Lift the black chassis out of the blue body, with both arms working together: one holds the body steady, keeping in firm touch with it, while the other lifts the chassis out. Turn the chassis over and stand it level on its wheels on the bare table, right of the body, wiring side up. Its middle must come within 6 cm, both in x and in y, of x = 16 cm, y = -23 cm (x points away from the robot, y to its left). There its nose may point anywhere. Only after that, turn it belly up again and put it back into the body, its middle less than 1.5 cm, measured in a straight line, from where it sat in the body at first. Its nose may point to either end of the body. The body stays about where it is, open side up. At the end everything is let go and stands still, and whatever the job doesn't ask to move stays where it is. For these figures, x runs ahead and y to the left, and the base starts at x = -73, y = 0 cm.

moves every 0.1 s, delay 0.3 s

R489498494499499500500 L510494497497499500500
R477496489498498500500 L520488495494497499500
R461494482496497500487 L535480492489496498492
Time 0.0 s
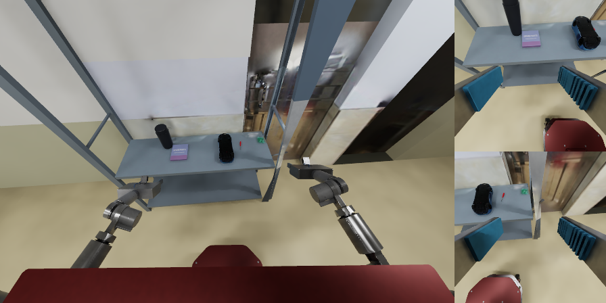C550 R591667370498568573600501502075e600626250 L405681353498568573600501503074e406628234 E500550

R450492476495497500487e496500499 L544475489486496498491
R445491474495496501485e498499500 L549471490486495497491
R449493473495495499489 L549472489485495497493e530491540
R447492474495496500486 L549471489485495498491e524487544
R446491474495496500489 L548471489486496499493
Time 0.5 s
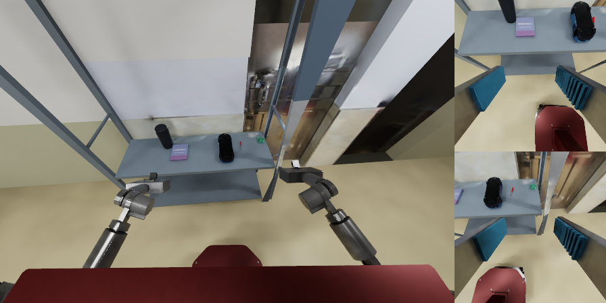C550 R574664361495572569600500506061e596626249 L421674348496581559600500507065e417628242 E500550

R446490474495496500486e482497508 L550470489486495498492
R446491474495496500489e484496511 L549470488485495497493e532472541
R447491475496496499486 L550469489485495497491e515470546
R446490474495496500489 L549470489486496498493
R446490473495496500486 L539475491489497499494
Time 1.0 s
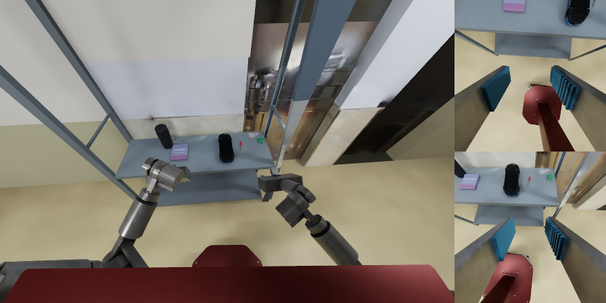C550 R547660346492578562599499514039e585625250 L448660342496594534599499516052e434619263 E500550

R446490474495496500489e477490515 L530480494491498499500e500473532
R446491474495495500487e479487519 L521485496494499499500
R448491474495495499490 L514488497496499499500
R456491479496497499494 L509493498
R466493484497497500500e490486524 L506494499
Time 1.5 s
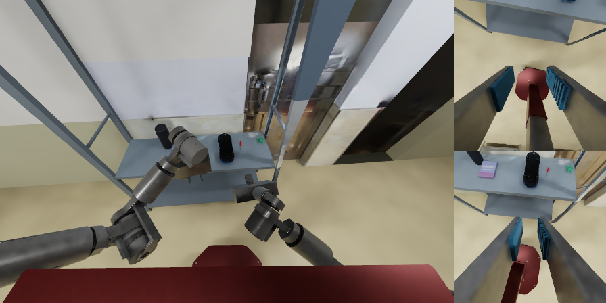C550 R519655332488583555598499522017e571621254 L468649337497599512597500523042e438605282 E500550

R478495489 L503496500e490494511
R485496493499499499500 L502497500e486494512
R490498495498500500495e501492518 L499498501
R494498497499499500495 L500498501
R498499499 L501497500
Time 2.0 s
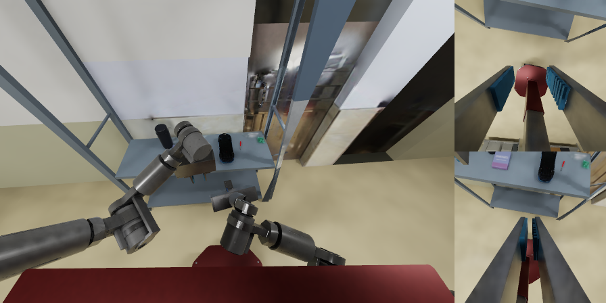C550 R501652323487586549596499527006e564615262 L471647336498600509597500524042e437601287 E500550

L501497500e496495506
Le495496506
hold
hold
hold
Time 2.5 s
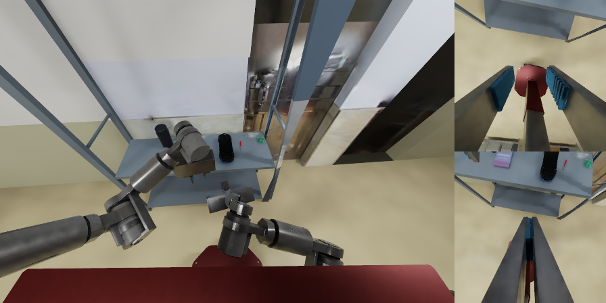C550 R499652322487586549596499528000e563613266 L471647336498600509597500524042e434600289 E500550

hold
hold
B505500499
B510500498
B515500498
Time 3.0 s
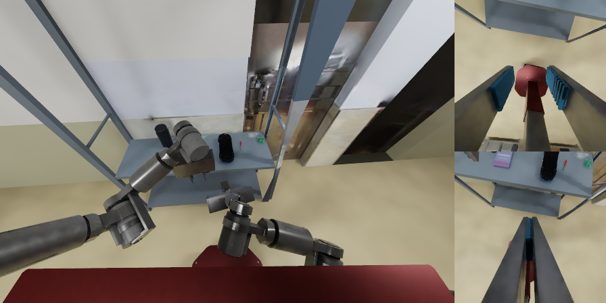C550 R499652322487586549596499528000e563613266 L471647336498600509597500524042e433600290 E500550

B518500498
B518500497
B518500497
B518500497
B518501497
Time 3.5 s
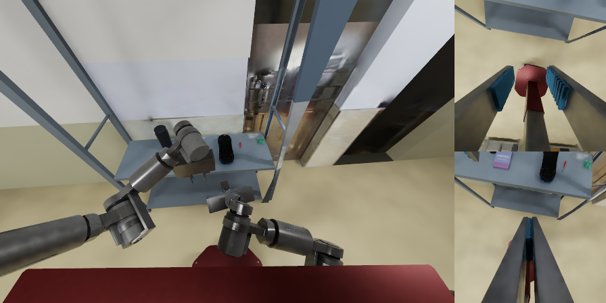C550 R497649321487586549596499527000e560611264 L469644335498600509597500523042e431597289 E500550

B518501497
B518501497
B518501498
B518501497
B518501497
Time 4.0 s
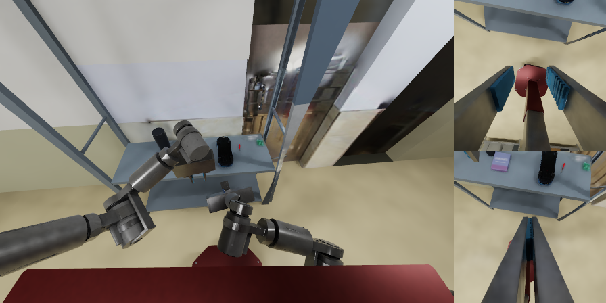C550 R497651317487586549596499527000e561613261 L470646331498600509597500524042e432599285 E500550

B518501497
B518501497
B518501498
B518501498
B518501497
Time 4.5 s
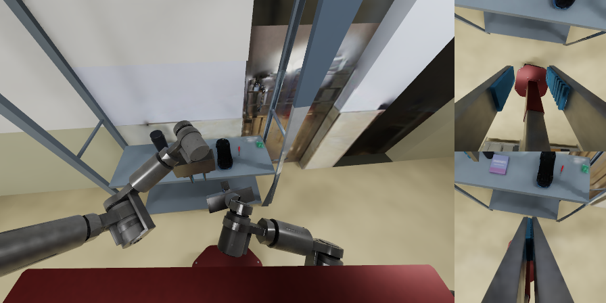C551 R498654319487586549596499527000e562616263 L471649334498600509597500524042e433602287 E500550

B518501497
B518501497
B518501497
B518501497
B518501497
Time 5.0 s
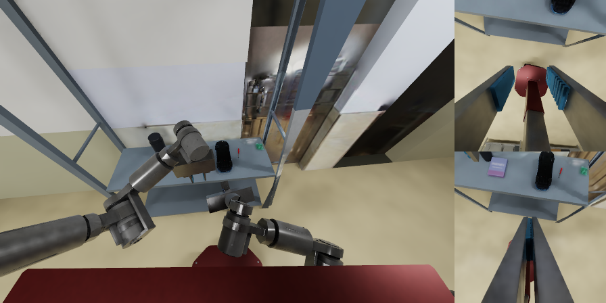C550 R498652319487586549596499527000e562613263 L471647333498600509597500524042e433600287 E500550

B518501498
B518501498
B518501497
B518501497
B518501497
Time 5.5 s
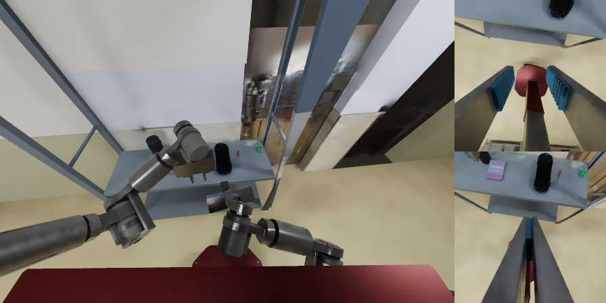C550 R496649319487586549596499527000e560611263 L469644334498600509597500523042e430597288 E500550

B518501497
B518500497
B518500497
B518500497
B518500498
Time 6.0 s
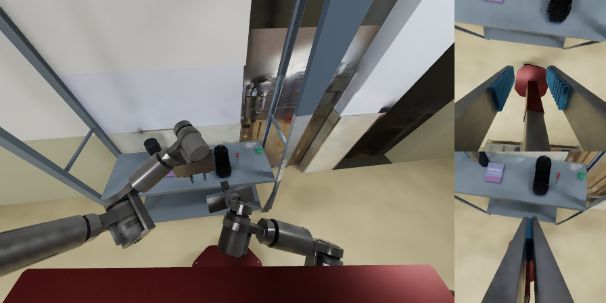C551 R495647317487586549596499527000e560609261 L468642332498600509597500524042e430595286 E500550

B518500498
B518500497
B518500497
B518500497
B518500497
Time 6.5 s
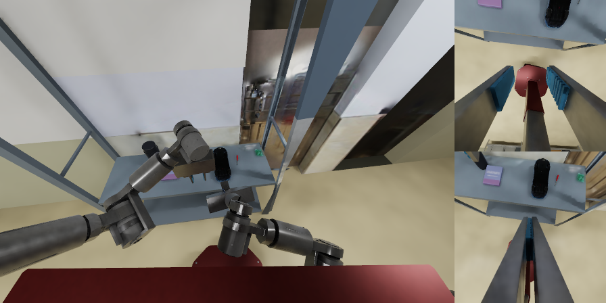C550 R497650317486586548596499528000e561612262 L469645332498600509597500524042e432598285 E500550

B518500497
B518500497
B518500497
B518500498
B518500498
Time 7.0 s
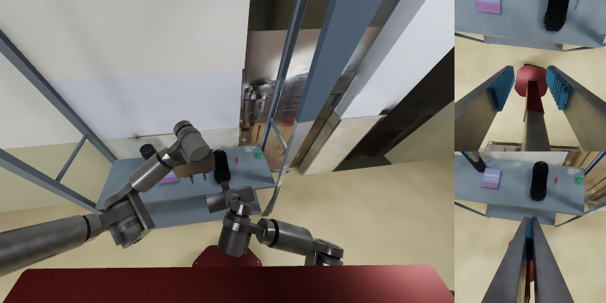C550 R499650318487586549596499528000e563612262 L471645333498600509597500524042e434598286 E500550

B518500497
B518500497
B518500497
B518500497
B518499497
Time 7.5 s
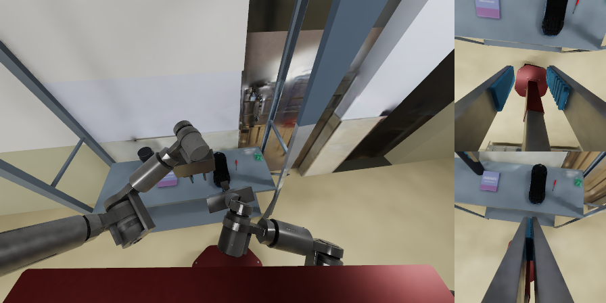C550 R498653320487586549596499528000e563615264 L471648335498600509597500524042e433602288 E500550

B518499497
B518499497
B518500497
B518500498
B518500498
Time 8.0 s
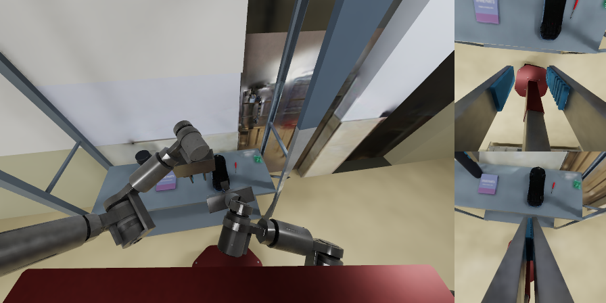C550 R500649316487586549597499526000e563611259 L473644331498600509597500522042e434598285 E500550

B518500497
B518500497
B518500497
B518500497
B518500497
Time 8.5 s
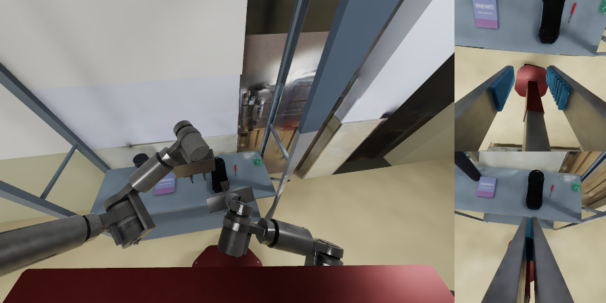C551 R498652317487586549596499527000e562614261 L470647332498600509597500523042e432600286 E500550

B518500497
B518500498
B518500498
B518500497
B518499497
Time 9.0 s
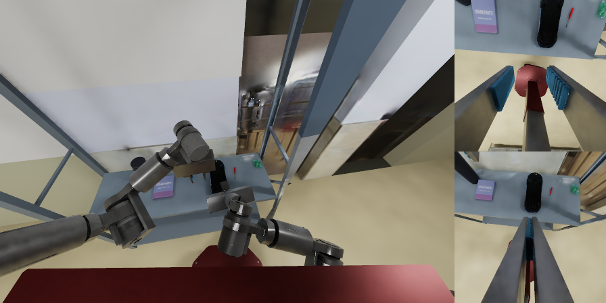C550 R498655318487586549596499528000e563617262 L471650332498600509597500524042e433604286 E500550

B518499497
B518499497
B518500497
B518500497
B518500498
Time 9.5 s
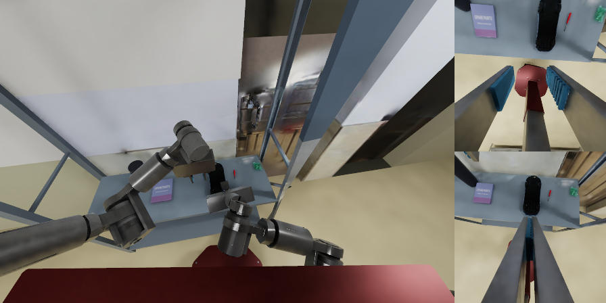C550 R499650319487586549596499527000e563612262 L472645334498600509597500523042e433598287 E500550

B518500498
B518500498
B518500497
B518500497
B518500497
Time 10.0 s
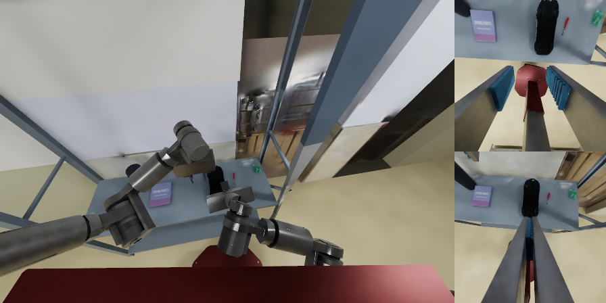C551 R498652321487586549596499528000e563614265 L471647336498600509597500524042e433600289 E500550

B518500497
B518500497
B518500497
B518500497
B518500497
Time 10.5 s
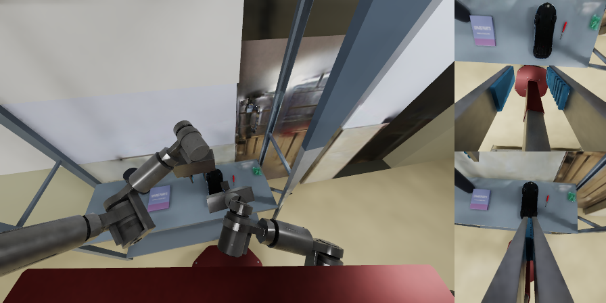C550 R498650319487586549596499527000e562612263 L471645334498600509597500524042e432599287 E500550

B518499497
B518499498
B518499498
B513500498
B508500499
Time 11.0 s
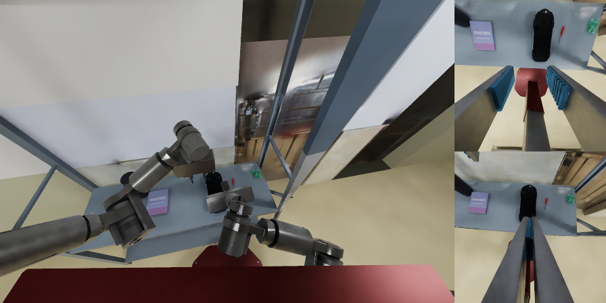C550 R497651317486586548596499529000e562613262 L469646331498600509597500526042e432599283 E500550

hold
hold
hold
hold
R500507500e500507500 L500507500e501505501
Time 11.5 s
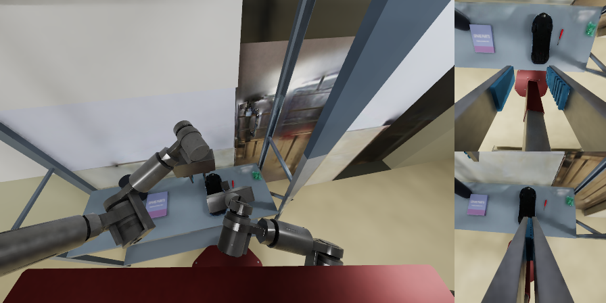C551 R495653320487586549596499527000e560615264 L468648335498600509597500524042e430601289 E500550

R500514500e500514500 L500514500e501512501
R500519500e501517499 L500518500e501516500
R500517500e500518500 L500517500e501517501
R500518500e500520501 L500519500e501518501
R500518500e500519500 L500518500e501517501
R500518500e500519500 L500518500e501517501
R500518500e500519500 L500518500e501517501
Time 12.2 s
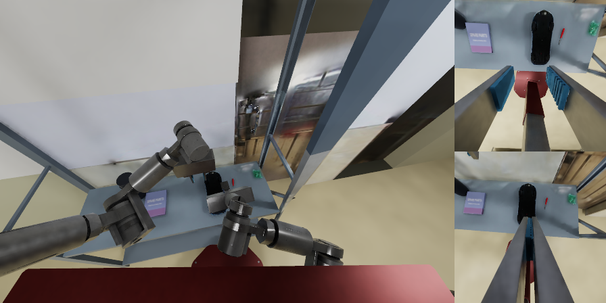C551 R497654317487587548596499527000e561616261 L470649331498600509597500524042e431602285 E500550

R500518500e500518500 L500518500e501517501
R500518500e501518500 L500518500e501517501
R500519500e501518500 L500518500e501517501
R500518500e500519500 L500518500e501517501
R501518500e500519500 L500518500e501517501
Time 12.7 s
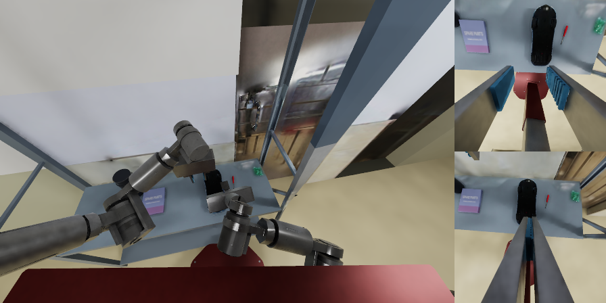C550 R497651315487587548596499527000e561613259 L470646330498600509597500524042e432599284 E500550

R500518500e500518500 L500518500e501517500
R500518500e500518500 L500518500e501517500
R500518500e500518500 L500518500e501517501
R500518500e500519500 L500518500e501517501
R500518500e500518500 L500518500e501517501
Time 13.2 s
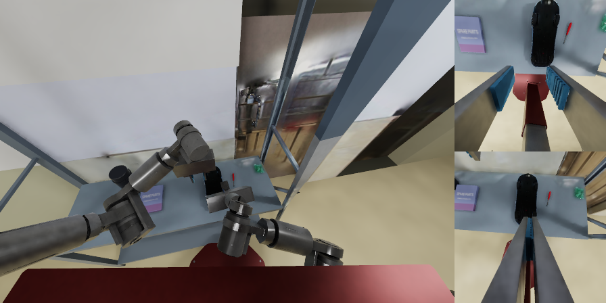C552 R497655316486586548596499529000e562617261 L470650331498600509597500525042e432603284 E500550

R500518500e500518500 L500518500e501517500
R500518500e500518500 L500518500e501517501
R500518500e500519500 L500518500e501517501
R500518500e500518500 L500518500e501517501
R500519500e501518500 L500518500e501517501
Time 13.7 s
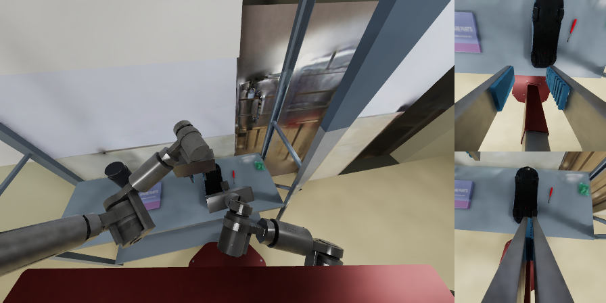C550 R496655321487586549596499527000e560617265 L469650336498600509597500523042e431603290 E500550

R500518500e500518500 L501518500e501517501
R500518500e500519500 L500518500e501517501
R500518500e500518500 L500518500e501517500
R500518500e500518500 L500518500e501517500
R501518500e500518500 L500518500e501517501
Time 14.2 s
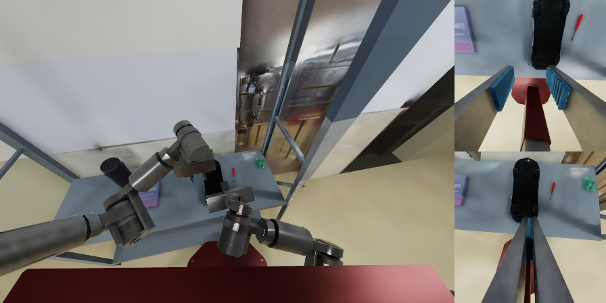C550 R494652320487586548596500528000e559614264 L467647335498600509597500524042e429600288 E500550

R500518500e500519500 L500518500e501517501
R500519500e500518500 L500518500e501517501
R500518500e500518500 L500518500e501517501
R501518500e500518500 L500518500e501517501
R500518500e500519500 L500518500e501517501
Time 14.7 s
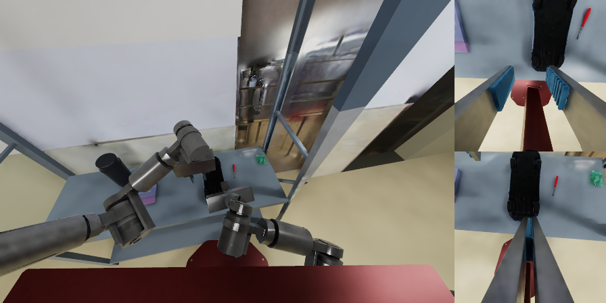C551 R498654317487586548596500527000e562615261 L471648332498600509597500524042e433602285 E500550

R500518500e500518500 L500518500e501517501
R500518500e500518500 L500518500e501517500
R500518500e500518500 L500518500e502517500
R500519500e500519500 L500518500e501517501
R500512500e500513500 L500512500e501511501
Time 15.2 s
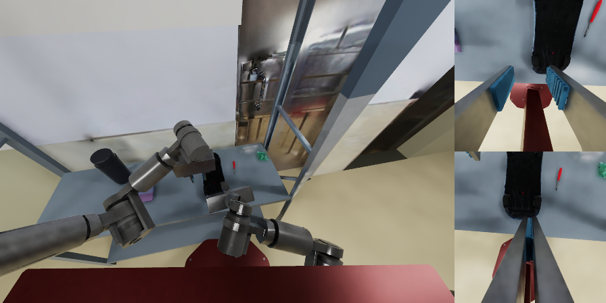C550 R495653319487586549596500527000e559614262 L468648334498600509597500523042e429600287 E500550

R500506500e500506500 L500506500e501505501
R500503500e500504500 L500502500e501502501
R500503500e500504501 L500502500e501502501
R500503500e500505501 L500503500e501503502
R501503500e500506501 L500503500e501504502
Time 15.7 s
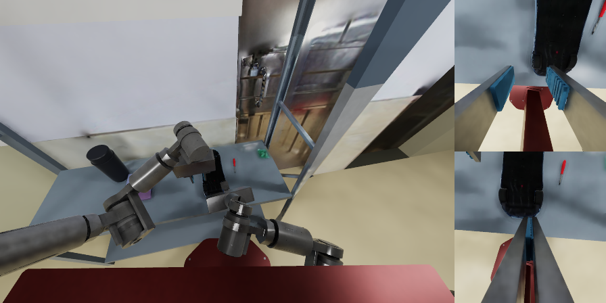C550 R494652317486587548596500528000e559614262 L466647332498600509597500525042e428600285 E500550

R500503500e499506501 L501503500e502504502
R500504500e500505501 L500504500e501504501
R500503500e500503500 L500503500e501502501
R500503500e500504500 L500503500e501503501
R500503500e499505501 L500503500e501503502
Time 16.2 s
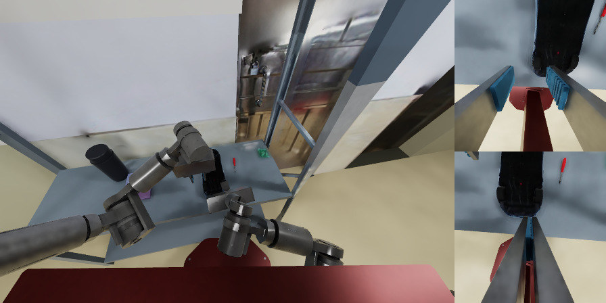C550 R494652317486587548596499528000e559614262 L466647332498600509597500525042e428600285 E500550

R500503500e499505501 L500503500e501504502
R500503500e499506502 L500503500e501504502
R500502500e499507502 L500502500e501505503
R501503500e500506501 L500504500e501504502
R500503500e500504500 L500503500e501502501
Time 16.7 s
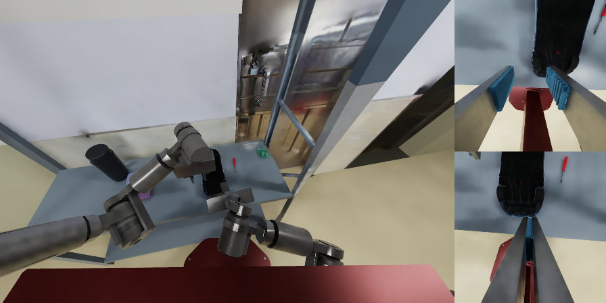C550 R494653317486587548596499528000e559614262 L466648332498600509597500525042e428600285 E500550

R500502500e499503501 Le501502501
Re499503501 Le501501502
Re499503501 Le501501502
Re499503501 Le501501502
Re499503501 Le502501502
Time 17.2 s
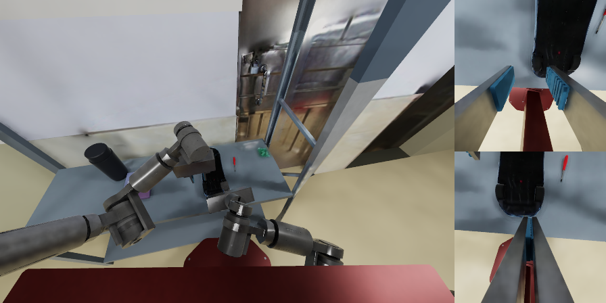C551 R497654317486587548596500529000e562615262 L470649331498600509597500525042e432601284 E500550

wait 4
R496509501 L504512502
R493518502 L507523504499500500500
R490529503 L507528504e494499504
R488537504e503498508 L507529504e492498505
R491533503e505496511 L504523503
R496526504 L502517502
R497518503 L501511501
R498512501 L501506500e495497505
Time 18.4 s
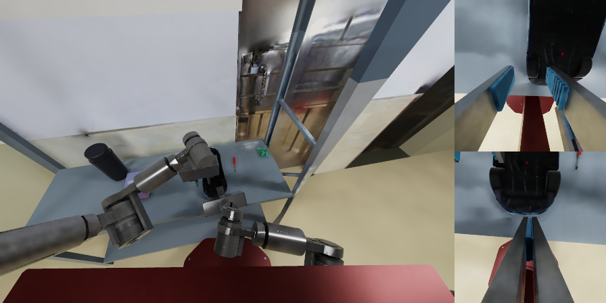C551 R492667318486587548596500529000e562615262 L473661333498600508597500525042e430602285 E500550

R499508500e503497509 L500503500e494495507
R500505501e505496512
R501502502
hold
hold
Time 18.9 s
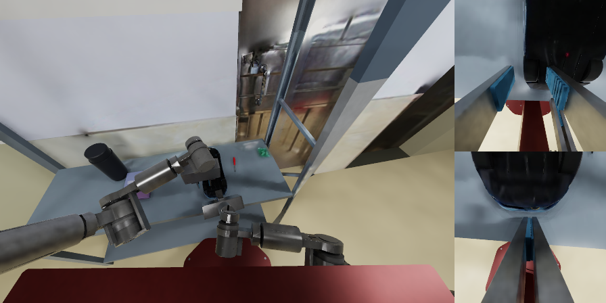C551 R491674319486587548596500529000e563614264 L473665333498600508597500525042e429601286 E500550

hold
L500502500
L500503500500499500500
L500504500
L500504500
L500504500
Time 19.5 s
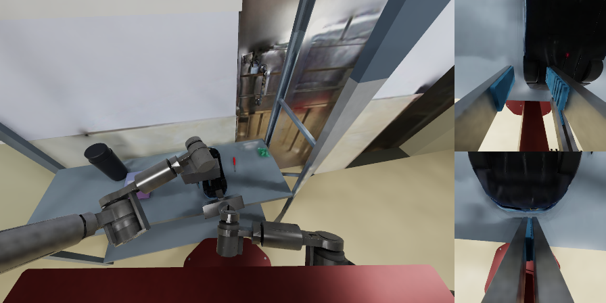C551 R491675319486586548596499529000e564614266 L473665334498600508597500525042e428601286 E500550

L500504500
L500504500
L500504500
L500504500
L500504500
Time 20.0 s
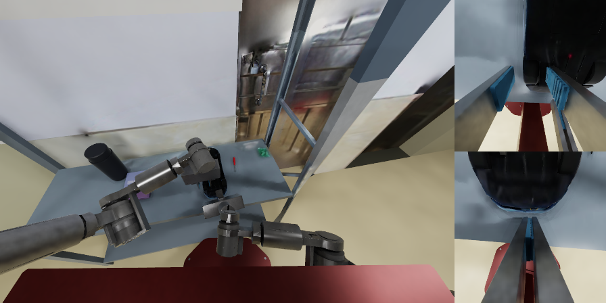C551 R491675319486586548596499529000e564614266 L473667334498600508597500526042e428602285 E500550

L500504500
L500504500e498498503
L500500500
L500500500
hold
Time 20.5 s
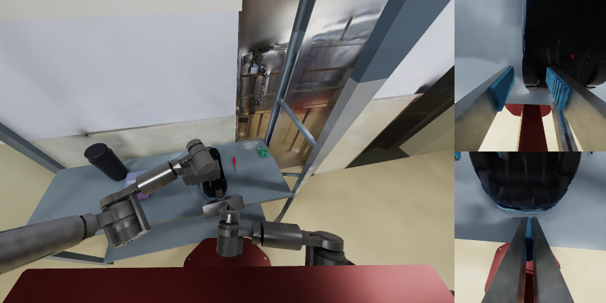C551 R491675319486586548596499529000e564614266 L474668334498600508597500526042e428602285 E500550

hold
hold
L500501500500500500460
L500500500500500500460
L500500500500500500479
L500501500500500500480
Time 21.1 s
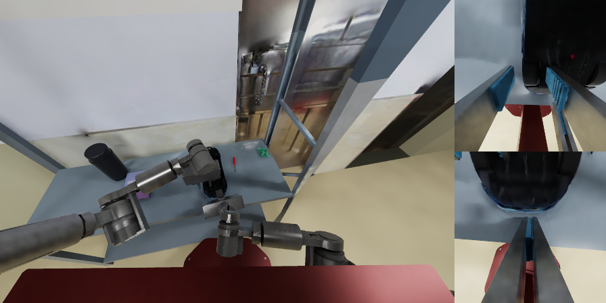C551 R491675319486586548596499529000e564614266 L474668334498600509597500526031e428601286 E500550

L500500500500500500480
hold
R499501502 L500497501499500500490
R499502504499500501500 L501493502497500499490
R499503505 L501491503497500499490
R499503505 L502491504498500499490
R499502506e501493512 L502494503
R498502508e501491515 L501497502499500500490
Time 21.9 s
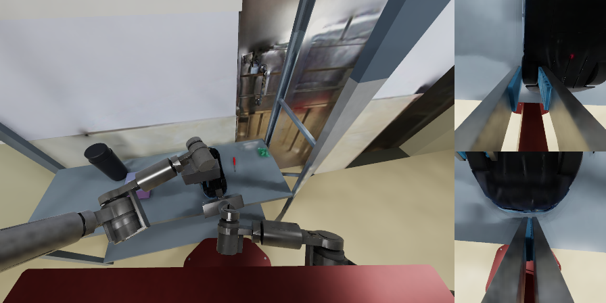C551 R491675320485587548596500529000e564613267 L473667334498600505596500526021e428600287 E500550

R499502509
R499502506
R499503503 Le496497504
R500504502 Le495497504
R500502501e502496507
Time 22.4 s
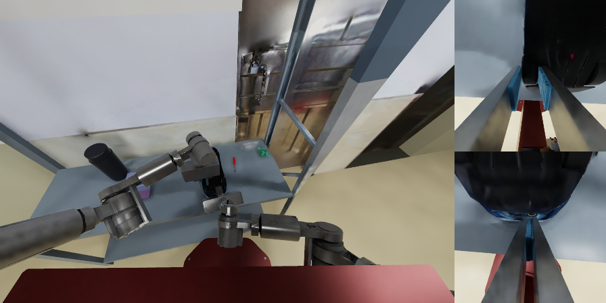C551 R490676324485587547596501528000e563610271 L473665335498600503596501527021e429597289 E500550

Re502496507
hold
hold
hold
hold
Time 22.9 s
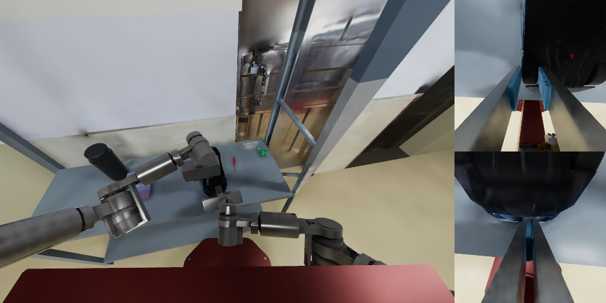C551 R490677324485587548596501529000e563609272 L474665335499600503597501526021e429596289 E500550

hold
R500502500
R500502500
hold
hold
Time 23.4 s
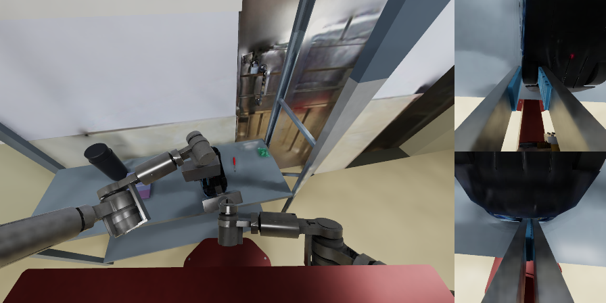C551 R490677324485587548596501529000e563609272 L474665335499600503597500526021e428596290 E500550

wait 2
R500502500 L500496500
R500502500 L499491500502500500490
L498484502503500501490
L498479503503500501490
Re502496507 L496474506
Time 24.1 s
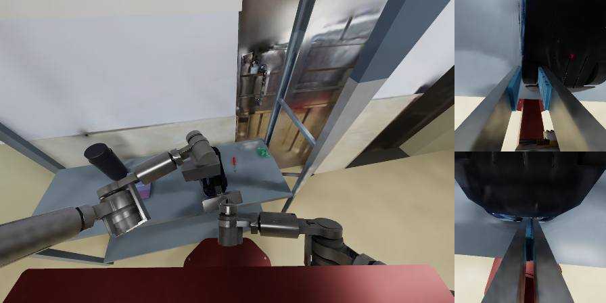C551 R490677324485587548596501529000e563609272 L474664335499600504597500526021e428596290 E500550

Re502495508 L493470509
L494474509
L495480508
L496487505
L497492503
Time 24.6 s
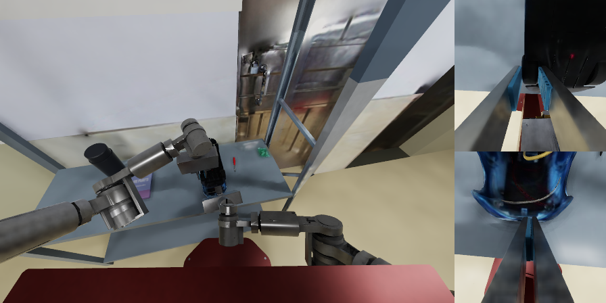C551 R490677324485587548596501529000e564608274 L472651338498600507596500527021e427592292 E500550

Re501495507 L499497501
Re501496506
hold
hold
hold
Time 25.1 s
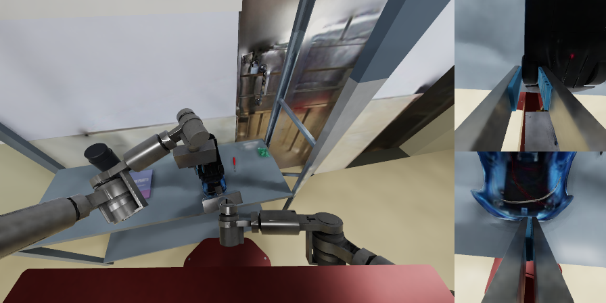C551 R490678324485587548596501529000e564607275 L470646339498600507596500527021e427589294 E500550

hold
hold
hold
hold
R503496497500500501514 L498500499501500497490
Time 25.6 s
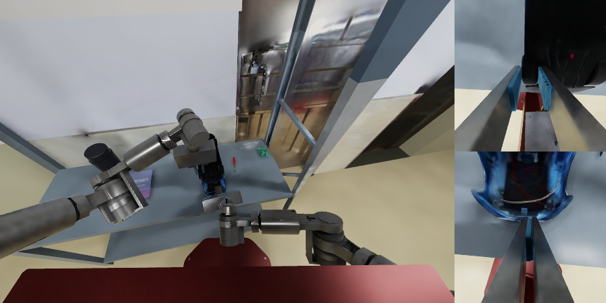C551 R490677324485587548596501529000e564607275 L470646339498600507596500526021e426589294 E500550

R506491494500500503506 L496500498502501493490
R517482495499501511507 L492501496502501488490
R527474496497502518507 L489501494502501484490
R532475501497504521516 L486501493503502480490
R528476503497504522512 L485501493504502478490e448531474
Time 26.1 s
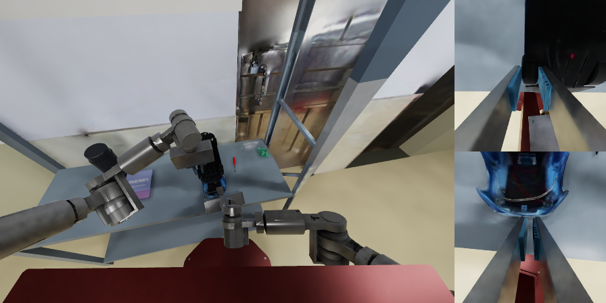C551 R491675322480586547595506529009e570609276 L469645339506599509596492525021e421593292 E500550

R517478504497503521513 L484502492503502477490e451529468
R505478505497503521509 L485501492503502477490
R494478504496502522510 L486500492503501477490
R490478505496502522507 L486500491503502477490
R487478505497503522510 L489500489503502477490
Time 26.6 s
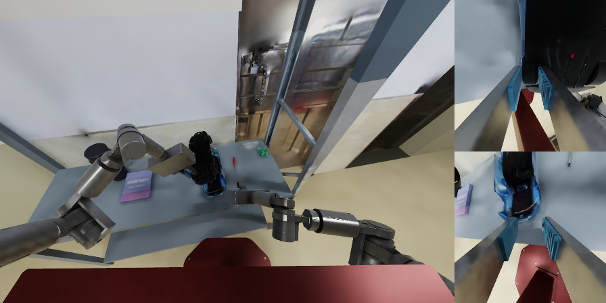C551 R502661323451576543587543522034e600615272 L463645335543589515587455519021e398608279 E500550

R487478504497503522508 L493500487503501476490
R488478504497503522509 L498499485503501476490
R488477504497503522507 L500499484503502477490
R487478504496502522510 L501499483503502477490
R487478504496502522508 L502499483503502476490
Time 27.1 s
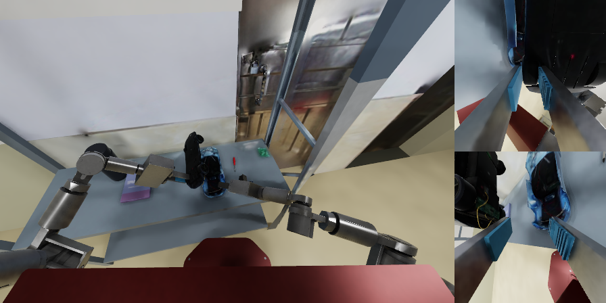C551 R496649325426553541563576515052e609618264 L458645329577562518560421512021e385618258 E500550

R487477505497503522509e492508486 L502498484503502476490
R486477505497503522507 L502497484502502476490
R475481508497503520506 L501497486502501480490
R464486512497502519500 L501497489502501484490
R463492511498501514500 L501498493501501490490
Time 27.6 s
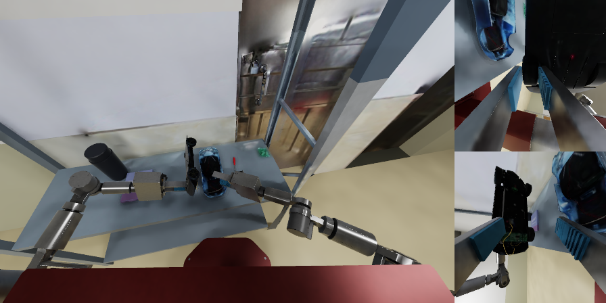C551 R489636327412522542527596506069e608621258 L459644320596522517522403504021e387623244 E500550

R469496511499501508500 L501499496501501494490
R477498507500500505500 L501499498501500497490
R484498505500500504500
R493499502
R498499500
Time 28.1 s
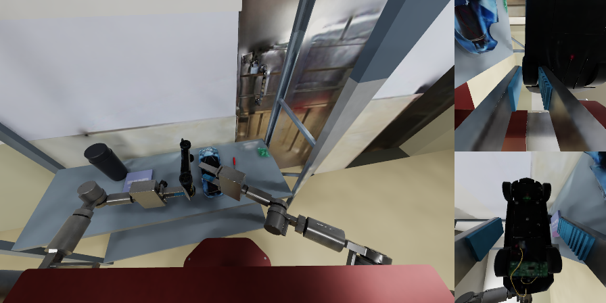C551 R473632332411502545503600501074e594623259 L459644316599502516502400501021e391625244 E500550

hold
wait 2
R494499502
R489499505501500499500
R483497507
R479497509502500500500
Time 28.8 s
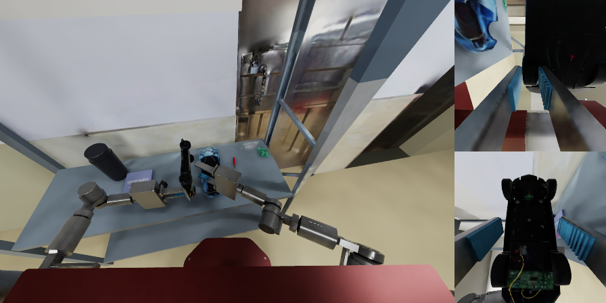C551 R470632334411500545500600501074e590622261 L459643316599501516501400501021e391625243 E500550

R480497506
R484498503
R489499502
R492499501
R496499500500500500460
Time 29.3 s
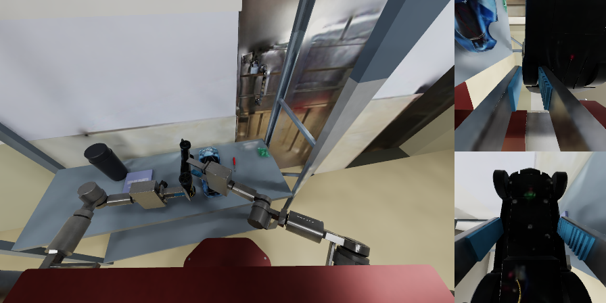C551 R462631337411500545501600503074e582620264 L459643316599501516501400501021e391625243 E500550

R499500500500500500460
R500501500500500500460
R500500500500500500460
R500500500500500500460
hold
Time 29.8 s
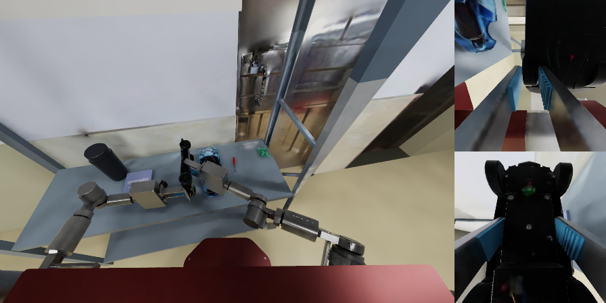C551 R459631337411500545501600503062e579619265 L459643316599501516501400501021e391625243 E500550

hold
hold
hold
L500501500500500500520
L500501500500500500520
L500500500500500500511
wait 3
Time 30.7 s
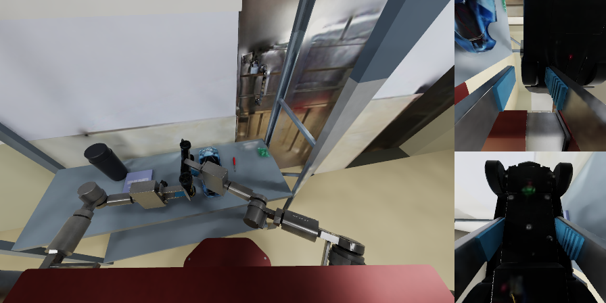C551 R459631337411500545502600503062e580619265 L459643316599501516501400500039e391625243 E500550

R512500501500500499490
R524501503501500497490
R537506507502501488490
R544508508502501481490
R544509510502501478490
R539510510502500477490
R537508510503500477490
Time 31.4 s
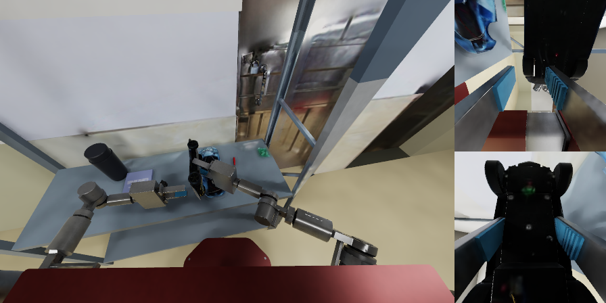C551 R470632339411510545513599504062e589620265 L459643316599501516501400500039e391625243 E500550

R537507511503501477490
R536508510503501477490
R536508510503501477490
R537506510503500477490
R537506510503500477490
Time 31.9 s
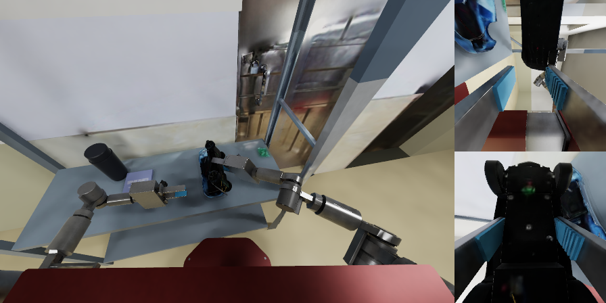C551 R491637344423543547553584509062e602615272 L459643316599501516501400500039e391625243 E500550

R536506511503501477490e501486516
R537507510503501477490e498487514
R535509510503500478490
R535513511503500478490
R533521511503501477490
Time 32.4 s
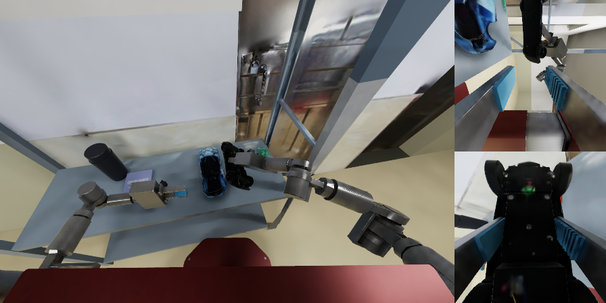C551 R511641350448568551583554513062e605606282 L459643316599501516501400500039e391625243 E500550

R531528511503501477490
R529535511503500478490e484506498
R528540511503500479490e482511494
R517541505501500487490
R507539502500500494490
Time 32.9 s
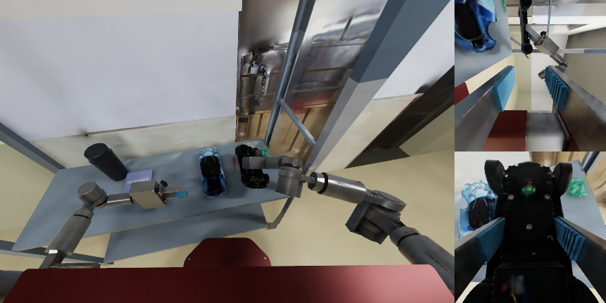C551 R528652356480580556598514515062e602601287 L459643316599501516501400500039e391625243 E500550

R502530501
R501523500
R500516500
R500512499
R499508500
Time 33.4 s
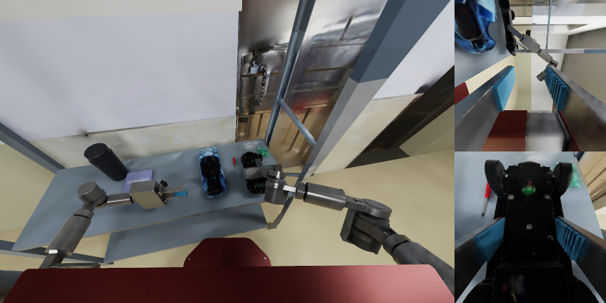C551 R535671358494581558599497514062e596606284 L459643316599501516501400500039e391625243 E500550

R500507500
R500504500
R500503500
R501502500
hold
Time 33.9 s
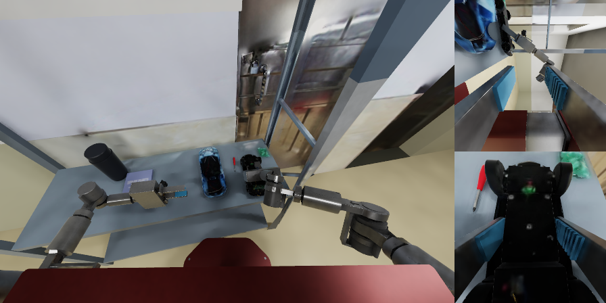C551 R535676358494581558599497515062e595607283 L459643316599501516501400500039e391625243 E500550

hold
hold
R500501500500500500514
R500501500500500500514
R500500500501500500509
hold
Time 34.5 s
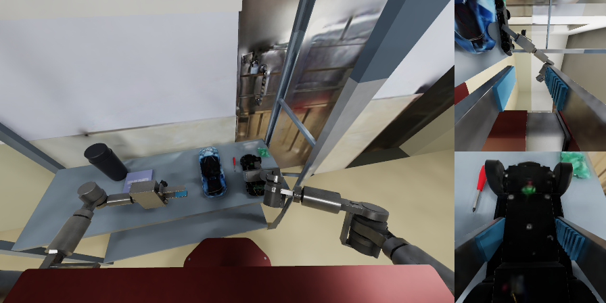C551 R535676359494581558599497515063e595608282 L459643316599501516501400500039e391625243 E500550

hold
hold
R500496499
R500492498
R501486497
R501481497
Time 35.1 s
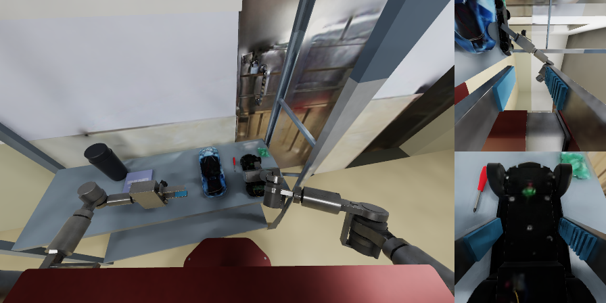C551 R534675358494581559599497515076e595608282 L459643316599501516501400500039e391625243 E500550

R501483497
R500486498
R500492499
R500495499
R501498499
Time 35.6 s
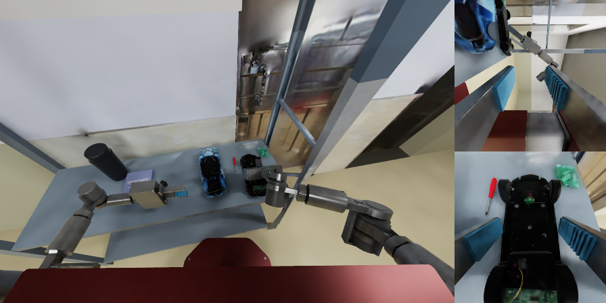C551 R535668357493581559599497515076e597606283 L459643316599501516501400500039e391625243 E500550

hold
hold
hold
hold
R499505501500499500500
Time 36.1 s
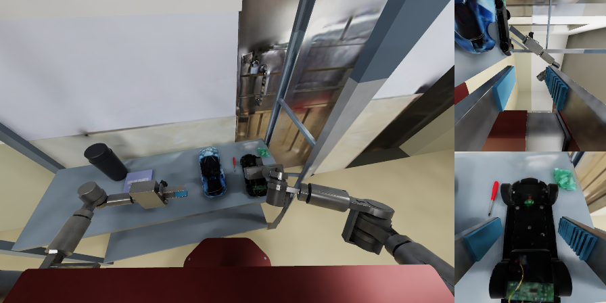C551 R535666357494581559599497515076e598606284 L459643316599501516501400500039e391625243 E500550

R498511501
R499516502499498500500
R499520502
R499517503
R498514503
R499509503
R500506502
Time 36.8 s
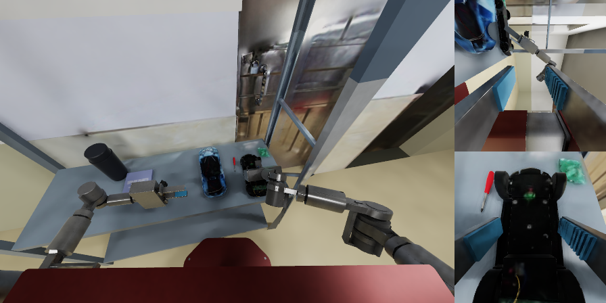C551 R535673357492581558599497517076e597607283 L459643316599501516501400500039e391625243 E500550

R500503501500499500460
R500501500500499500460
R500500500500500500460
R500501500500500500460
R499501500500500500460
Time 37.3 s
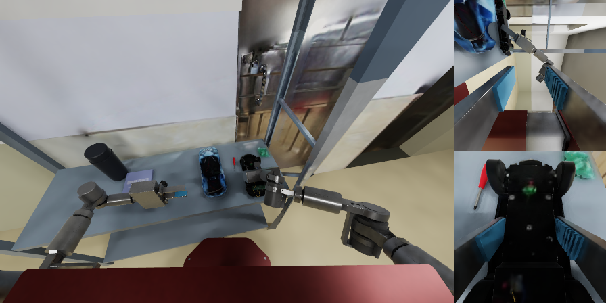C551 R534676359492581558598497518061e596607282 L459643316599501516501400500039e391625243 E500550

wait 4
R500487500
R500474500
R493458498500500505490
R487447496499500509490
R478448493498500516490
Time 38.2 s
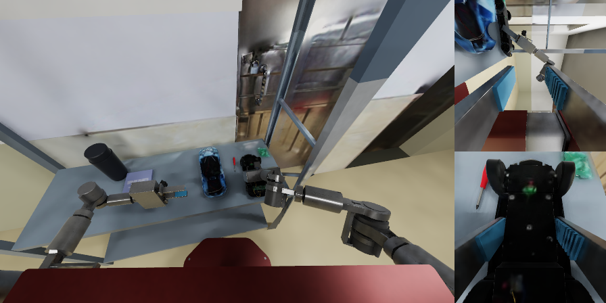C551 R534673358492582557598497518061e596607283 L459643316599501516501400500039e391625243 E500550

R471454490497500522490e508505495
R468462490497500524490e506510490
R468469490497500524490
R468479490497500523490
R468487491497500523490
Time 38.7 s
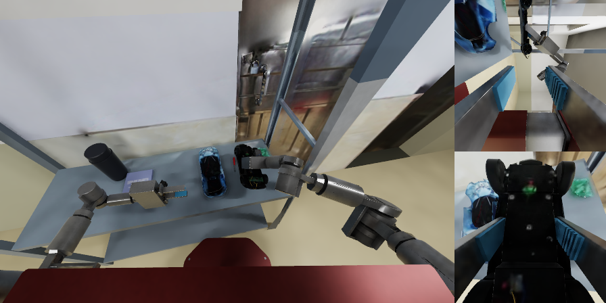C551 R524648354470579554596524517061e601605284 L459643316599501516501400500039e391625243 E500550

R467491490497500524490
R467492490497500524490
R467492490497500524490
R467492490496500524490
R466491491496500524490
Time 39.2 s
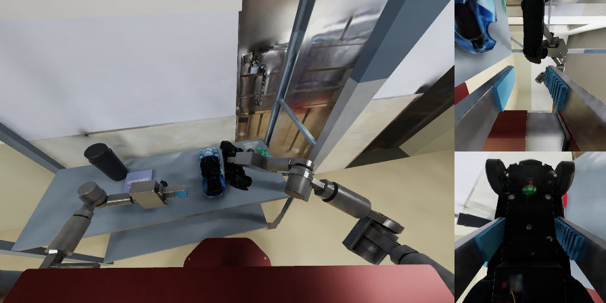C551 R506639349439562549576563514061e603612276 L459643316599501516501400500039e391625243 E500550

R466491491497500523490e485515478
R467492490497500523490e484513480
R467491490497500524490
R466491490497500524490
R465491491496501524490
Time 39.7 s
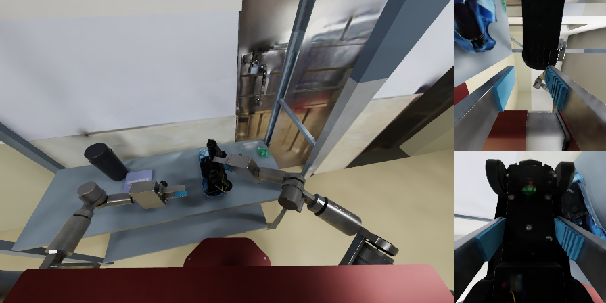C551 R489635343418534546542590509061e598619266 L459643316599501516501400500039e391625243 E500550

R466493493497501518490
R468494495499500511490
R475496498500500506490
R482497499
R488499499
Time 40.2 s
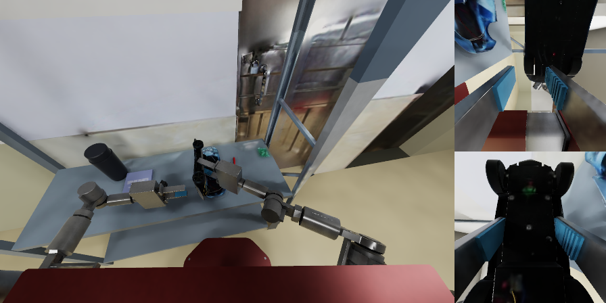C551 R471632338411504545506600503061e592620266 L459643316599501516501400500039e391625243 E500550

R493499499
R497499500
hold
hold
hold
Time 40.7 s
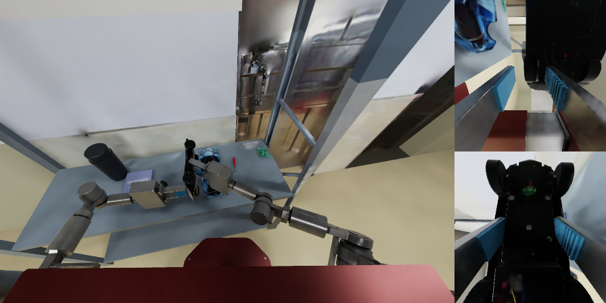C551 R464631338411501545503600503061e585618268 L459643316599501516501400500039e391625243 E500550

L501501500
L503501500499500499500
L504501500499499498500
L504501500
L503500500
L502500500
L503501500
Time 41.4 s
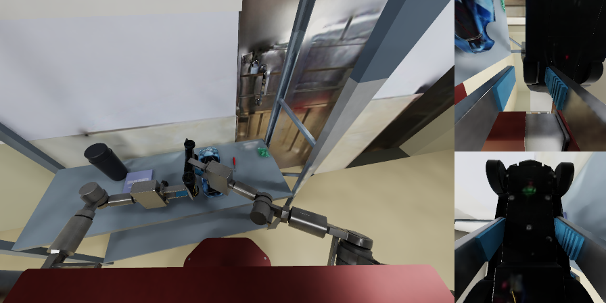C551 R463631337411501545502600503061e585618268 L460643316599499516499400501039e392625243 E500550

L503501500
L503500500
L503500500
L504500500
L504501500
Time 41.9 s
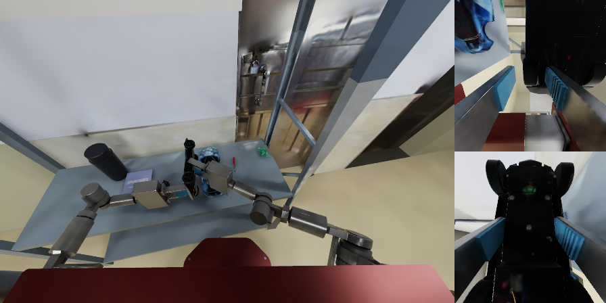C551 R463631337411501545502600503061e585618268 L462643316599499517499400501039e393626243 E500550

L503501500
L500500500
L500500500
hold
hold
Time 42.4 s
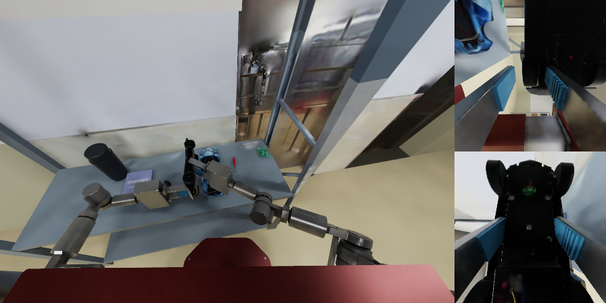C551 R464631338411501546503600503061e585618268 L463643316598499517499400500039e393626243 E500550

L500500500500500500460
L499500500500500500460
L499501500500500500480
L500501500500500500480
L500500500500500500480
hold
R500501500500500501515
R500501500500500501515
R500499500500500500509
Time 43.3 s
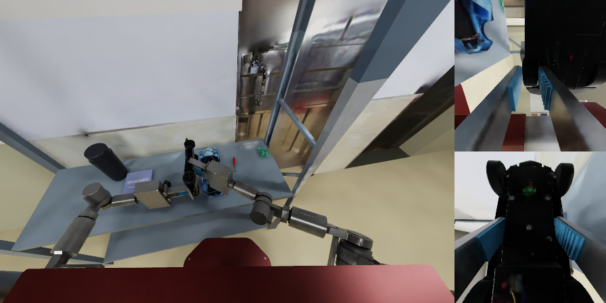C551 R464631338411501546503600503061e585618268 L463643316599499517499400500021e393626243 E500550

hold
hold
hold
R510501498
R520501496
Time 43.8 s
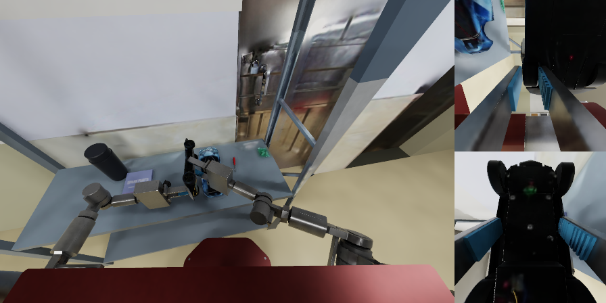C551 R463631338411501545502600502076e586618268 L463643316599499517499400501021e393626243 E500550

R535504495498502498500
R545506493497503496500
R547512494494507492500 L500500502500500503490
R544515496491511489500 L501500503499499507490
R541518494489512489500 L501501504499499512490
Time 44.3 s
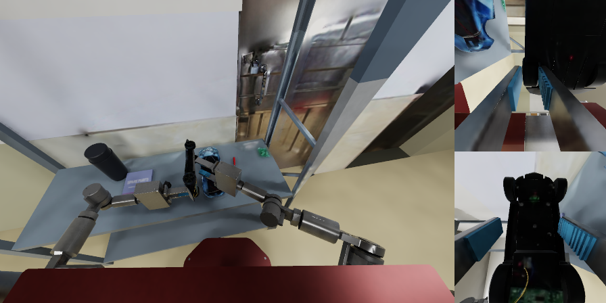C551 R474630336412502547503600501076e591621261 L463644316599500517499400502021e393626242 E500550

R539517496490513489500 L500502505498499516490
R538516496490512488500 L500502507498498520490
R537516495490512488500 L501502508498498523490
R531513497492510490500e495499486 L501502508498498524490
R523510496494507493500e506501496 L500501508498498523490
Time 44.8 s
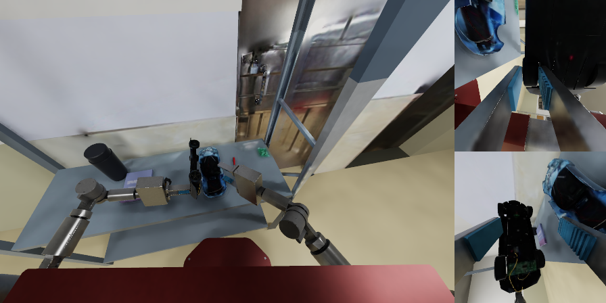C551 R496637334425527561521596484076e583628232 L464644318596520518519402506021e390625242 E500550

R517507498497504494500 L500500508498498523490
R512506498497503496500 L500501509498499524490
R508504499498502498500 L501500510498499523490
R504503499499502499500e514502505 L501500510498499523490
R502502500e517503508 L504500511498499523490
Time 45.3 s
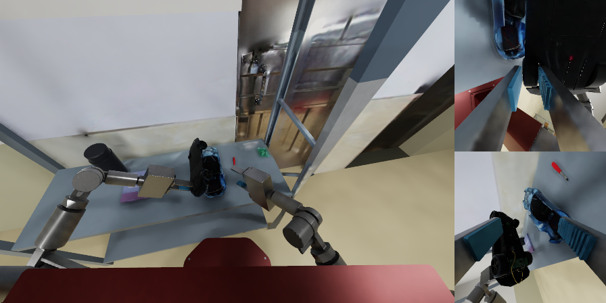C551 R509642333439543566531590470076e580628226 L463645322578560518558420515021e387622251 E500550

R502502500 L508500512498498523490
L511501514498498523490
L513501515498499523490
Re511501507 L515500515498499523490
Re513502508 L515500514498498523490
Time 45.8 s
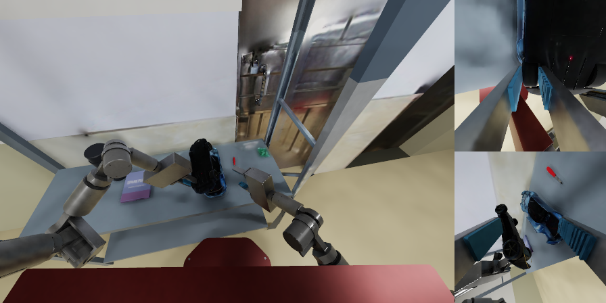C551 R510643333441545567531589467076e584628227 L465646327545588515586453521021e397612274 E500550

L514509514498498521490
L513517513498498519490
L508520507498499511490
L504519503500500503490
Re511501507 L501515501
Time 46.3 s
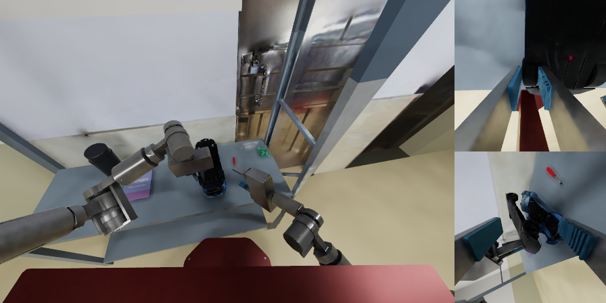C551 R511643333441545567532589468076e586629228 L471650334505599509596493526021e419598290 E500550

Re511501507 L500509500
L500504500
hold
hold
hold
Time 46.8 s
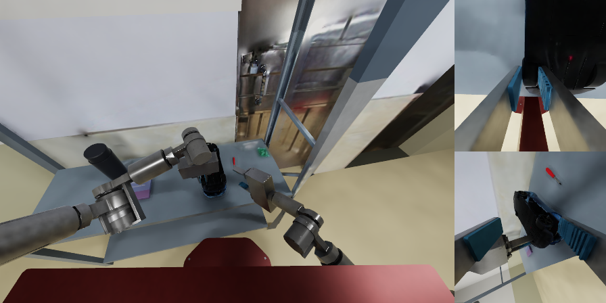C551 R511643333441545567532589467076e589629230 L473658335499600508597499526021e425596290 E500550

hold
hold
hold
hold
L500505501
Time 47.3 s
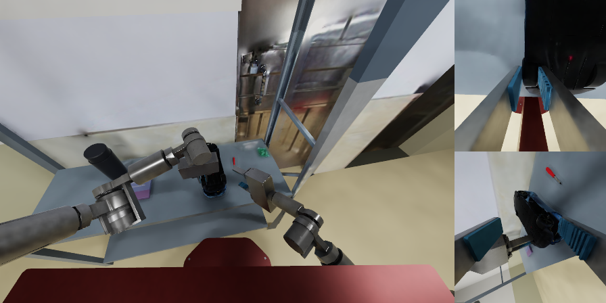C551 R511643333441545567532589467076e589629230 L473658335499600509597499526021e425596290 E500550

L500509501
L500511501
L500512501
L500512500
L501511500
L500509500
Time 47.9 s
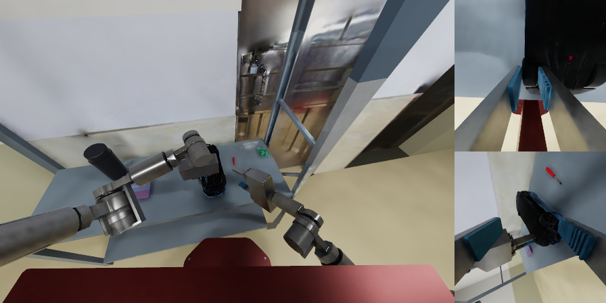C551 R511643333441545567532589467076e589629230 L472661336499600509596499527021e425597290 E500550

L500508500
L500508499
L500507498499500501490e505505495
L500505496e506505495
L502503494
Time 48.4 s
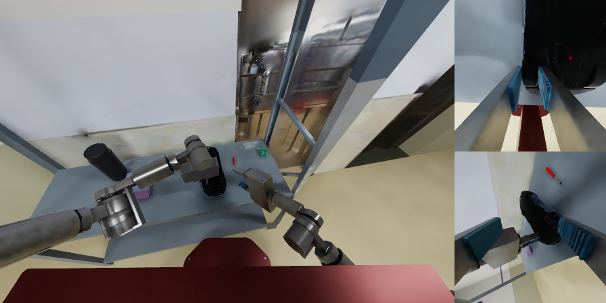C551 R511643333441545567532589467076e589629230 L472666336499600509596499527021e425599289 E500550

L501503496
L500501498
L500500499
hold
hold
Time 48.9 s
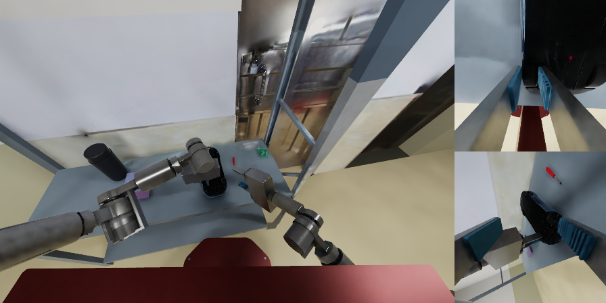C551 R511643333441545567532589467076e589629230 L473667335498600509596499527021e427600287 E500550

L500501499500500501520
L500501499500500501520
L500501500500500500510
hold
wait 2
L500492500
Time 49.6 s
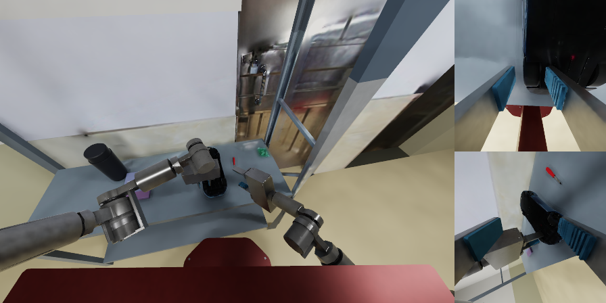C551 R511643333441545567532589467076e589629230 L473668335497600509596500527039e427600287 E500550

L499483500
L496471498500500500515
L493463495500500500515
L492468495500500500517
L492477496500500500513
L494485497500500500510
L495489498500500500506
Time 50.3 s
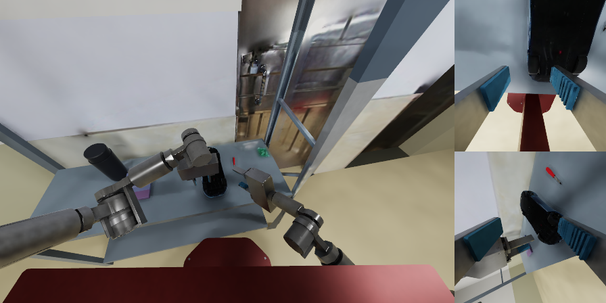C551 R511643333441545567532589467076e589629230 L472655333498600509597500525058e426598289 E500550

L497493498
L499496499
hold
hold
hold
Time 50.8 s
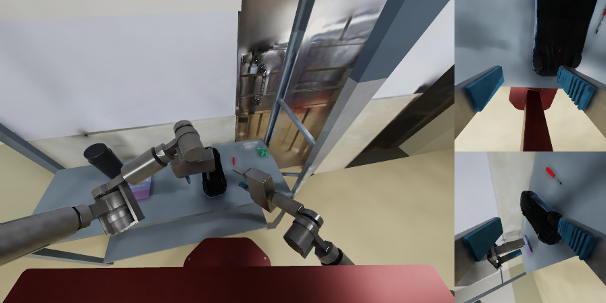C551 R511643333441545567532589467076e589629230 L469648331498600508597500525071e425597290 E500550

hold
hold
hold
hold
hold
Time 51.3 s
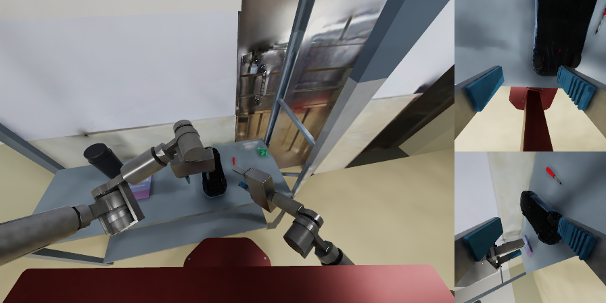C551 R511643333441545567532589467076e589629230 L469648331498600508597500525071e425597290 E500550

hold
hold
hold
hold
hold
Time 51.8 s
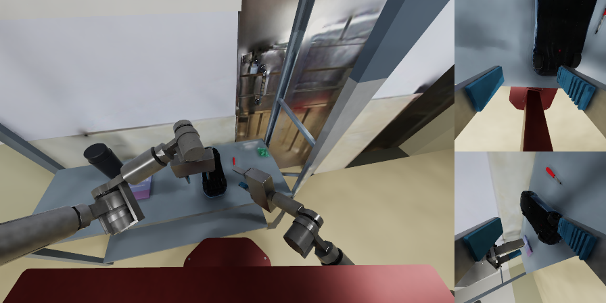C551 R511643333441545567532589467076e589629230 L469648331498600508597500526071e425597290 E500550

hold
hold
hold
hold
hold
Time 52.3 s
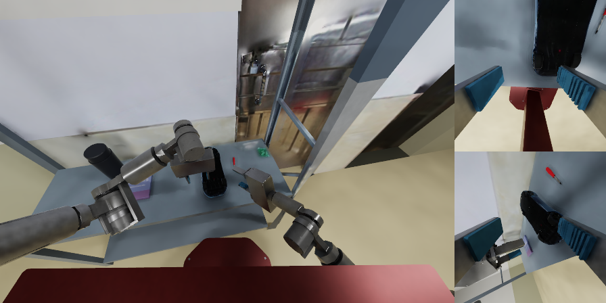C551 R511643333441545567532589467076e589629230 L469648331498600508597500526071e425597290 E500550

done
